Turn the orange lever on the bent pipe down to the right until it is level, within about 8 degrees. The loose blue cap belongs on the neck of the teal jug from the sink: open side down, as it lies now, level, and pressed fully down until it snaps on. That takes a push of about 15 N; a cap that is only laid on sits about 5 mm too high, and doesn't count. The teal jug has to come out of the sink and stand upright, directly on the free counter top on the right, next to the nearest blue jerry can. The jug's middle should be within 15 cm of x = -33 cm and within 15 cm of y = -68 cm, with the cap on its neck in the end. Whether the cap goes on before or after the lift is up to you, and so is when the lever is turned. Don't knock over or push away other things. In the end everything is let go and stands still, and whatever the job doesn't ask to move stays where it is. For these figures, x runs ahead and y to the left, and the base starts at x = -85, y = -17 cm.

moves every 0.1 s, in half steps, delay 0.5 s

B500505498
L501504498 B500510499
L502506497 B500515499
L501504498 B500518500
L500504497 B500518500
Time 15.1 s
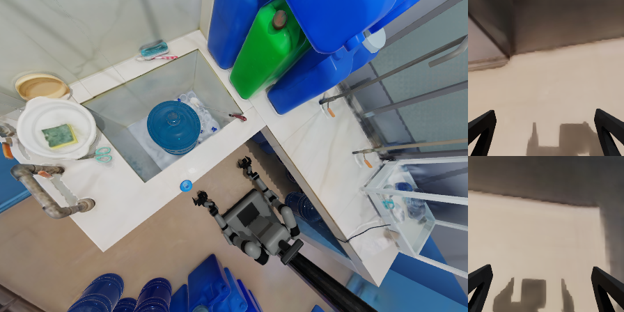C573 R633872279468567568577476559089e694818179 L521873193446567550579521558089e599819105

B500518500
B500518500
B500518500
B500519500
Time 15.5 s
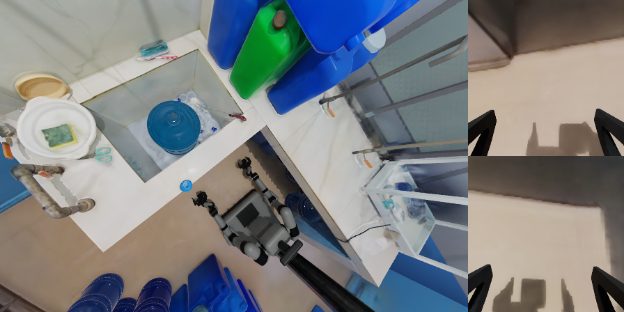C573 R632872278469567568577476559089e692818178 L519873192446567551579521558089e597819104

B500519500
B500514500
B500509500
hold
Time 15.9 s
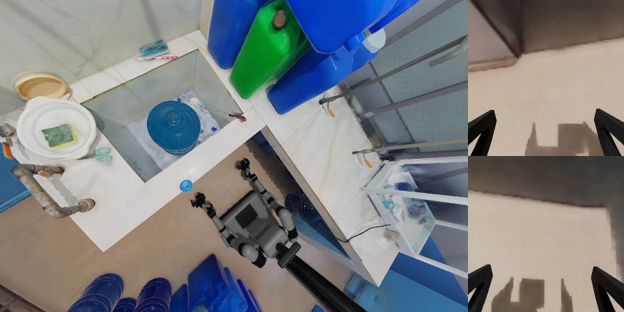C573 R628872275469567568577476559089e689818175 L516873189446567551579521558089e593819101

hold
hold
hold
R494478498494500498500 L502478504496500495500
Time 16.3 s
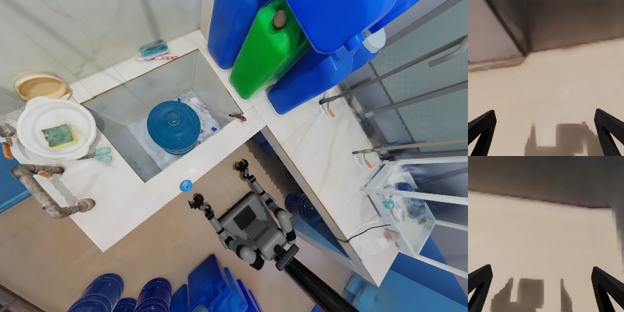C573 R624872272469567568577476559089e685818172 L512873186446567551579521558089e590819099

R488456496486502495500 L501456508493498490500
R477416497478502496500 L499420517488498483500
R467388500474504495500 L497396523487498480500
R462374501472504494500 L495382526487498478500
R462374501470504493500 L496386522485496476500
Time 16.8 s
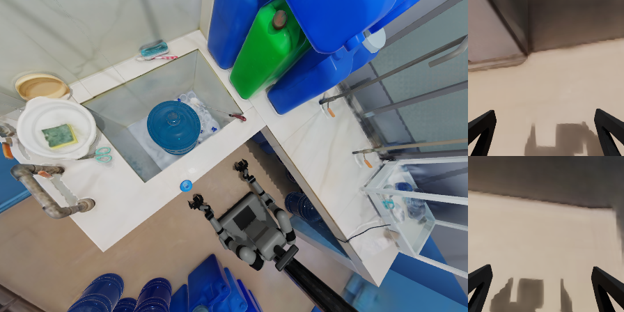C573 R624872271469568567577476559089e684817173 L512873185446568550579520558089e589818099

R463374499469504494500 L499384524485496476500
R462378497469504494500 L501384526485496473500
R464386501468498496500 L501388521483496472500
R490418503483502492500 L502426514491498486500
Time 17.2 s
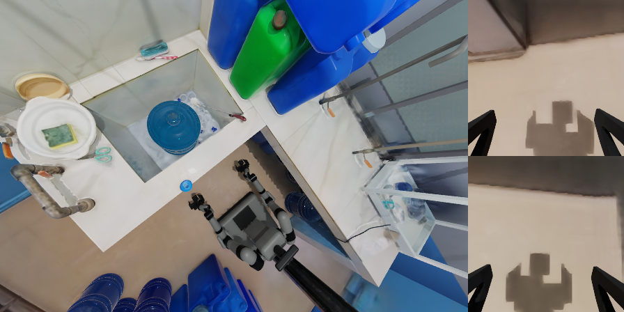C573 R622858269477581553577482561089e680813179 L513859186456580540581516557089e583814104

R495404516484500491500 L489412504487498490500
R490446493482500494500 L501450498488498489500
R497450498498506496500 L499464502
R494430501491504496500 L498438506492500491500
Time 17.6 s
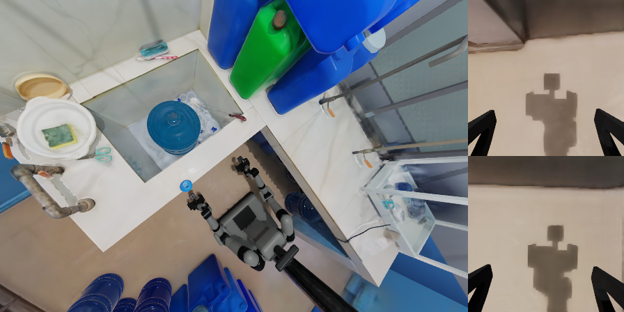C573 R613836267481593532578494562089e669797193 L514839191471591529581507558089e573800116

R495454484486502495500 L502454497488500489500
R488404499489504494500 L496410509490498487500
R486384502488500496500 L505392514492500487500e488366539
R489402502500500500500 L503414510496500495500e496398522
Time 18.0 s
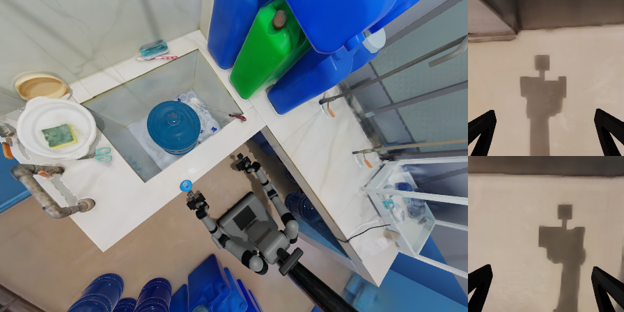C573 R612824268485596523578498562089e665774200 L514827193479595524581503559089e567779122

R488400509502498501500 L502414511497500498500
R502452494497500498500 L505456496494500495500
R502470494503504500500 L504474498
R497438500502500501500 L500442503
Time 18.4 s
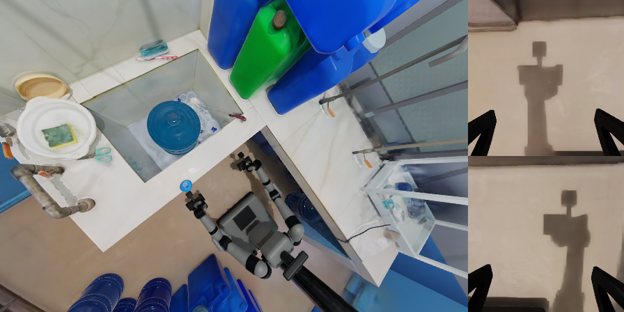C573 R612815266490599512580501560089e661758202 L513818192487598516580501560089e565762126

R504454491501502498500 L502448497
R502414504501498498500 L500424500
R501434498503502500500 L499440502
R504416505500500500500 L498422499
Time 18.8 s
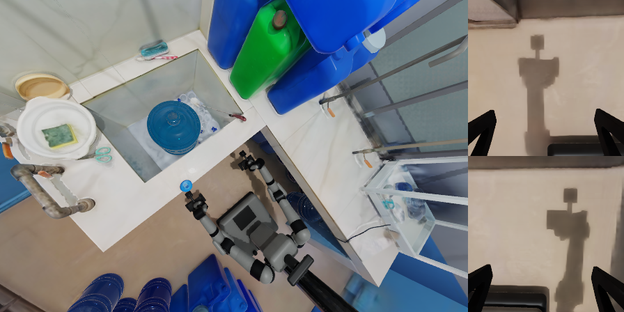C573 R610800267489599513580501561089e659742203 L514805194489598515580500560089e564745129

R506442499501500498500 L500442500
R506464499504504498500 L501468498
R503440500501500498500 L500440500
R502454487498500499500 L502450494
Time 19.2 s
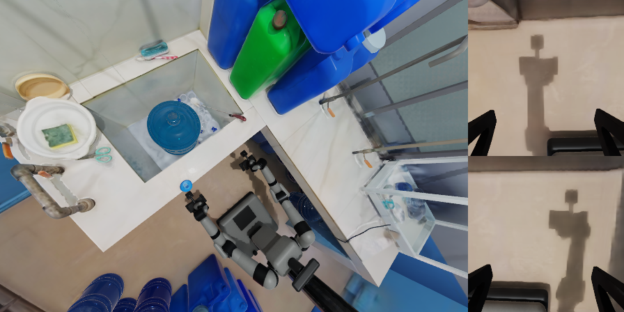C573 R609791266489599512579501561089e659734203 L514797194490598514580500560089e564735129

R499412504500500500500 L500426497
R503432502504502501500 L500440503
R500414503501498498500 L501422498
R505444496500500497500 L500440500
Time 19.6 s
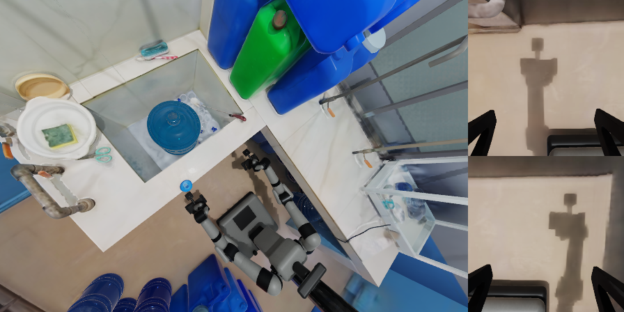C573 R609781267489599513580501560089e659724203 L514787194489598515580500560089e564725130

R506464499504504498500 L500466500
R503440502501502498500 L500444500
R501454488498502499500 L504450495
R498412503500498500500 L501424498
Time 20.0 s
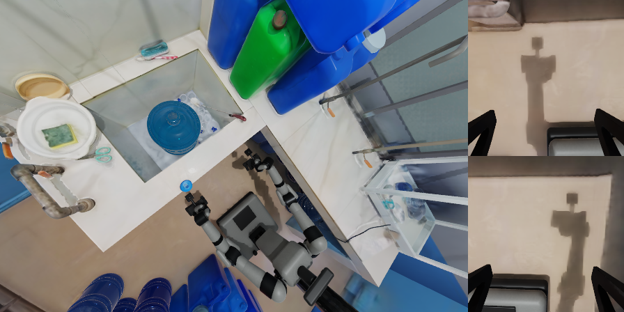C573 R609770267488599512579502561089e659713203 L514778194490598514580500560089e564715130

R501432498504500501500 L499440502
R504416505501498498500 L500422500
R507444500501502498500 L501442498
R507464500503504500500 L500466500
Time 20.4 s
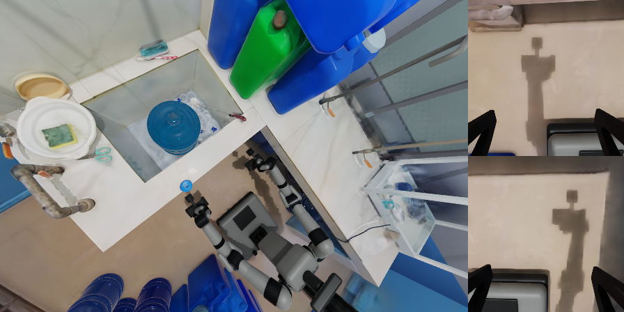C573 R610762266490599512580501560089e659704202 L514769194490598514580500560089e564705130

R503440500500500500500 L498442499
R503454490498500499500 L502450494
R501412506501500498500 L500422500
R502432501504502498500 L499438502
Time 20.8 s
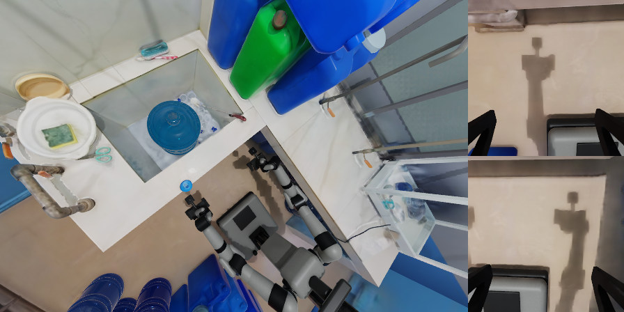C573 R609750266489599512579501561089e659693203 L514758194490598514580500560089e564695130

R499414502500498500500 L498422499
R502442497500500500500 L500442500
R507464500506504499500 L500468497
R504442501501502498500 L500442500
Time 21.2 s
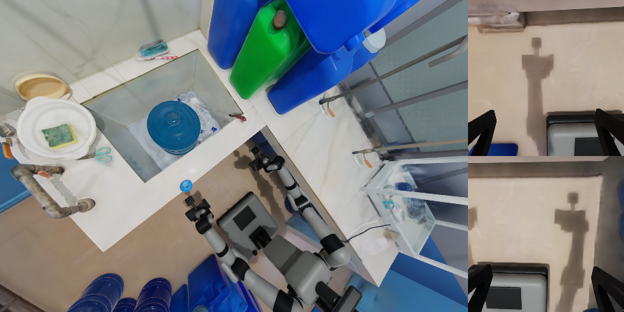C573 R609742266489599512579501561089e659684203 L514750194490598514580500560089e564685130

R502456487498500499500 L504448495
R496410505500498500500 L500424500
R501432498503502500500 L499440502
R504416505501500498500 L500422500
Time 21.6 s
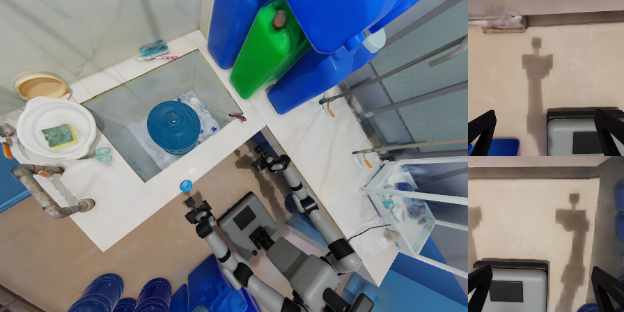C573 R609730267489598513579501561089e659672203 L514740194489598515580500560089e564675130

R504444498 L500440500
R504464498506502499500 L498466499
R503440500501500498500 L498440499
R506456489498502499500 L504450495
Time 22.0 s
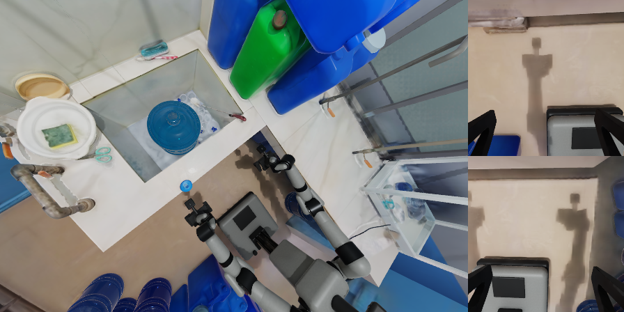C573 R609721266489599512579502561089e659664203 L514731194490598514580500560089e564665130

R499412504500500500500 L502422501
R502432501503502500500 L502440501
R500414503501498498500 L502422501
R504442498501500498500 L498442499
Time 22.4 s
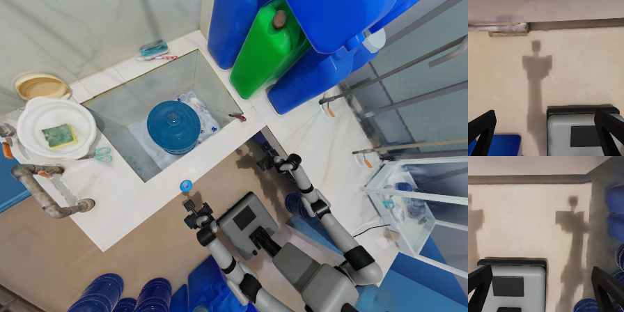C573 R609711267489598513579501561089e659654203 L513722194489598515580500560089e564654130

R504462498504504501500 L498466499
R494446495502500501500 L500442500
R493462482500500500500 L504448498
R485424493502496501500 L503424502
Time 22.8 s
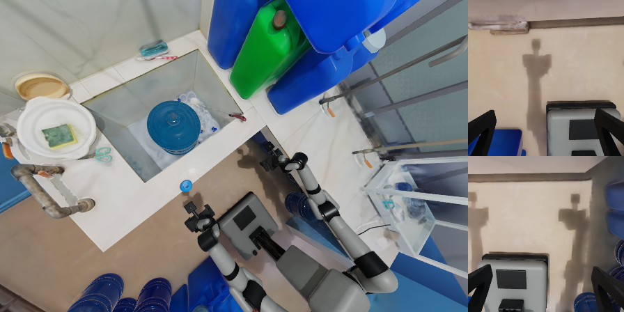C573 R609700267489599512579501561089e659643203 L514712194490598514580500560089e564645130

R489444492503498500500 L500442500
R499466494506504499500 L500466500
R496476489508498506500 L497456498
R490478480510492513500 L501432496
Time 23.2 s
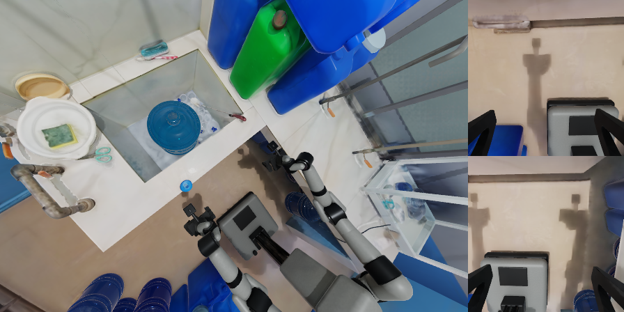C573 R609692266489598513579501561089e659636202 L514704193490598514580500560089e564634130

R488468486512490514500 L498420496
R484466485516486515500e533540483 L489420494508496509500e493540462
R473464482521484521500e535554481 L480432493517490518500e513600460
R471476473520482520500 L485466476518488519500
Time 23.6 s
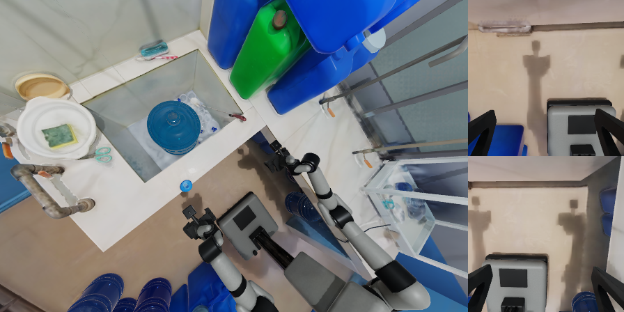C573 R606684266487598516579500561089e659630200 L513695194489598514580500560089e564624130

R472486474521482519500 L494488475518488516500
R476480469520482520500 L493480480518488516500
R474470468520484523500e539536472 L482458484521488519500
R475474463517482523500e537534471 L479456479521488521500
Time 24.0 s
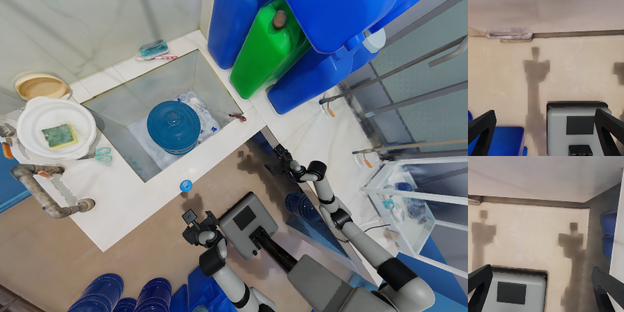C573 R602676263473593526573502568089e666635197 L511678195484597520579500561089e565623127

R477482460516482522500 L482462471521486521500
R483482459516480522500 L483468457520484520500
R484480458513478525500 L484464452520484520500
R490486460510480523500 L485464441514482518488
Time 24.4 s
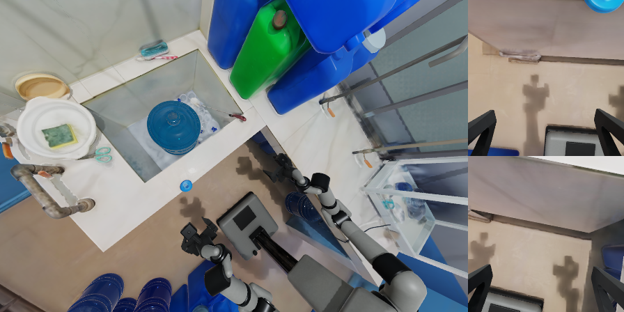C573 R596670258456582536564501577089e675642193 L508672191469590532573501568089e571640121

R491490458508482519500 L487466435511482516488e543534490
R492492464506486515500 L492472444508484513495e540524497
R493490467508486513500 L500478447508486509491
R494488465508486516500 L502480438507486510491
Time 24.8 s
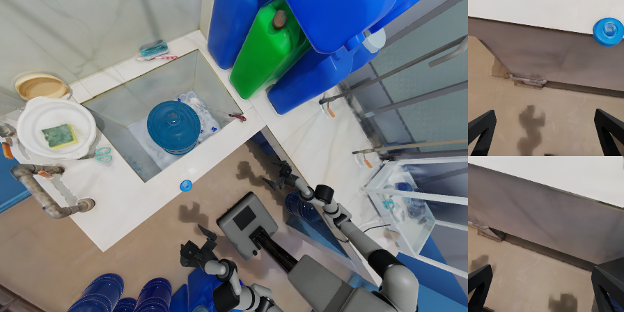C573 R590664250437568537552502585089e684648189 L504663185453578542566500575089e577649116

R493490462508486516500 L494476428506484512495
R494494465508486513500 L496478436507484510492
R493492470508488513500 L495478444507486510492e531514496
R493490472506490512500 L497482455504490508500e528510499
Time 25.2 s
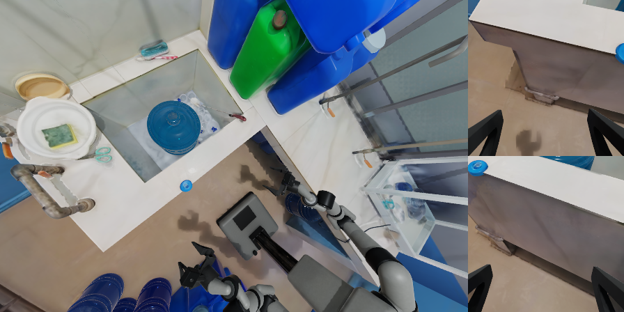C573 R588661243424556533541503591089e693650186 L501656173439567541557501582074e584656113

R497496475504490508500 L501486466504492505500
R496496482504492505500 L501490476505494504500
R498496486504494505500 L500492477503496502495
R496494485504494505500 L499490479502496504495
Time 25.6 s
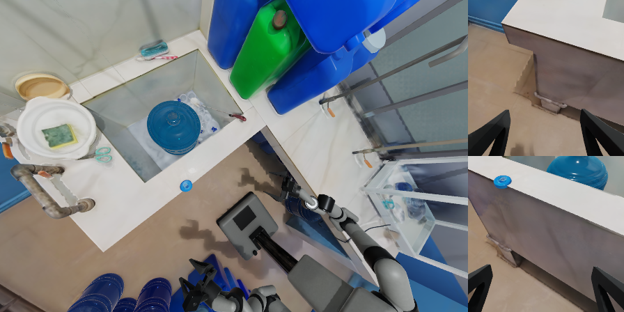C573 R586659237415545528532502595089e699651183 L500651161430560538548501588061e589660109

R498496486e513488502 L501488483502496504500
R498494489502496504500e512486507 L499490484503496502500
R497492490501496506500 L498492483503496502500
R496492492 L499490484502498504500
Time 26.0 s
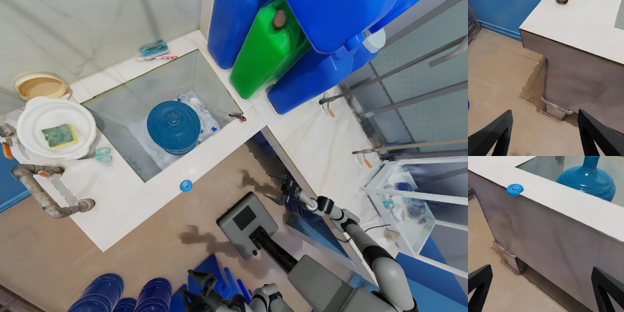C573 R586658233411539525527501596089e702652181 L499649154425557535543501590058e593662109

R497494490500496503500 L500492487503498502500
R497494490 L499494492e511498506
R499496492 L500494497
R498498493 L502496501
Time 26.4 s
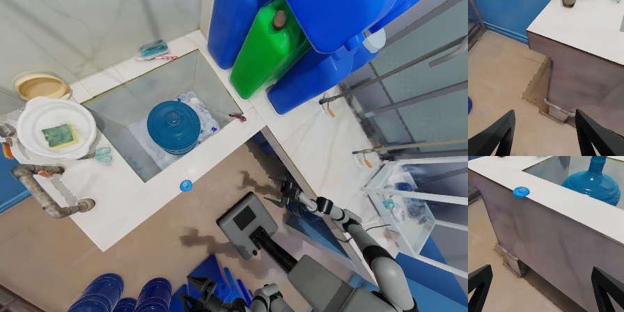C573 R585658231410536523524500597089e704651181 L499648151423555534540501591054e594663108

R498498493 L504496505
R498498496 L504496505
L504496505
L504496505
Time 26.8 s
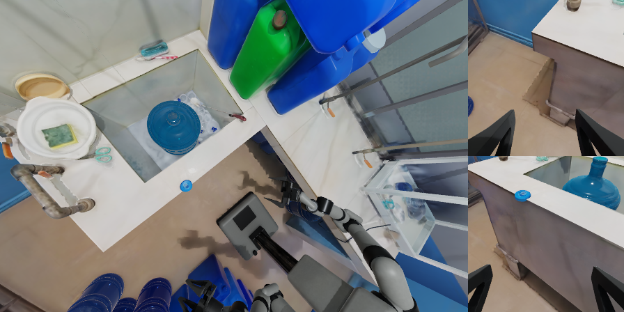C573 R585657231409535522523499597089e705650181 L498647148422553533539500592054e595663108

L502498504
hold
hold
hold
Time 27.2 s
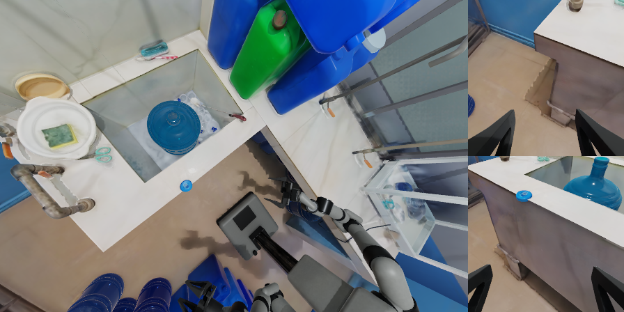C573 R585657230409535522523499597089e705650181 L498647148422553532538500592054e595663108

B505502498
B509504496
B514507494
B516508494
B517509494
B517509494
B517508494
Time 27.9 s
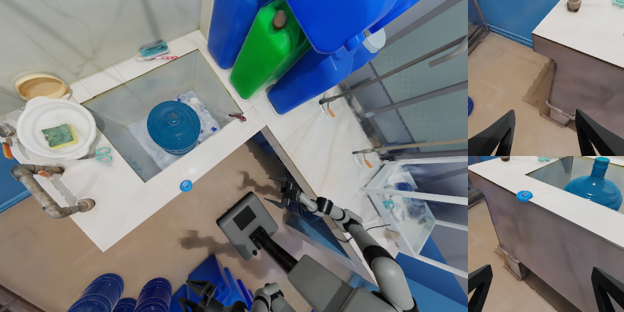C573 R585657230409535521523500597089e704650181 L499647149422553533539500592054e595663109

B518508493
B518508493
B518508494
B518509494
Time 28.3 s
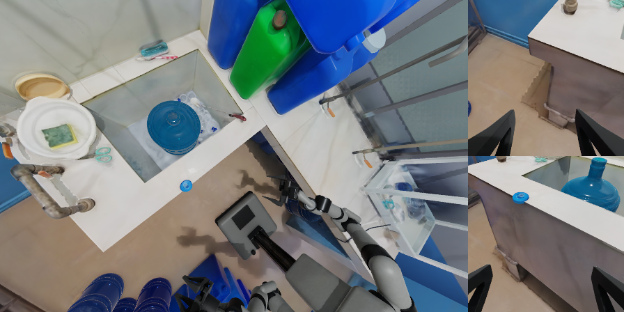C573 R583657233409535523524500597089e702650183 L495647153422553534540500592054e591663111

B517509494
B517509493
B517509493
B517508493
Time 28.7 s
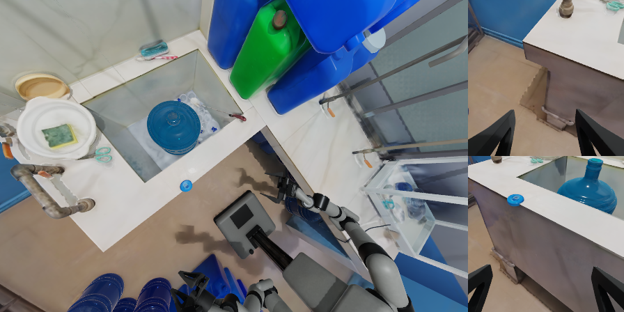C573 R580657236409535524525500597089e698650184 L492647157423553535541500591054e587663114

B517508494
B517508494
B518508494
B518509494
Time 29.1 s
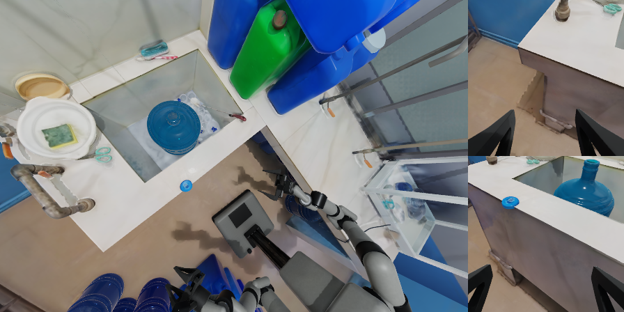C573 R577657240410535525527500596089e695650186 L488647162423553536543500590054e583663118

B518509494
B517509493
B517509493
B517508493
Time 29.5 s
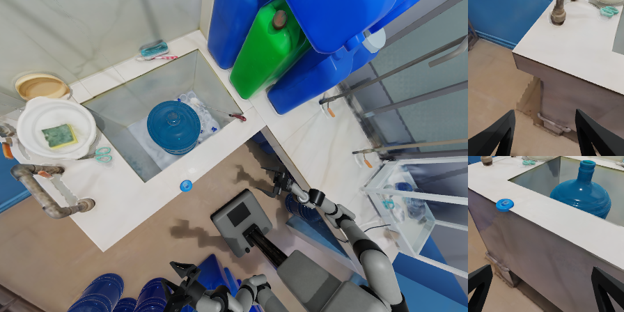C573 R575657243410535526528500596089e692650187 L484647166424553537544500590054e578663121

B517508494
B518508494
B518509494
B518509494
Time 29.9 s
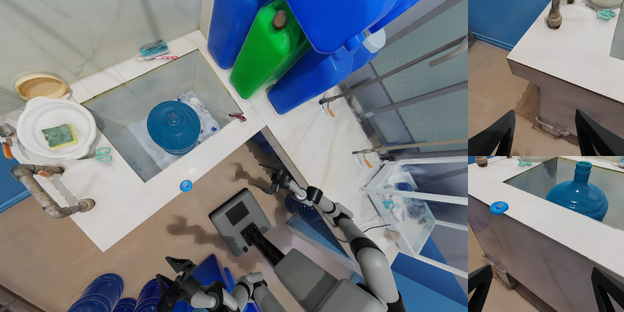C573 R572657246410535528529500596089e689650189 L481647171424553538545500589054e574663124

B517509494
B517508494
B517508493
B517508493
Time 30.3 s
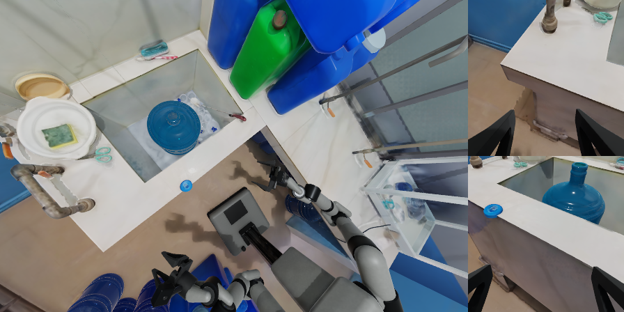C573 R570657250411535529531500595089e685650191 L477647176425553540546500589054e570663128

B517509493
B517509494
B517509494
B518509494
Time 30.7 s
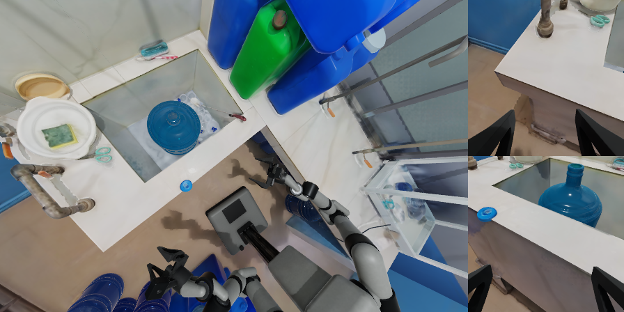C573 R568657253411535530532500595089e682650193 L474647180426553541548500588054e566663131

B518508494
B518508493
B517508493
B517509493
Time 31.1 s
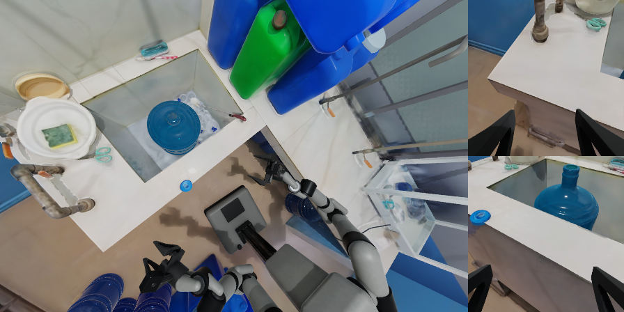C573 R565657257412534531533500594089e679650195 L471647185426553542549500587054e562663134

B517509494
B517509494
B517509494
B517508494
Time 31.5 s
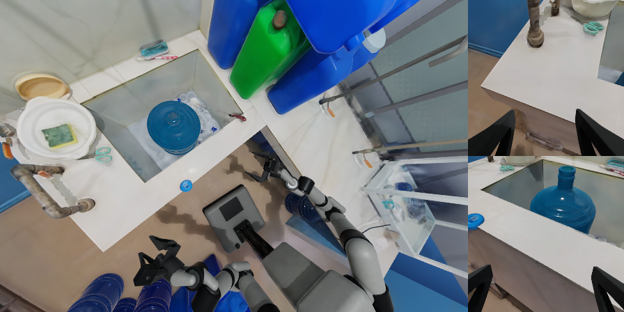C573 R563657260412534533535500594089e676650197 L467647190427553543550500587054e558663138

B513506495
B509504497
B504502499
hold
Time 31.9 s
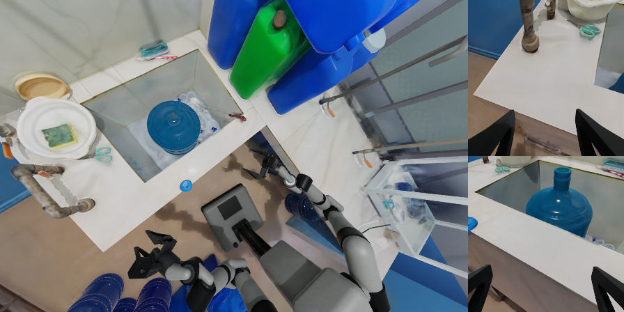C573 R561657264412534534536500593089e673650198 L464647195427553544551500586054e554663142

hold
hold
L511508508498506499500
L526518519496514498500
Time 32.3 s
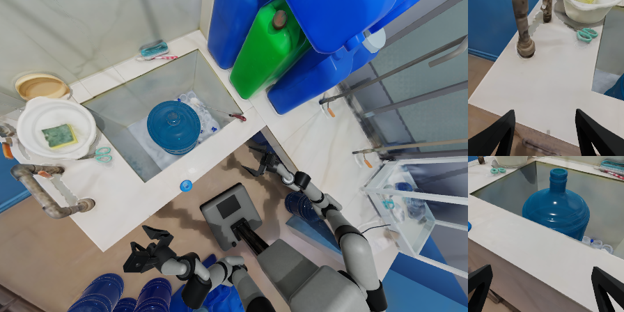C573 R559657266413534535537500593089e670650200 L462647198428553544552500585054e551663144

L542532532495524497508
L547536535493526496508
L539530528493520496505
L539528528495520497507
L545532534495526497506
L543530530495524497500
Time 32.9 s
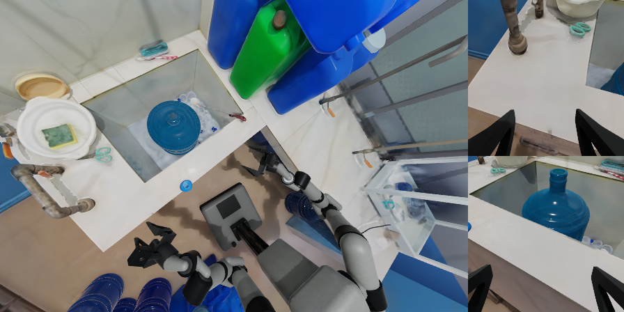C573 R559657266413534535537500593089e670650200 L465650201431555548558500582056e552664142

L539530528495522497506
L546534537493526496506
L543532530493522496500
L537536527493522496507
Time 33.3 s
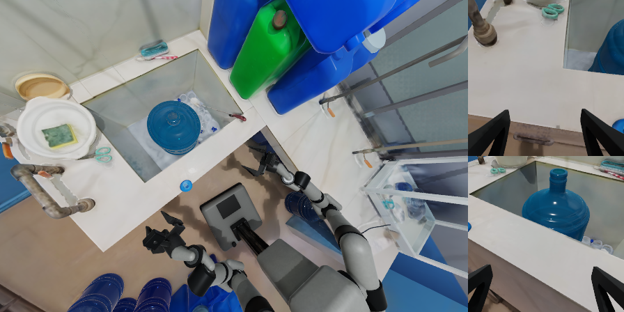C573 R559657266413534535537500593089e670650200 L474657208441559556570502572065e551665136

L545540534494526494507e470488468
L541538529494522494500e470486472
L528532520492516498506
L525526521494516499506
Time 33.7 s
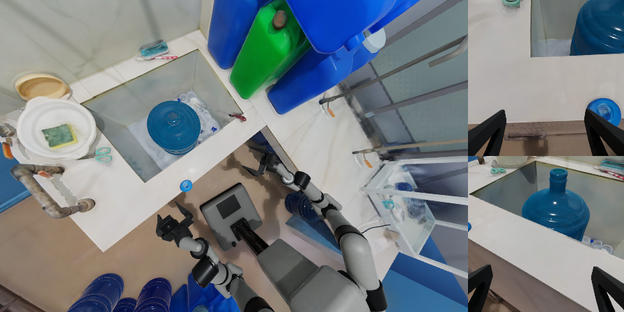C573 R559657266413534535537500593089e670650200 L483663214453562562581503559071e550666131

L527524522496516498500
L520516518498512499500
L517514514496510498500
L514510512496508498500e479486493
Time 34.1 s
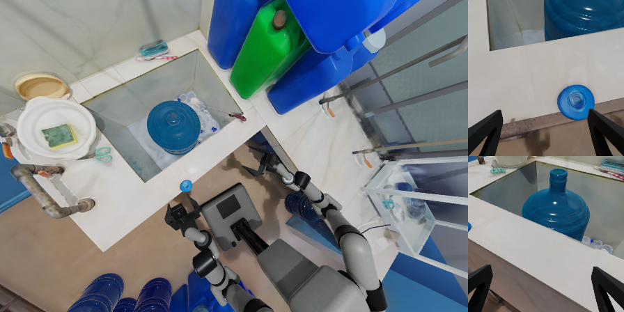C573 R559657266413534535537500593089e670650200 L491670221466566567589501545078e545664126

L510506510498506499500e477486492
L505506507499504502500
L506508506497504501500
L510508508498506499500
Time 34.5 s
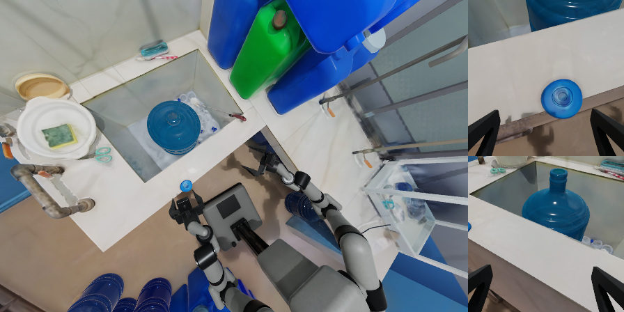C573 R559657266413534535537500593089e670650200 L496675224473569567593501537082e543663124

L509508509498506499500
L506506506
L504502502
hold
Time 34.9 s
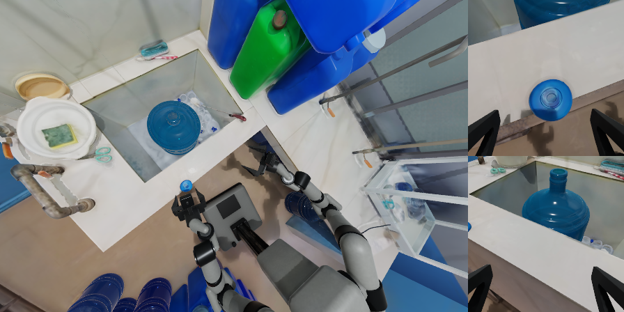C573 R559657266413534535537500593089e670650200 L499677226477570568595501532082e540661123

hold
hold
hold
L498508508
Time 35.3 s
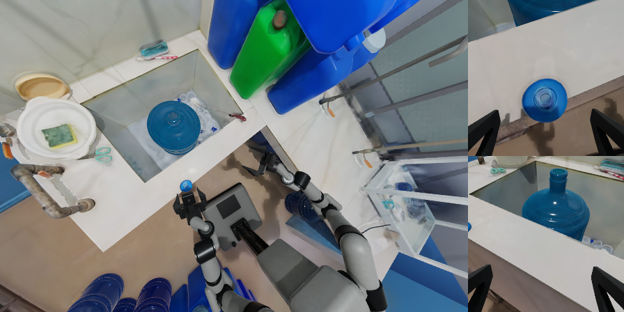C573 R559657266413534535537500593089e670650200 L500678227478571567595501530082e539661123

L496518516
L494524519500500500495
L489520519500500500495
L491516516
L492512514
L496510511
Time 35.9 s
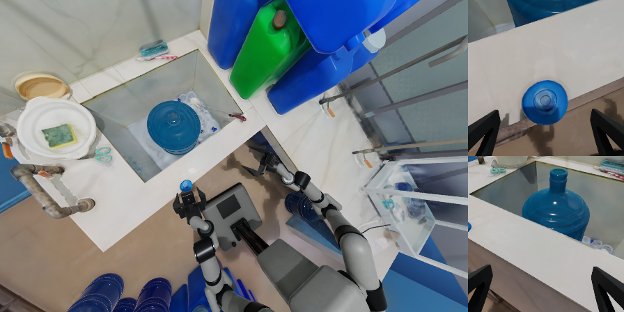C573 R559657266413534535537500593089e670650200 L500680228479570568596500529082e538661123

L498510508
L498510508
L499508506
L498506504499500502495
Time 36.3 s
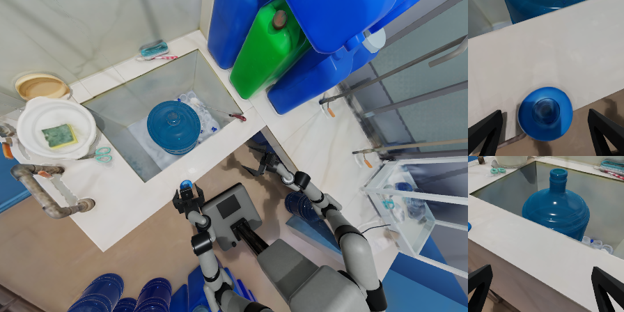C573 R559657266413534535537500593089e670650200 L498684231480571568596500529077e538660125

L499506506502500501495
L498504504500500500460
L500502500500500500460
L503502499498500499460
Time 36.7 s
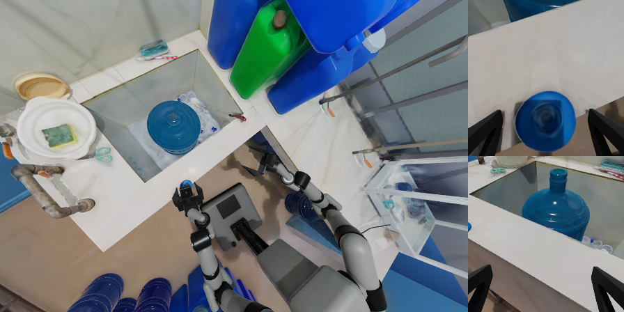C573 R559657266413534535537500593089e670650200 L498687233480571568596500529077e537660126

L503502499498500499460
L503502499500500500460
hold
hold
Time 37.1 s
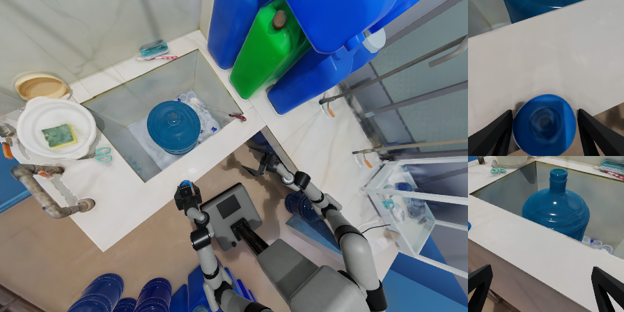C573 R559657266413534535537500593089e670650200 L497688233479570568596501529058e537660126

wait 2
L501488503
L498476504
L497454505
L496440507
L495408513
L496392511
L498390512
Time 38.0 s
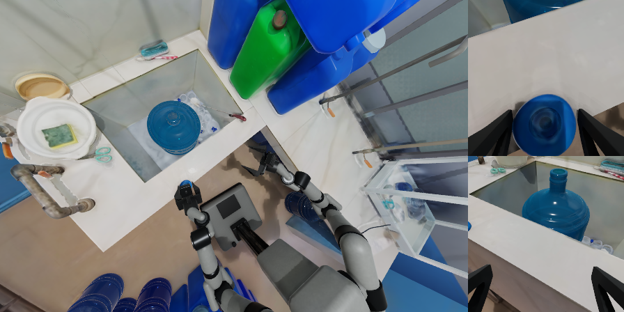C573 R559657266413534535537500593089e670650200 L497688233479570568596500529058e537660126

L500396512
L499416506
L497428505
L495458502
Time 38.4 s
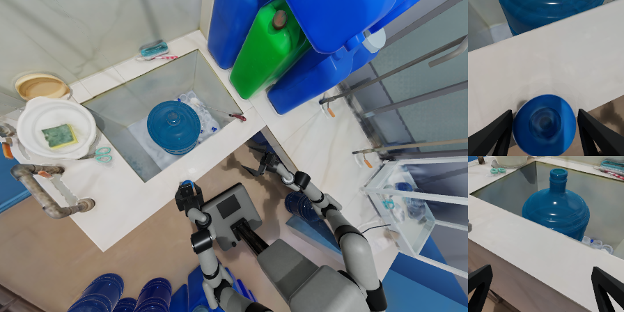C573 R559657266413534535537500593089e670650200 L499678234481572567596499528058e536658130

L493476501
L492486498
L493488496
L493490496
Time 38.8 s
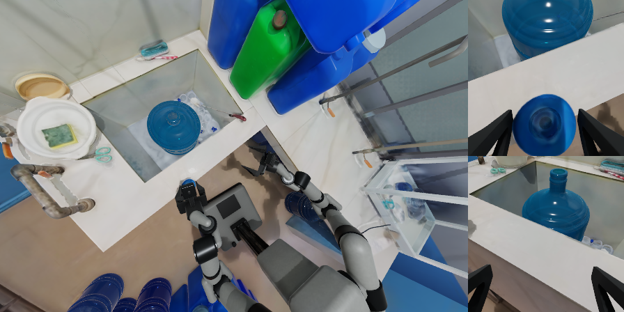C573 R559657266413534535537500593089e670650200 L500662236481571567596500528058e534656138

L493488496
L495490497
L498494499
L498496499
hold
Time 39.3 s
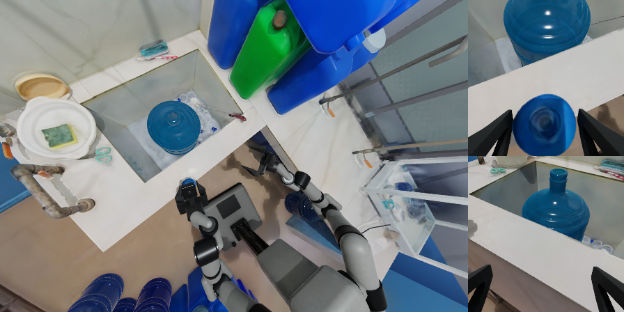C573 R559657266413534535537500593089e670650200 L500659237480571568596500528058e534655140

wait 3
B505504498
B509507496
B513509495
B515511494
B516511493
B516511493
B516511494
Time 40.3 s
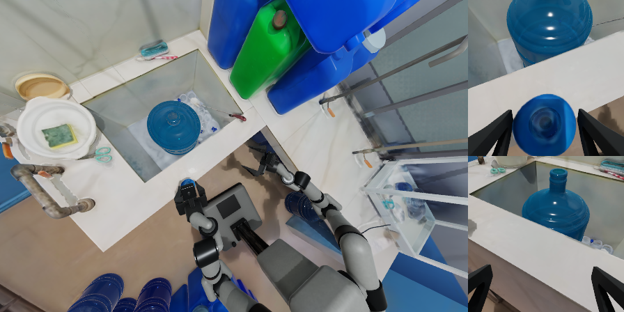C573 R559657266413534535537500593089e670650200 L499658237480570568596500528058e533655140

B516511494
B516511494
B516511494
B515511494
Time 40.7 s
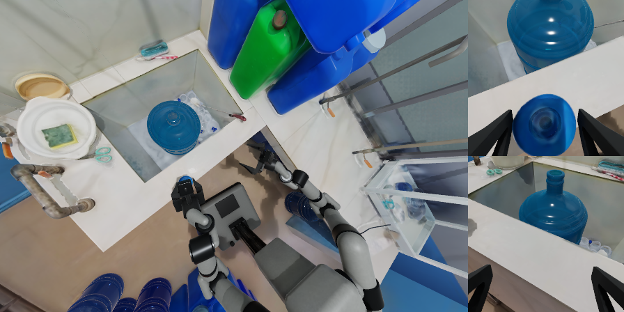C573 R557657269413534536538500592089e667650201 L497658240480570568596500527058e529655143

B515511494
B515511493
B515511493
B516511494
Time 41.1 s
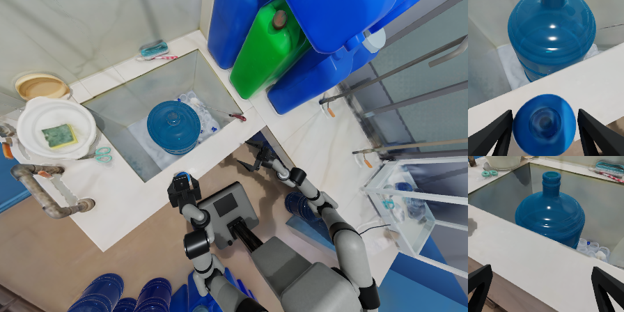C573 R554657272414534537539500592089e664650203 L494658244481570568597500526058e525655146

B516511494
B516511494
B516511494
B515511494
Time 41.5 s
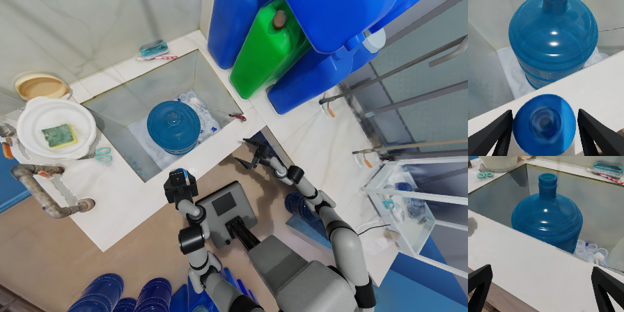C573 R552657275414534538541500591089e660650204 L491658248482570569597500525058e521655150

B515511493
B515511493
B516511494
B516511494
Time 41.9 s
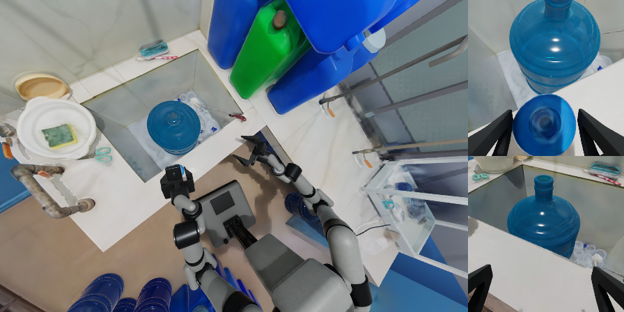C573 R549657278415534539542500591089e657650206 L488658251483570569597500523058e517655153

B516511494
B516511494
B515511493
B515511493
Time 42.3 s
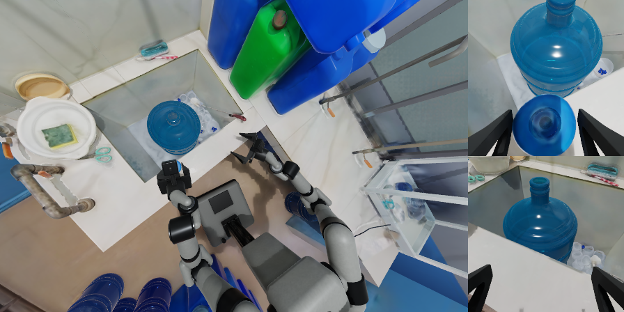C573 R547657281415534541543500590089e654650207 L486658255484570569598500522058e513655157

B515511494
B515511494
B516511494
B516511494
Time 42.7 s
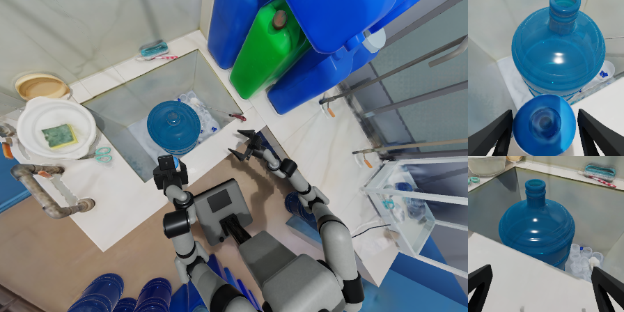C573 R545657284416534542544500590089e650650209 L483658259485570569598500521058e509655160

B516512494
B516512494
B515512494
B515511493
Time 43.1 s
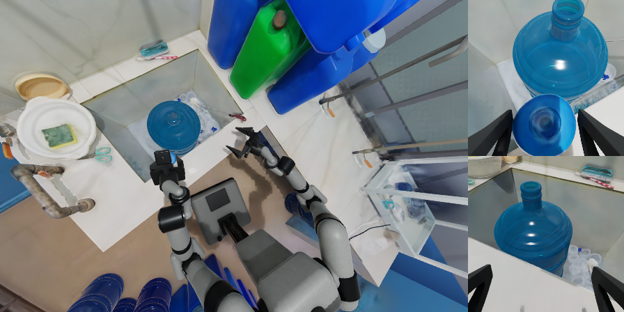C573 R543657287417534543546500589089e647650210 L480658263486570570598500519058e505655164

B515511493
B515511494
B516511494
B516511494
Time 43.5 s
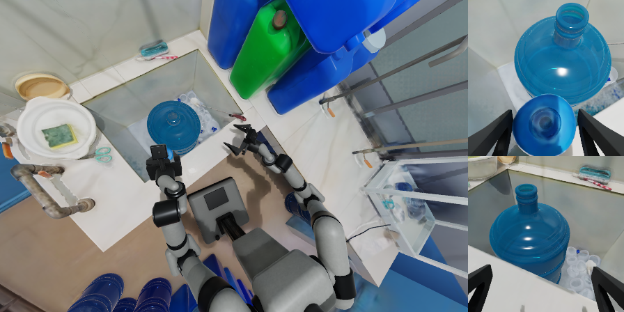C573 R540657290417534544547500588089e643650212 L478658267487570570598500518058e501655167

B516511494
B515511493
B515511493
B515511494
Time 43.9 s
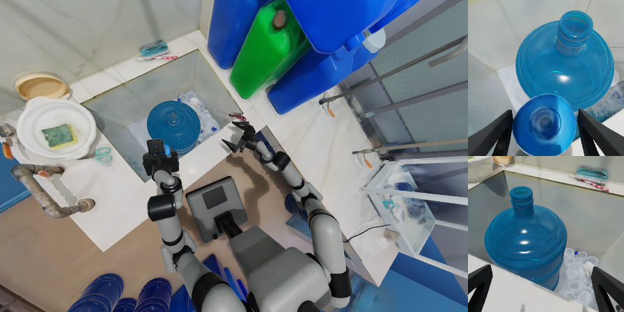C573 R538657293418534545548500588089e640650214 L475658271488570570599500517058e497655171

B515511494
B516511494
B512508496
B508506497
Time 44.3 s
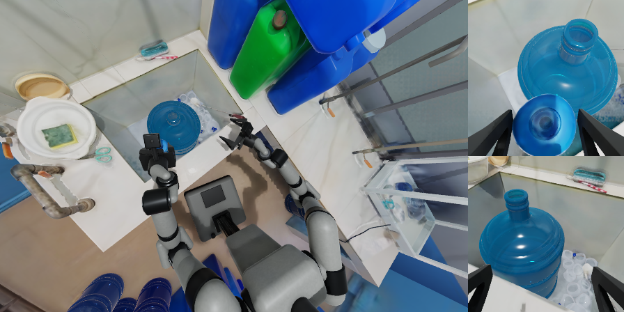C573 R536657296418534546549500587089e637650216 L473658275489570570599500515058e493655175

hold
hold
hold
hold
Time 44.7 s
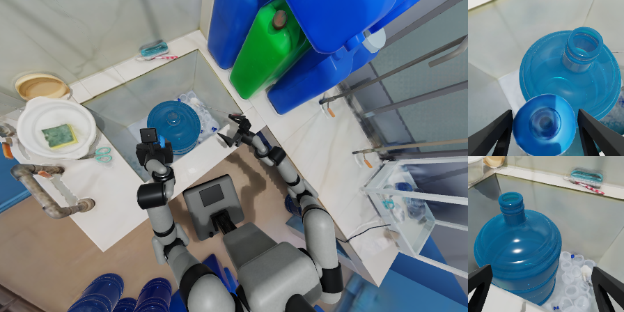C573 R534657299419534547550500586089e634650217 L470658279490570570599500514058e490655178

hold
L516502514498496499490
L532506531498494499490
L552508544501494498490
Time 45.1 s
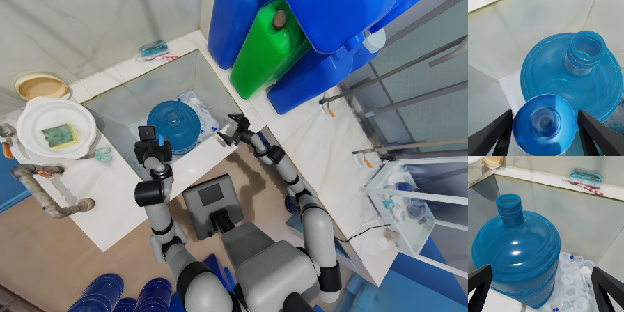C573 R533657300419534548551500586089e633650218 L470658280490570570599500514058e489655180

L547508540501494498490
L542504536501494498490
L531500532
L525498526503498499490
L519500519502496501490e534500519
L517502517e534500519
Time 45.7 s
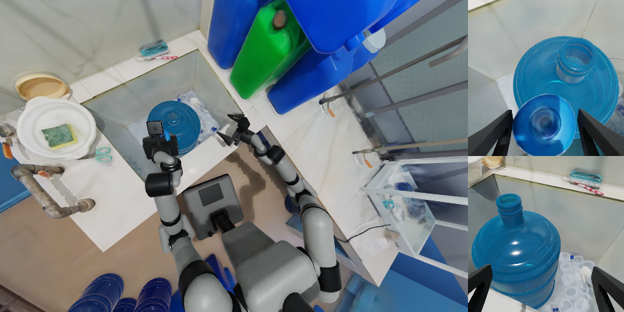C573 R533657300419534548551500586089e633650218 L475659285487571569598501518058e495656185

L528504516
L523506513499502497490
L519506511499500497490
L519504513
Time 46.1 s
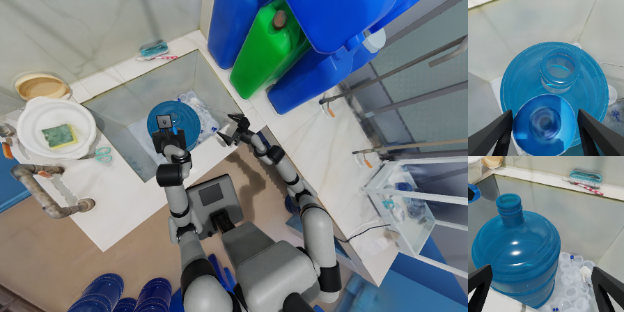C573 R533657300419534548551500586089e633650218 L480659290483570569597501522058e501656190

L515502512498498499490
L510502508e520498509
L509498505
L512500502
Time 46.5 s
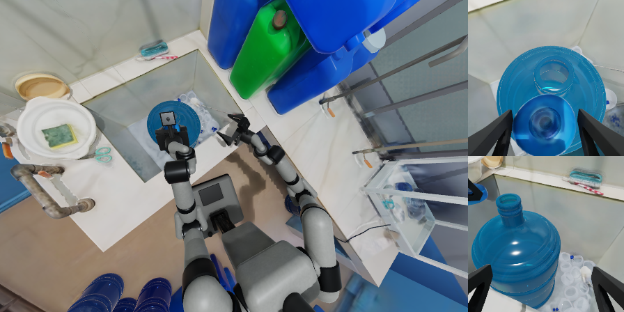C573 R533657300419534548551500586089e633650218 L483660293483570569597501523058e506657193

L512500502
L512500502
L512500502
L508500501
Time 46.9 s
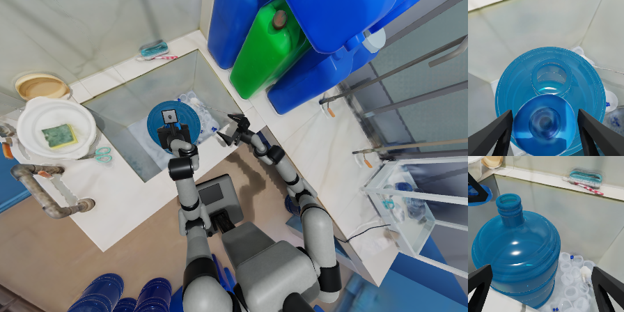C573 R533657300419534548551500586089e633650218 L483660295481571568597502526058e509656195

L504500499
hold
hold
hold
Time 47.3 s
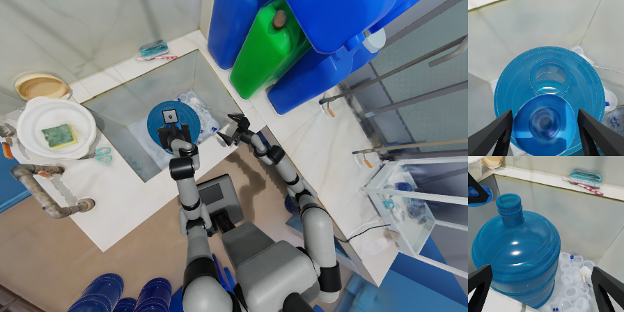C573 R533657300419534548551500586089e633650218 L484660295481571568597501526058e509656195

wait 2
L497500514
L494502530
L489500549
L485494554
L480494548
L483500530
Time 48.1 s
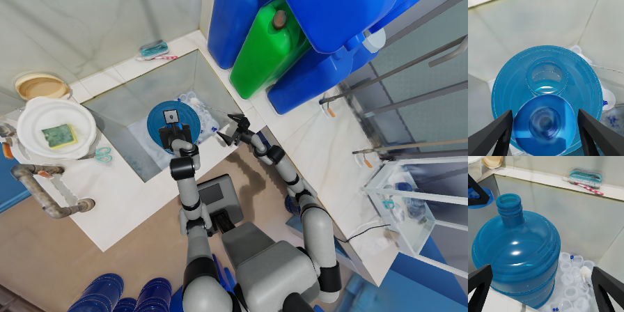C573 R533657300419534548551500586089e633650218 L485661295482571568597501525058e509656196

L489504519
L488510510
L489510507
L488510504
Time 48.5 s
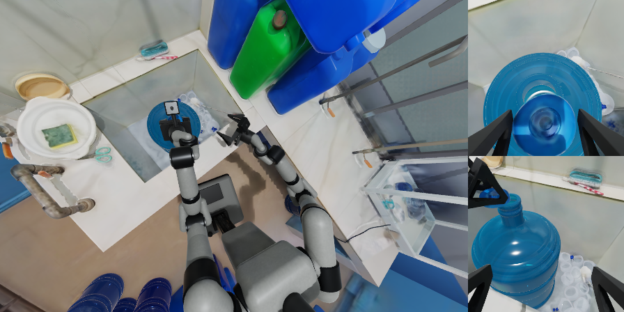C573 R533657300419534548551500586089e633650218 L485663303484572568597500523058e509653200

L488512504
L489516502e511504498
L491520501e513504498
L496520499
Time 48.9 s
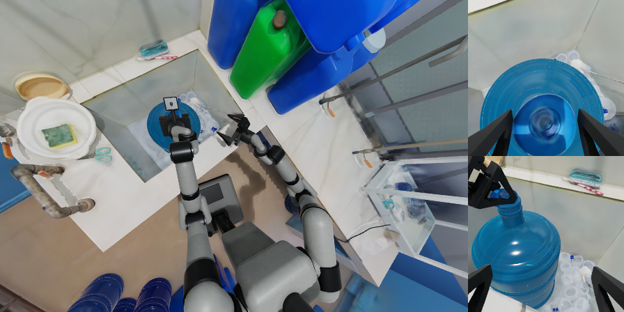C573 R533657300419534548551500586089e633650218 L484665307484571568597500523058e508651202

L495522496
L496524494
L496524492
L498520495
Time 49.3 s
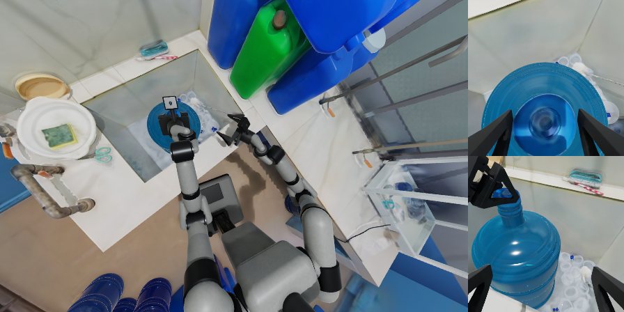C573 R533657300419534548551500586089e633650218 L483665308482570569597501524058e509651202

L497510497
L497510497
L497512497
L497512497
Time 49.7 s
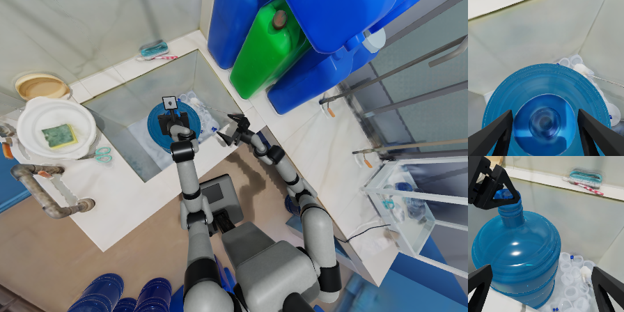C573 R533657300419534548551500586089e633650218 L482666308482570569597501524058e510652202

L498510495
L499510496
L501508496
L501508496
L501508496
L501508496
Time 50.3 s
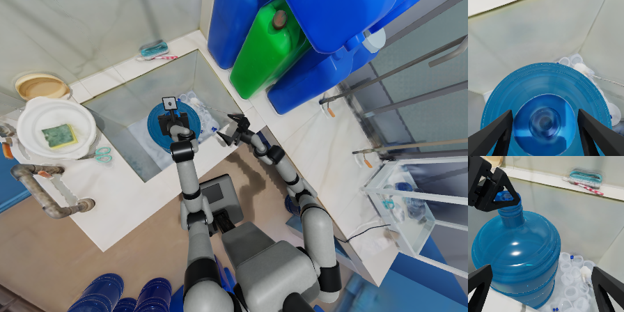C573 R533657300419534548551500586089e633650218 L482667308482570569597501524058e510652202

L501508496
L501508496
L501506496
L499506496
L499506496
L500512494
L502518494
L501522492
L503526491
L504532489
L503534486
L503530486
L503530486
L503530486
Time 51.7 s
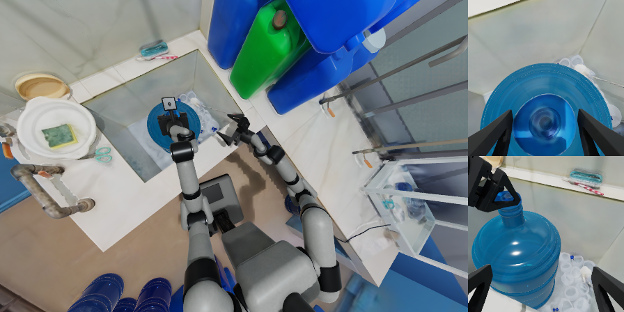C573 R533657300419534548551500586089e633650218 L482668309482569570597501525058e510652201

L503528486
L503528486
L503528486
L503530486
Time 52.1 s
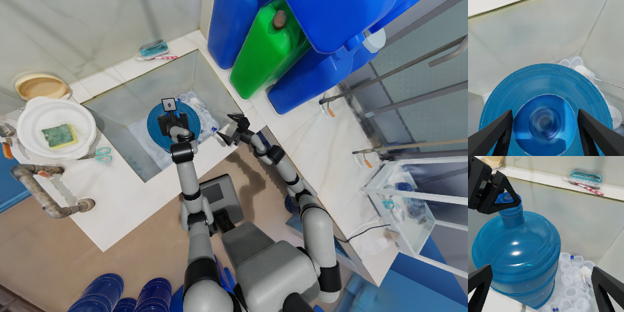C573 R533657300419534548551500586089e633650218 L482668309481568571597500525058e510653201

L503530486
L503530486494502500490
L503528486494502500490
L503528486494500498490
L503530486494500498490
L503530486494500498490
L503528486492500497490
L503528486492500499490
L503514492492500499508
L498498499492500499500
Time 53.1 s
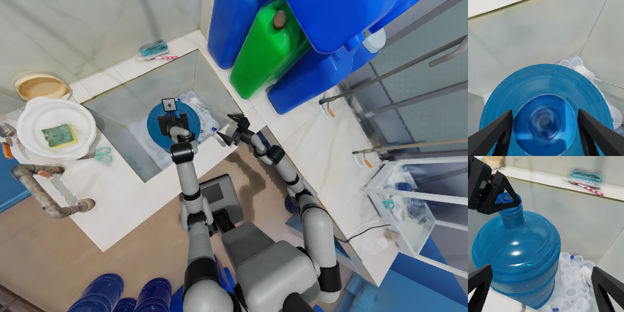C573 R533657300419534548551500586089e633650218 L482668309481568571597501525058e510653200

L500498500494500498519
L501498498498500499518
L501468492502500501511
L500432487506500502500
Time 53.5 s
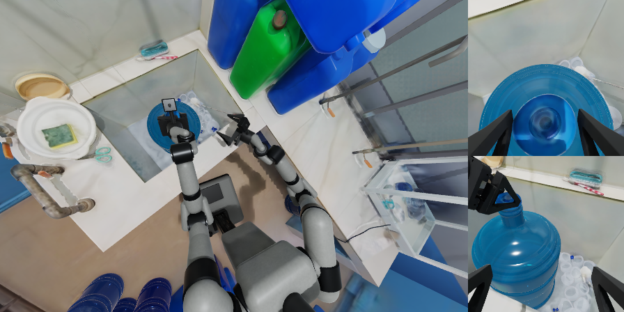C573 R533657300419534548551500586089e633650218 L482668309481568571597500525058e510653200

L486406469511496506500
L469402451512490507500
L453430447512486509496
L441456451510482508500
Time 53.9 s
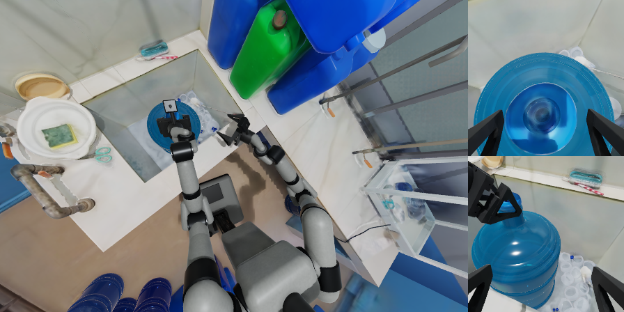C573 R533657300419534548551500586089e633650218 L483673306483573566597500524075e510653201

L437468450510480508500
L437462452512480509500
L439460452511480510500
L437462452509480510500
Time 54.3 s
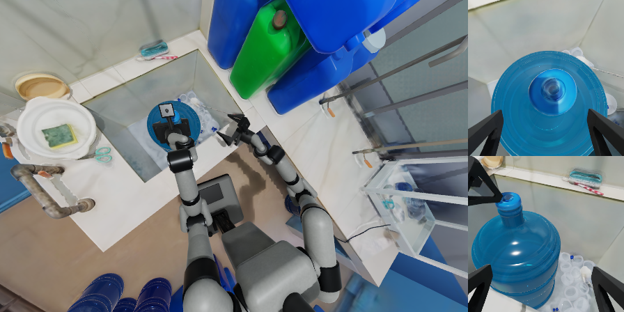C573 R533657300419534548551500586089e633650218 L480661298481571568596499527075e510654198

L439460452509480510493
L437460450511480510493
L439460450511482510500
L437462450511482510500
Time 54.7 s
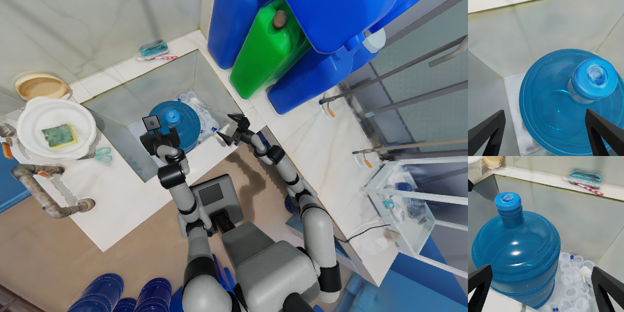C573 R533657300419534548551500586089e633650218 L470659288472569567592500539072e510658193

L440458453511482510500
L443456456514482509500
L442454456514482509494
L442456454511482510494
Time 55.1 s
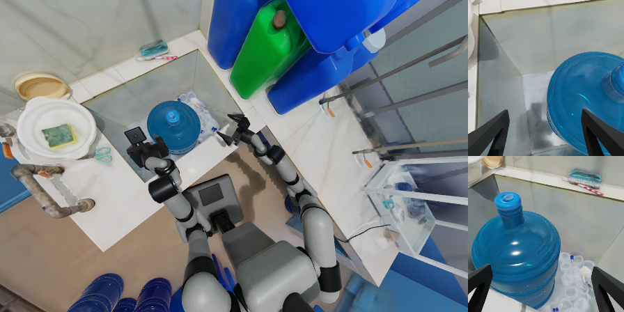C573 R533657300419534548551500586089e633650218 L459658277462566565587501550065e510661188

L443456456511484510500
L464460476511490510500
L466460477511490510500
L465458474510490508500
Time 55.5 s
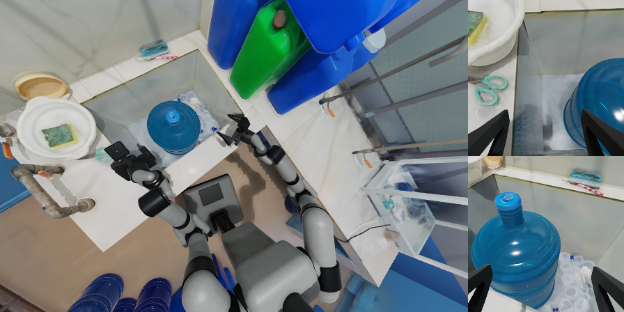C573 R533657300419534548551500586089e633650218 L447656266452563561580501561064e510663185

L458456468509488510500
L470458478509490510500
L475458487509492510500
L479460488510494508495
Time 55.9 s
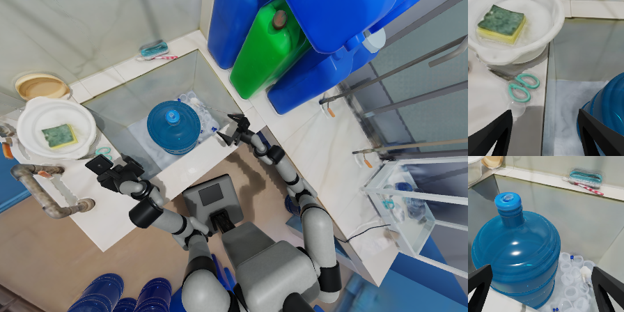C573 R533657300419534548551500586089e633650218 L438655258445560558573501568059e510664182

L482462491510496508495
L484462492507496509500
L486462493507496509500
L484460492507496509500
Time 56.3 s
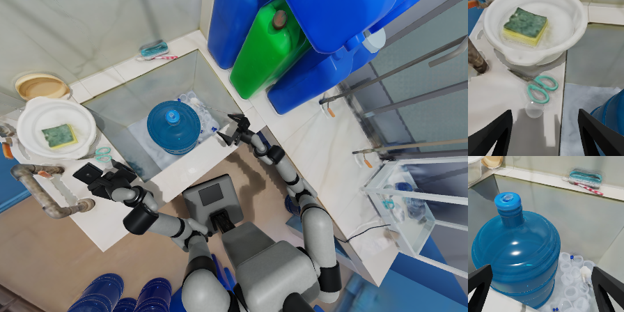C573 R533657300419534548551500586089e633650218 L432654252440559555569501573059e509664181

L484460492507494509500
L485462495508496507500
L488462498508496507500
L493462502507498509500
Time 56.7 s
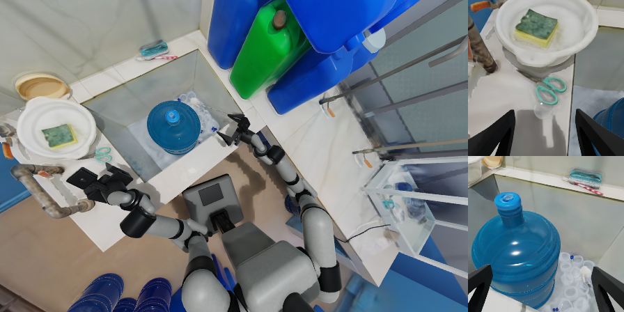C573 R533657300419534548551500586089e633650218 L429654250439558554566501575054e509664181

L496464505507500509500
L494462504507500509500
L496462505505500508500
L498462506506500506500
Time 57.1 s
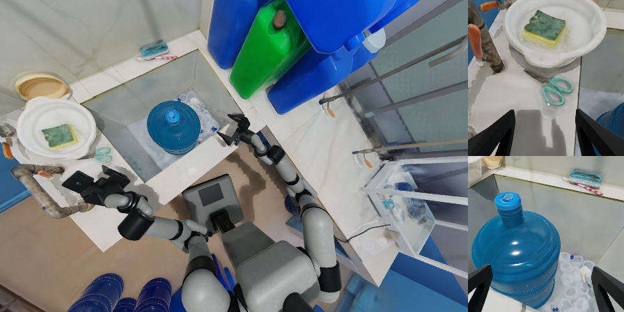C573 R533657300419534548551500586089e633650218 L427654247437557553565501576054e509664181

L497474503504498506500
L497484501
L500490500
L500494500
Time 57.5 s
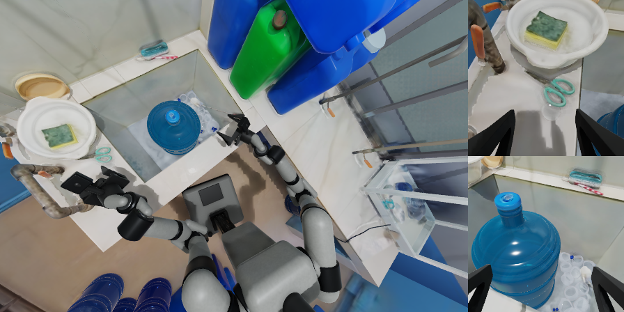C573 R533657300419534548551500586089e633650218 L427653247437556553564501577054e510664181

L499496502
hold
hold
hold
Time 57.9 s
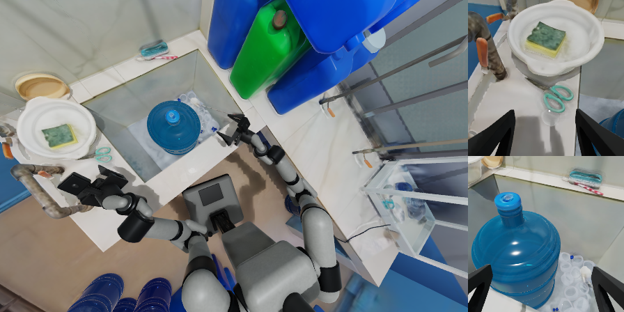C573 R533657300419534548551500586089e633650218 L427650248435554554564501577054e509664181

hold
R479506499 L487498500493502502500
R460516500 L475498499487504502500
R442522502 L462498499482506504500
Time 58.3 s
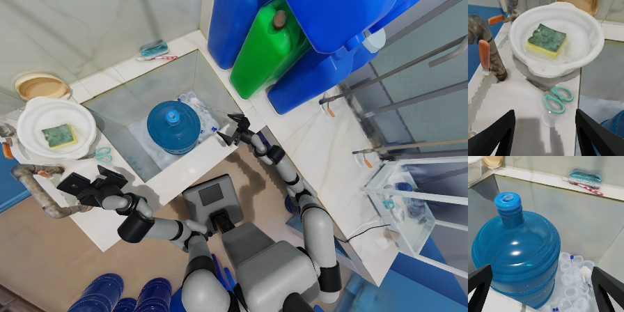C573 R533657300419534548551500586089e632651218 L427649248435553554564501577054e508663181

R437518509504504501500 L457500495480508503500
R436514507 L458500493480506503500
R436516507 L455496495480506503494
R435518509 L456498497478506503494
R432518505 L456496497477506505500
R435516504 L462496499480508503500
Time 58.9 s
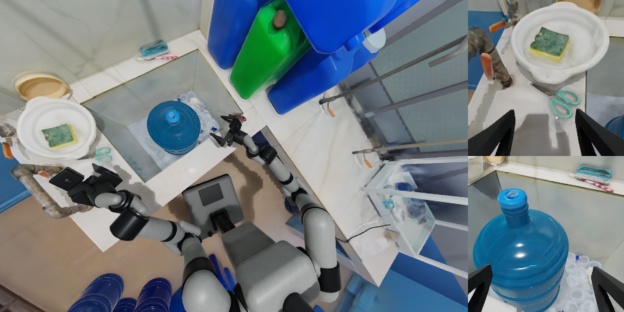C573 R525662300419535547550500586089e627652220 L422648249435556552567509574054e501661180

R443512505 L468500499482508502500
R452510504 L473500497485504501500
R463508504 L479502499487504500500
R471504503 L485502499490504499500
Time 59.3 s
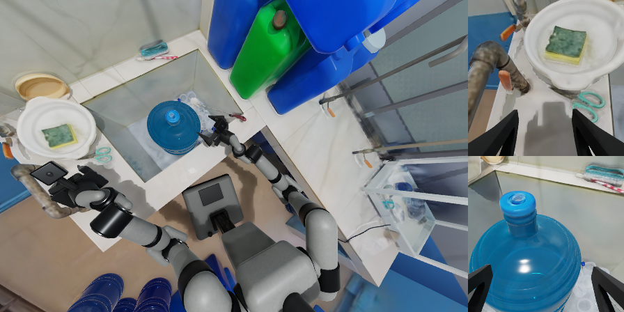C573 R512667300420535548551500586089e616654222 L413648248434560545568522569048e489656177

R476502502 L488502498492502499500
R480502501 L492504499492502497500
R480502501 L492504499494502498500e480482491
R482502502 L491504497494502498500
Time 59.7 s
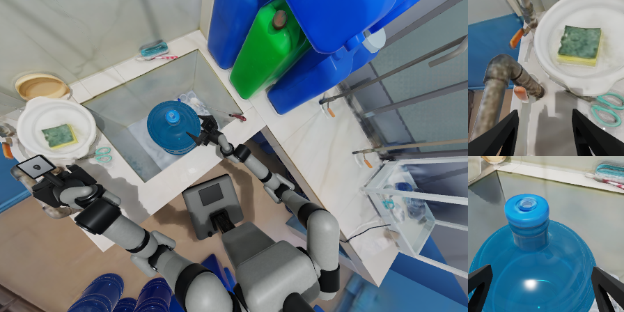C573 R501672301419535548551500586089e607655224 L407647248434563541570532564048e480650175

R483500500 L486500493494500500500
R485500501 L485496495
R487502502 L490498499496502501500
R491500501 L496502501
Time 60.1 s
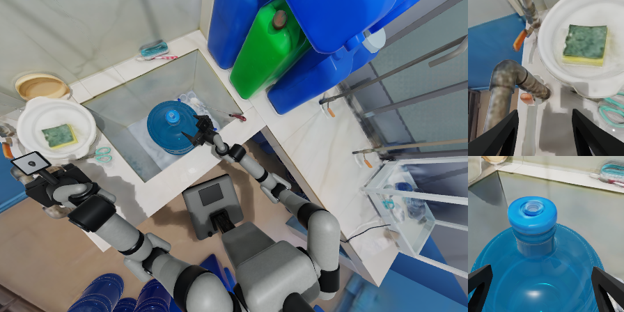C573 R497673301419535548551501586089e603655224 L405647249435565539571535561048e476647174

R494498500
R497496501
R497496501
hold
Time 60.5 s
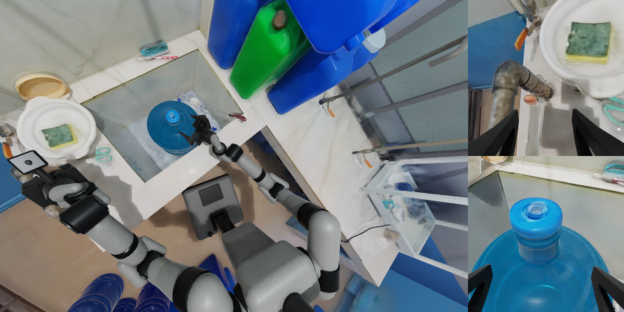C573 R495674301419534548551501586089e601655225 L403647248435566537571538559048e474645173

hold
hold
hold
hold
L495506502
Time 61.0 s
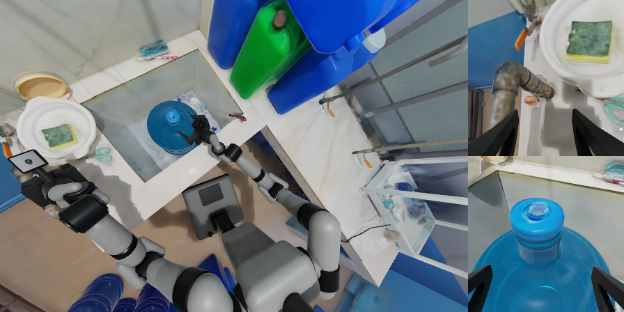C573 R494674301419534548551501586089e600655225 L402647248435566537572538558048e473644173

L488512504
L485518507
L483518511
L485518512499502502500
L489520513497502503500
L504528512490510509500
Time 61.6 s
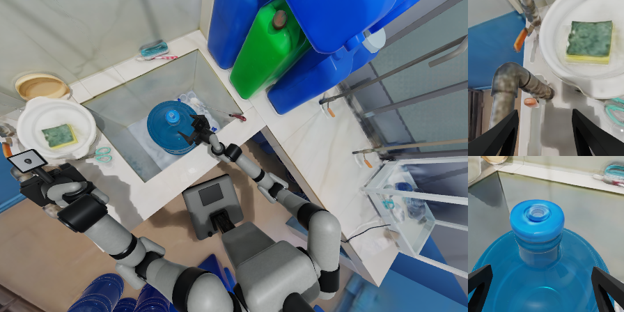C573 R494674302419534548551500586089e600655225 L401648249435566537572538558048e473644173

L519534511484516515500
L523542506479518518500
L521540506479520518500
L514534503480518520500
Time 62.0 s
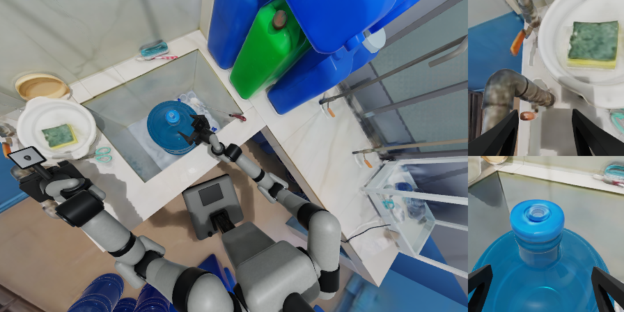C573 R494674302419534548551500586089e600655225 L398652251435566537572539557048e473643173

L513534500479514522500
L514540503481510523500
L511540504485506524500e503502492
L506528500492502516500
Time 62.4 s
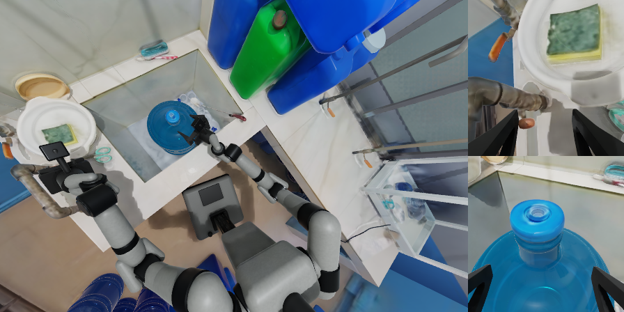C573 R494674302419534548551500586089e600655225 L401660255434564538574551543048e472644170

L501522496493500513500
L499518497493500514500
L501520498491502514500
L501516498494502511500
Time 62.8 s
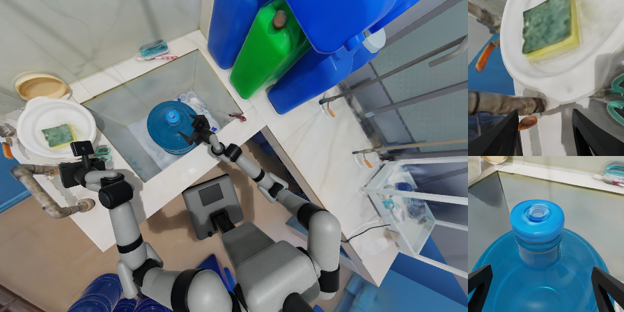C573 R494674302419534548551500586089e600655225 L405667256428558537568568528048e471643166

L499510497497500508500
L499510497497500508500e514514503
L499514496495500509500e516516504
L505524498494502504500
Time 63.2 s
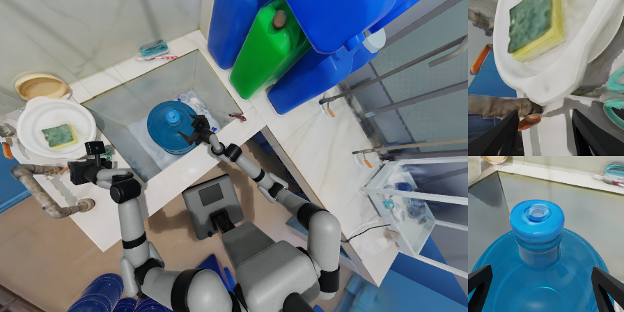C573 R494674302419534548551500586089e600655225 L405672257423553536562575522048e471644165

L504518499497500503500
L503508499
L503502499
hold
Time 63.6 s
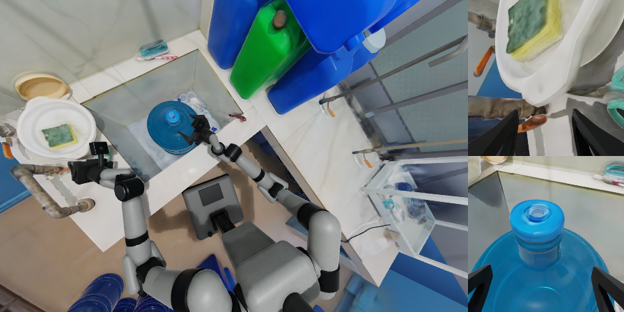C573 R494674302419534548551500586089e600655225 L404673257419548535556580520048e472645166

hold
R495502502 L513490494
R488502504 L520480490
R485502505 L537466486501500496500
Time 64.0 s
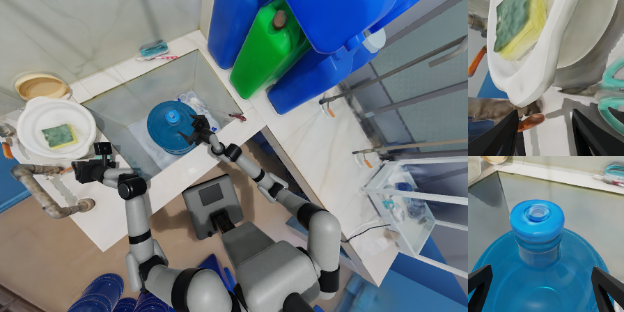C573 R494674302419534548551500586089e600655225 L405676257419548534555581518048e474646166

R483498505 L545456482504500495500
R483500507 L541462485515498486500
R482502508 L531474485525494479500
R478504509 L532482488528494476506e544542490
R473502511 L540486495528496474506
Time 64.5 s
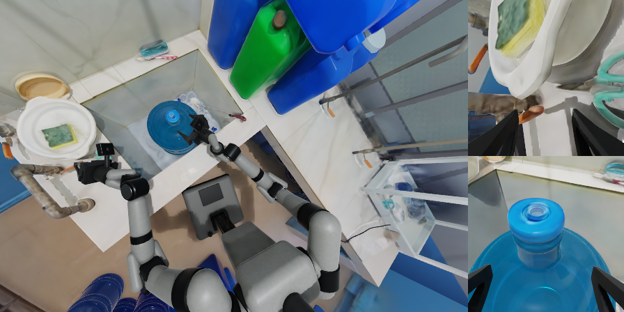C573 R492675302420535549552500586089e599655225 L408674255419548534555581518048e474647164

R470502513 L537484492530494477508
R469500515 L535480491530494475505
R470502513499500502495 L539482493530496475507
R471502515499500502495 L537480492530496477505
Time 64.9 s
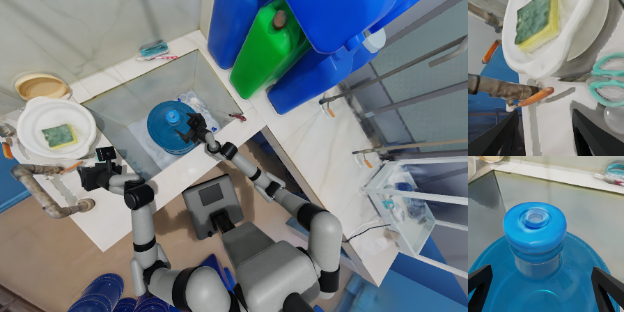C573 R489676304420535549552499585089e595654227 L415667253423550538562573529049e477650161

R478500515499500502495 L537480492528496474507
R480498514 L535480491528496474505
R485498512 L535478491530494477508
R492498510 L532480492527496478506
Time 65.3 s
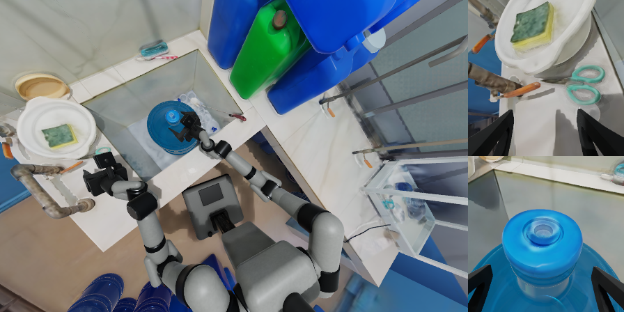C573 R483679306420535549552499586088e589652228 L422663252430553547571555544058e487658160

R497498508 L524488494518498485500
R500498506 L515486493515496488505
R498498506 L512486490514496490505
R500498506 L507480492513496494500
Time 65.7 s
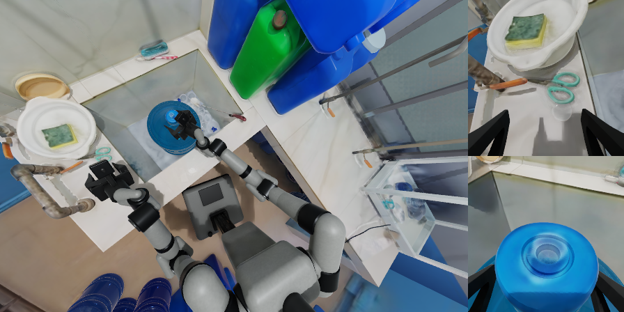C573 R478680308420534549552500586082e583649229 L429659251437554556577532555066e496664162

R500496506 L509486493510498495500
R500496506 L506484494508498496500
R500498506500500500495 L505484491508496496500
R497498508500500500495 L508484494510498495500
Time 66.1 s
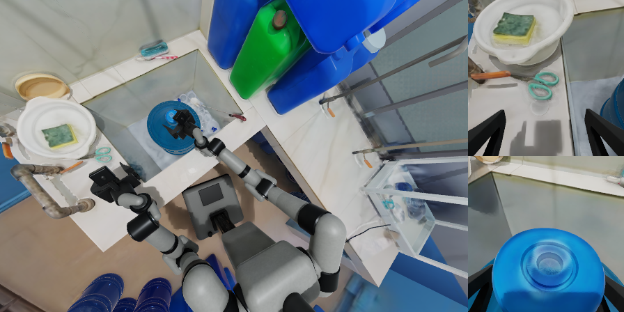C573 R477680308420534549552500586082e582648230 L435658250443553563579514560072e501666162

R497500508 L506486494510498497500
R501496504499500502460 L501488492
R501490503499500502460 L500486494
R501492504499500502460 L499486497
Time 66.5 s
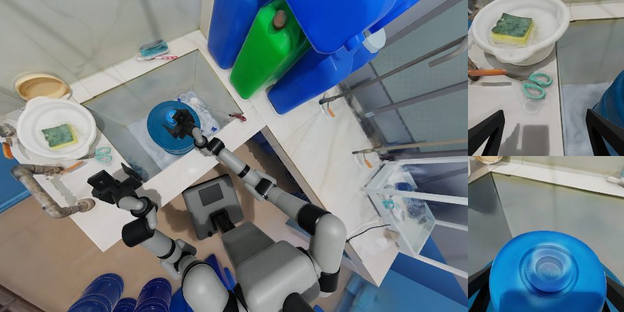C573 R477680309420534549552500586081e581648230 L437656250445552565579505562073e500665159

R501494503499500502460 L499486497
R499494502499500502460 L499488497
R500496500500500500460 L499488497
R500496500 L499490497
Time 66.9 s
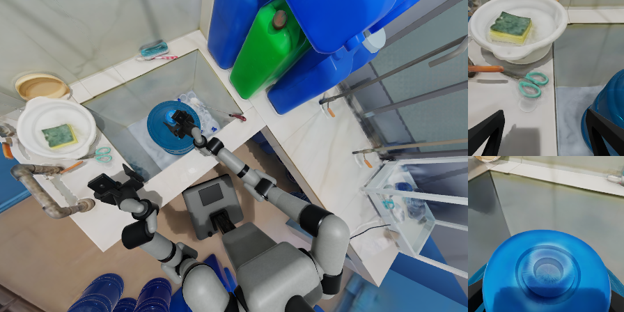C573 R476681309420534549552499586057e579645230 L438656249446551567578501562073e501664157

R500496500 L499494497
R500496500 L500496500
R500496500 L500494500
R500494500 L500496500
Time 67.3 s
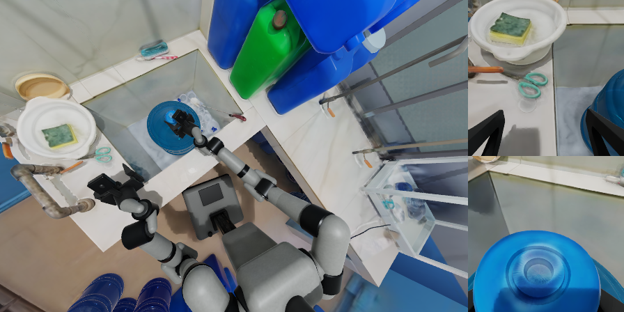C573 R476681310420534549552499585052e579645230 L438655249446551567578501562073e501664157

R500496500
R500496500
R500496500
R499496502
R499496502
R500496500
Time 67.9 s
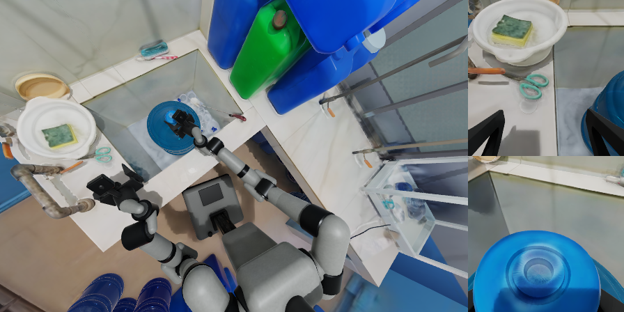C573 R476681310420534549552499585052e579645230 L438654249446550567578501563073e501664157

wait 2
R500486500
R499476502
R499460502
R495442502
R491404501
R491378501502498505490
R490360503504496506490
R491362501505496504490
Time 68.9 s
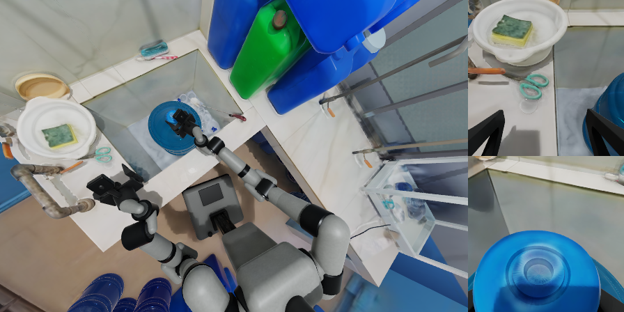C573 R478680310421536549552499585052e580645230 L438654249446550567578501563073e501664157

R494360504505498504490
R492358504505498504490
R494356506504498506490
R495352507506498506490
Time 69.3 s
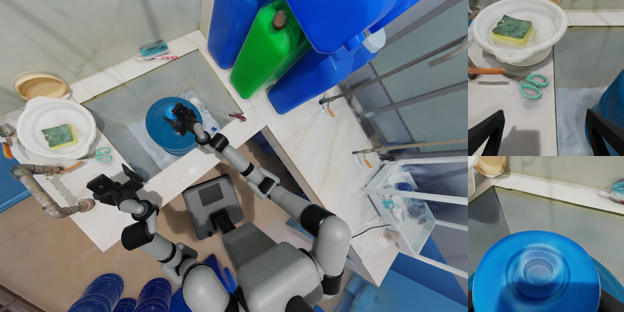C573 R478665310420537548551501586052e582644232 L438654249446550567578501563073e501664157

R493350502506498506490
R490348499506498506490
R490350499504498506490
R492350497504496506490
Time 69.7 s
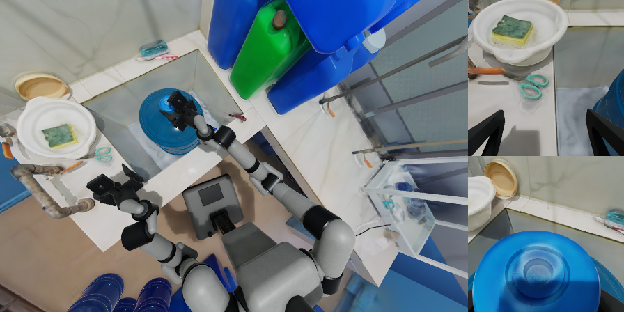C573 R477643309419538545549500587052e582638237 L438654249446550567578501563073e501664157

R492350497506496506490
R491352495506496506490
R490358492502496505490
R490360492503496503490
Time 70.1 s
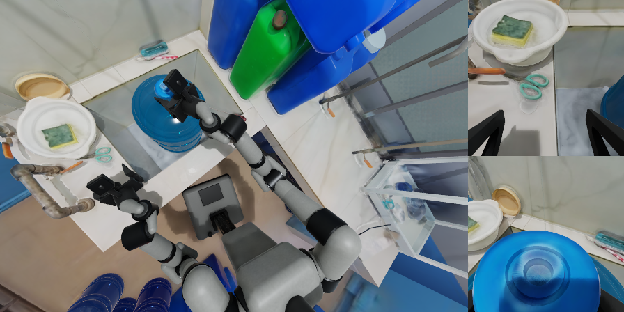C573 R477620310419538544548500588052e579629242 L438654249445550567578501563073e501664157

R505364485505494504490
R521368478505492504490
R543412469503488503490
R558448468505486504490
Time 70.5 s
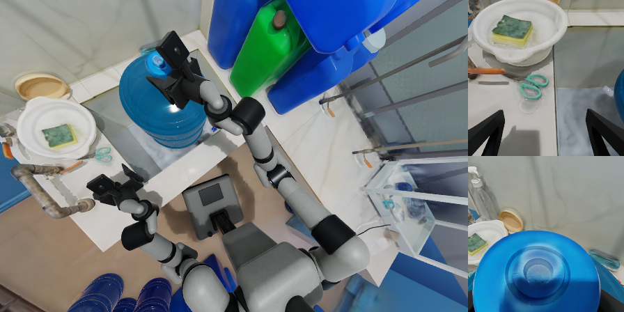C573 R477595311418537544547500588052e574616247 L438654249445550567578501563073e501664157

R568476471501486503490
R547490493
R545486488501494503490
R553480470503488503490
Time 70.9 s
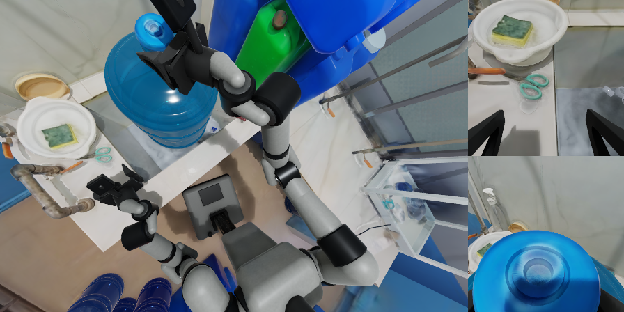C573 R480573307416536540543500590052e572603249 L438654249445550567578501563073e501664157

R567482467503486503490
R545488488503494503490
R546492489501494503490e553498506
R555486471501488503490e566496506
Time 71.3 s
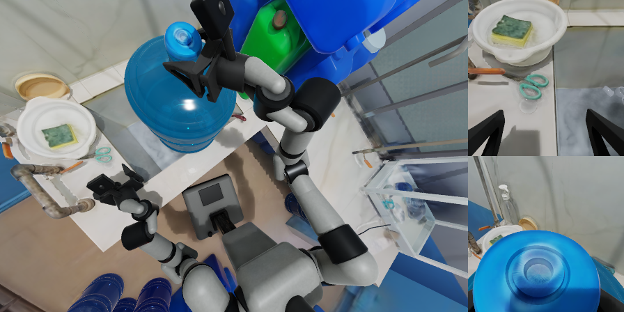C573 R491570302413536533536500593052e580604252 L438654249446550567578501563073e501664157

R570478472503490503490
R551484495
R544492484502492501490
R554490468501486503490e571492498
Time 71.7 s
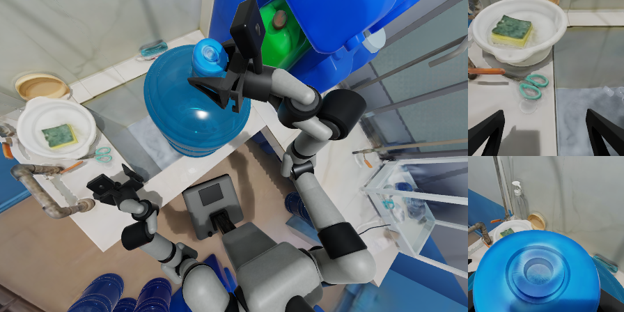C573 R501570296410536525527501596052e589607253 L438654249446550567578501563074e501664157

R570484470503488503490e585488494
R547486494
R546488495503496503490
R555486477501488504490e576484483
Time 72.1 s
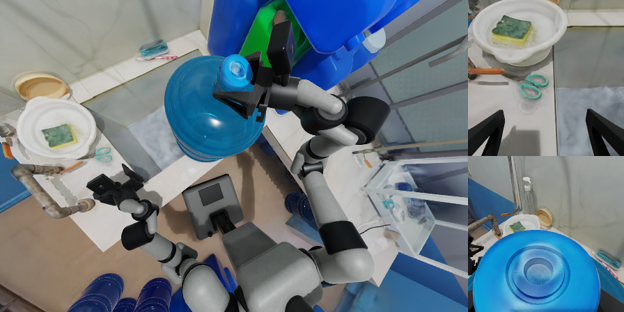C573 R511569291409536520521500598052e600607254 L438654249446550567578501563074e501664157

R571484474501488503490e596478475
R549488494
R548490496504496501490
R558486480502488505490
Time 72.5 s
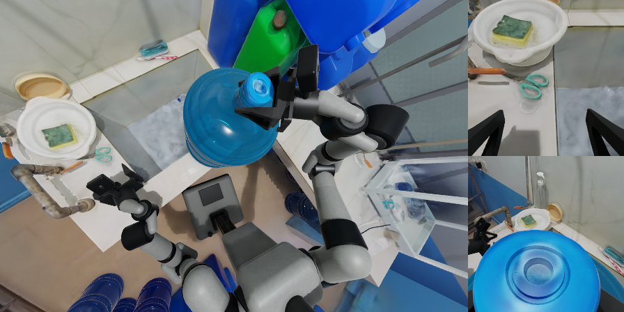C573 R522569286407536512513500599052e613606252 L438654249445550567578501563074e501664157

R573488481501488503490e583480458
R544492495502494501490e563478467
R546494495
R562488488
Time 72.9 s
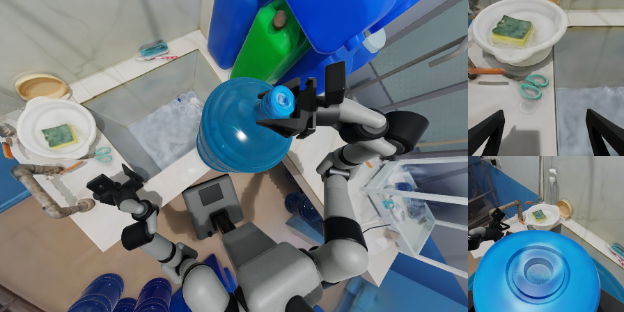C573 R532568281407536505506501600052e626604249 L438654249446550567578501563074e501664157

R571490485
R544498495
R546500495499510502490e532504471
R563494491501516503490e534512465
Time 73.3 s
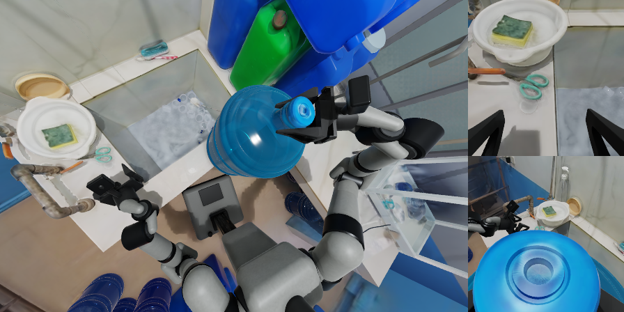C573 R543568278407536498499501600052e638602243 L438654249445550567578501563074e501664157

R573496497502522501490
R545500504497514501490
R543498499497510501490
R561492496501516503490e529506461
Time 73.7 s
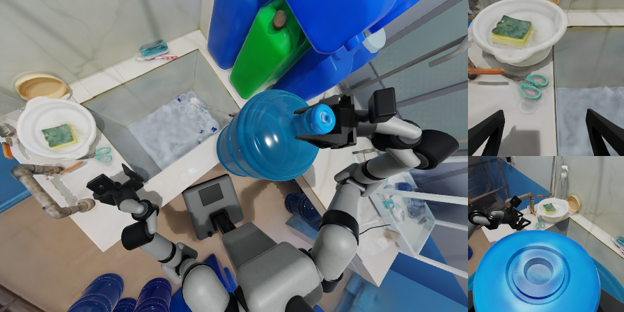C573 R555567275406535499499500600052e645605237 L438654249445550567578501563074e501664157

R575492499501520503490e532508452
R547498506499514502490
R550498509499514502490
R566492505501518503490e520506461
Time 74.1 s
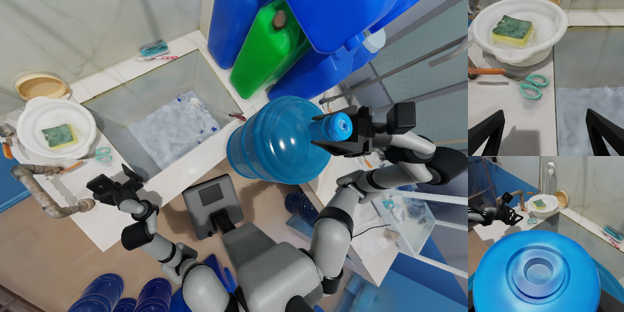C573 R566568273407536510511500599052e649608231 L438654249445550567578501563074e501664157

R579490509501522503490e524504451
R549496507499512502490
R549498507499512502490
R569494508501518503490
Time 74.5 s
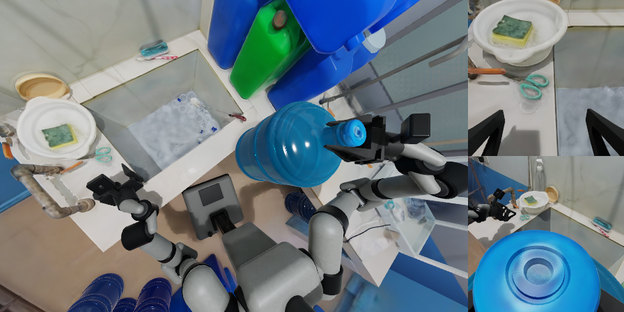C573 R577568272408536519520500598052e653610225 L438654249445550567578501563074e501664157

R583490513501524503490
R552494508499514502490e514496467
R549494507499512502490e514494467
R562494510502516501490
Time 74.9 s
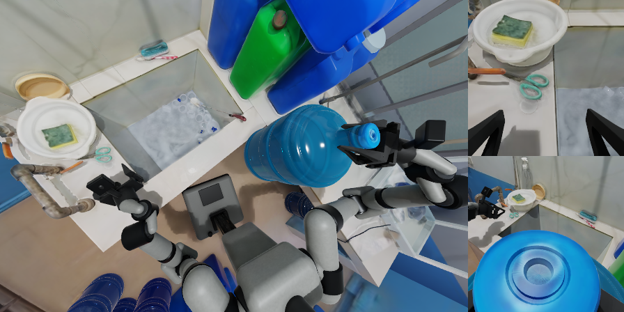C573 R588569272411536528530500595052e657612218 L438654249445550567578501563074e501664157

R580494514502522501490
R552494508501516503490
R549494507501514503490
R565492508502518501490
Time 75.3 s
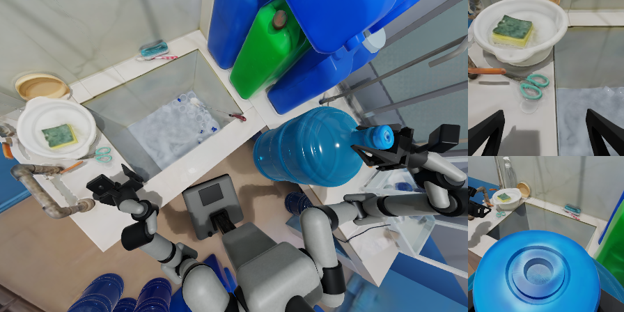C573 R601569273415535538541500591052e659614212 L438654249445550567578501563074e501664157

R582490514502524501490
R549492511502514501490
R545492510502510501490
R564490512504514501490
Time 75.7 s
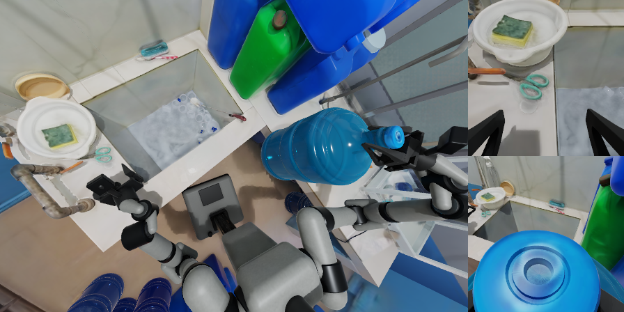C573 R612570274420535548551500586052e660615206 L438654249445550567578501563074e501664157

R582490519504520499490
R551490512503512499490e506490483
R545490512503510499490
R556492516503514499490
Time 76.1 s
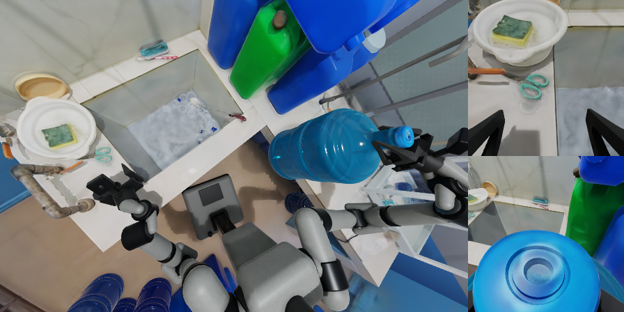C573 R624570276426535557561501579052e661616203 L438654249445550567578501563074e501664157

R577492521504520501490
R549486511504512501490
R544488514503510499490
R555488520503514497490
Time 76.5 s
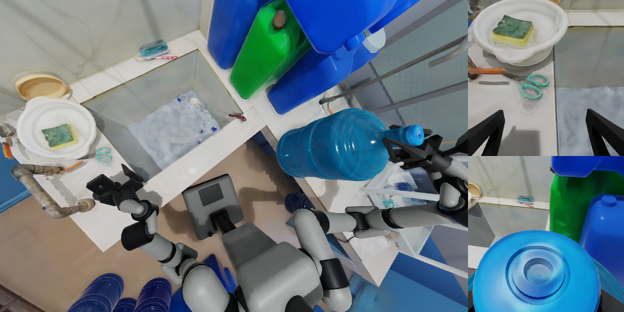C573 R636571279432535564568501573052e661615200 L438654249445550567578501563074e501664157

R573488526505522498490
R549490518504514499490
R546492521503512499490
R560490524503516499490
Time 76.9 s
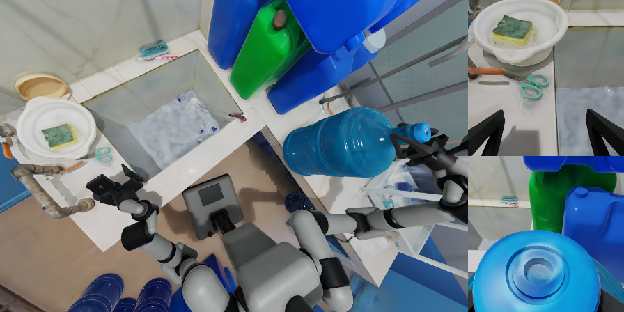C573 R647571283438535570576502565052e662615198 L438654249445550567578501563074e501664157

R575490529503520499490
R546490519503512499490
R542492519503514499490
R549492522503516497490
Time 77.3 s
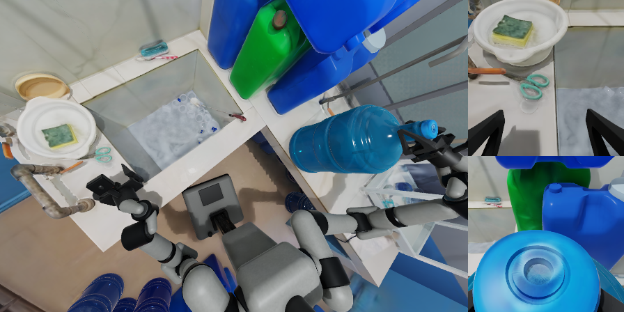C573 R658572286446535577582501557052e662614199 L438654249445550567578501563074e501664157

R558494523505518498490
R534486512505510498490
R511496504
R506508502
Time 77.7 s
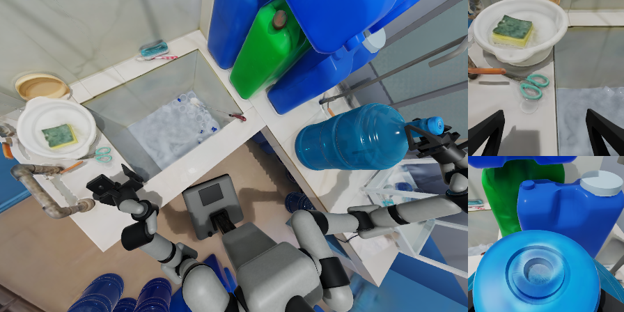C573 R670573291455535582588502548052e662613201 L438654249445550567578501563074e501664157

R505512504
R502510501
R496502501
R496498501
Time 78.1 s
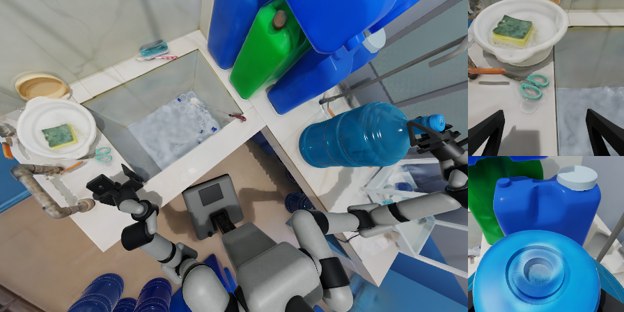C573 R678575294463536586592501540052e662613201 L438654249445550567578501563074e501664157

R499498502
R497500503
R497500503
R499502502
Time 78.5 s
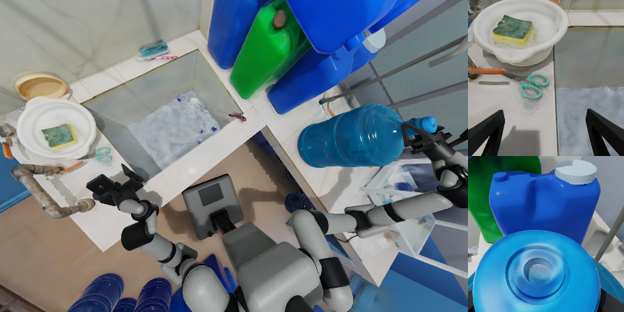C573 R679579294463535586592501540052e662615200 L438654249445550567578501563074e501664157

R501504503
hold
hold
hold
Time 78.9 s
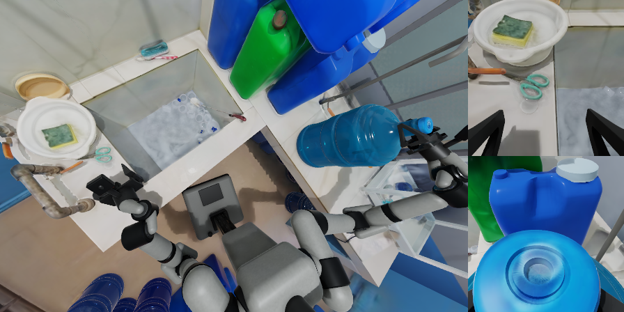C573 R679581294462535586592500540052e662617199 L438654249445550567578501563074e501664157

hold
hold
hold
hold
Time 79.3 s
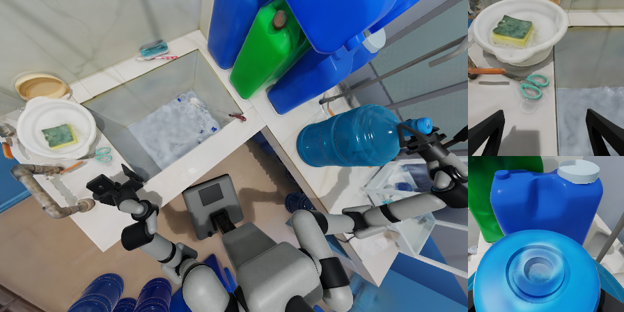C573 R678581294462534586591500540052e662618198 L438654249445550567578501563074e501664157

hold
hold
R502500501500500500514
hold
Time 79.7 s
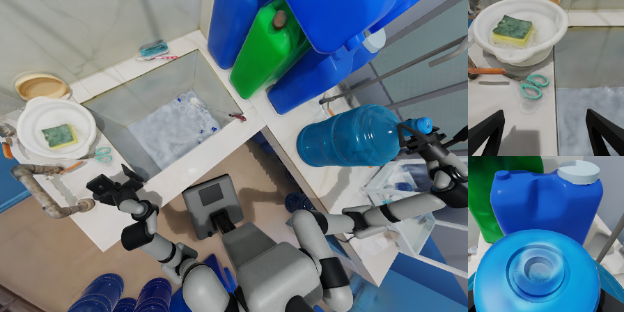C573 R678581294462534586591500541052e662618198 L438654249445550567578501563074e501664157

hold
R499500497499500502493
R499500497499500502491
R499498497499500502494
R498498499
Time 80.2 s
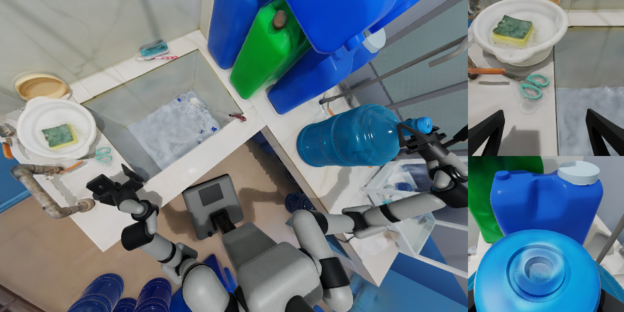C573 R678581294462534586591499540057e662618198 L438654249445550567578501563074e501664157

hold
hold
R500498500500500500531
R500498500500500500531
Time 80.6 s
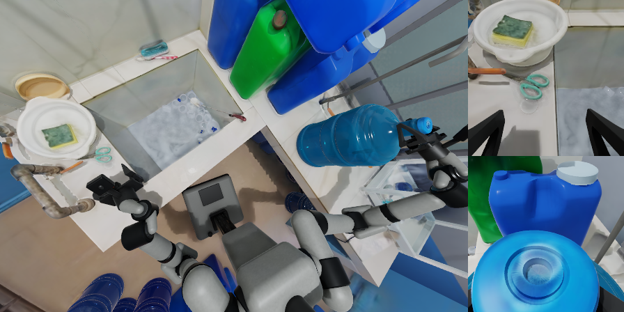C573 R678581294463534586592499540055e662618198 L438654249445550567578501563074e501664157

R498498499500500500519
hold
hold
hold
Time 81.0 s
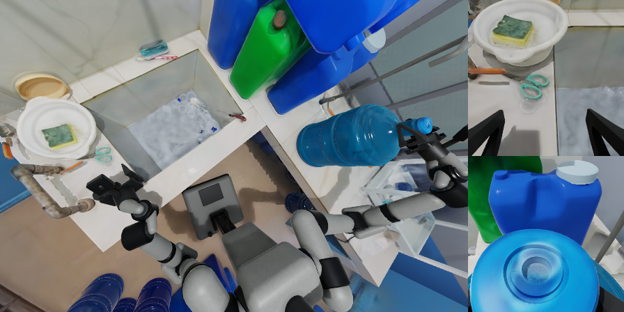C573 R678581294463534586592499540061e662618198 L438654249445550567578501563074e501664157

hold
R505494491
R509490482
R517482464500500500505
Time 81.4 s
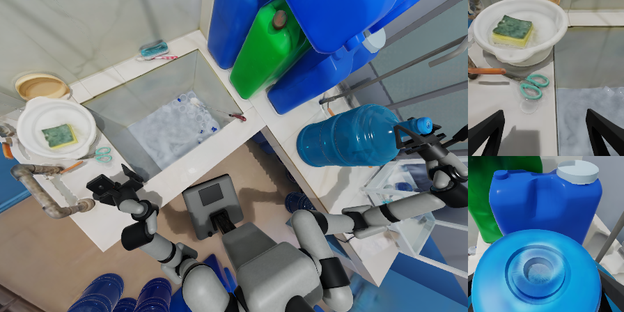C573 R678581294463534586592499540085e662618198 L438654249445550567578501563074e501664157

R526480450499500502505
R520488469
R513492475
R513488471
R518484468
R515492476
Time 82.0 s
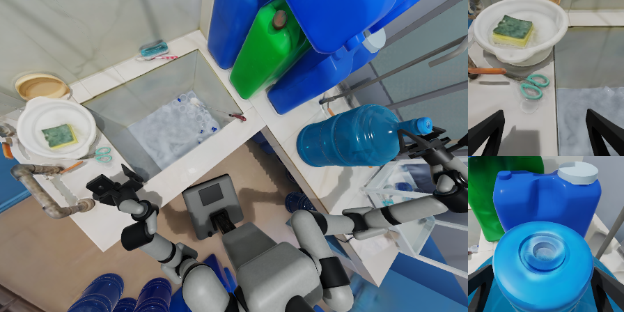C573 R680579289462533586591499541088e662618197 L438654249445550567578501563074e501664157

R509494482
R507492486
R509492486e497500508
R509492486e497500508
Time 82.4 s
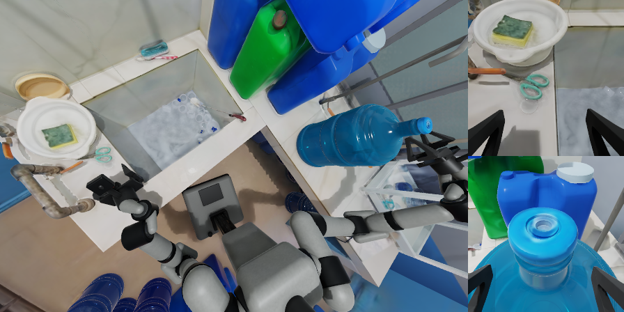C573 R683577283462533586591500540089e662617194 L438654249445550567578501563074e501664157

R505490487
R505494487
R507494487
R505496491
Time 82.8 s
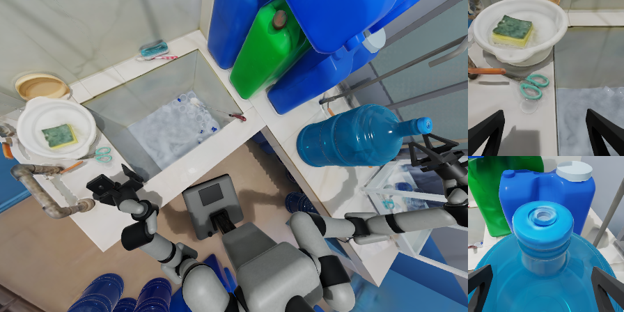C573 R685576279462534586592500540089e662617193 L438654249445550567578501563074e501664157

R506498496
R503498497
R503496497
R503496497
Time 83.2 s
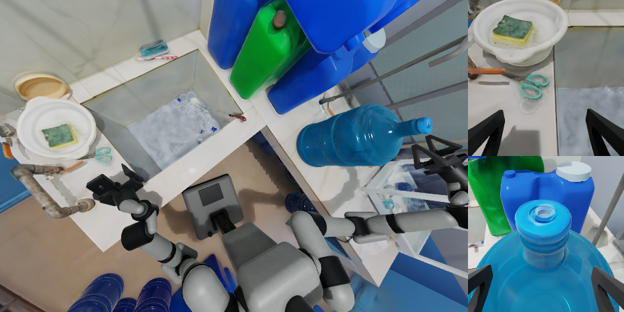C573 R686575277462534586591500541089e662617194 L438654249445550567578501563074e501664157

R503496499
hold
hold
hold
hold
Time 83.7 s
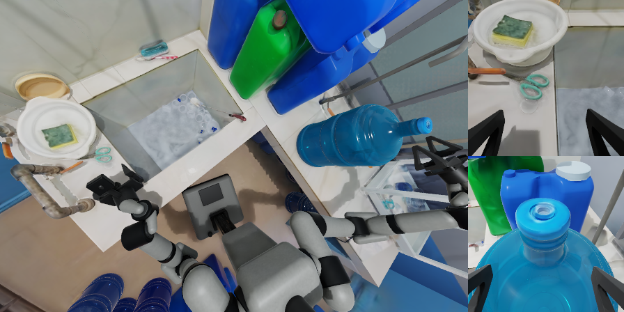C573 R686575276462534586591500540089e662617194 L438654249445550567578501563074e501664157

hold
hold
hold
hold
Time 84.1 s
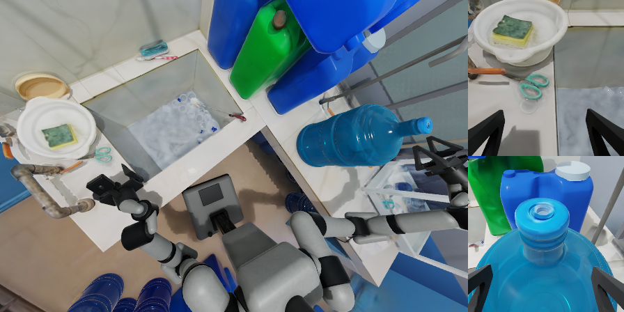C573 R686574276462534586592500540089e662617194 L438654249445550567578501563074e501664157

hold
hold
hold
hold
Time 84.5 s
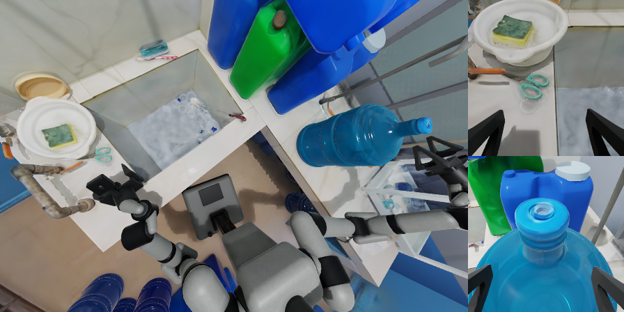C573 R686574276462534586592500540089e662617194 L438654249445550567578501563074e501664157

hold
hold
hold
hold
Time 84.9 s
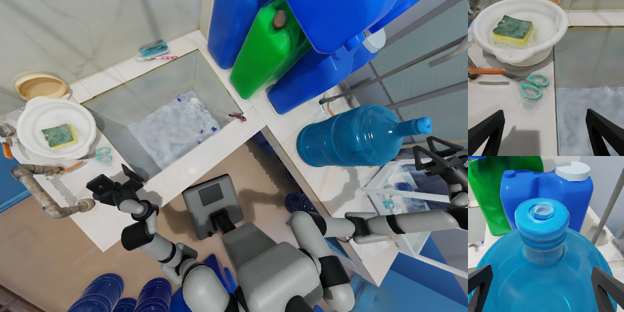C573 R686574276462534586592500540089e662617194 L438654249445550567578501563074e501664157

done
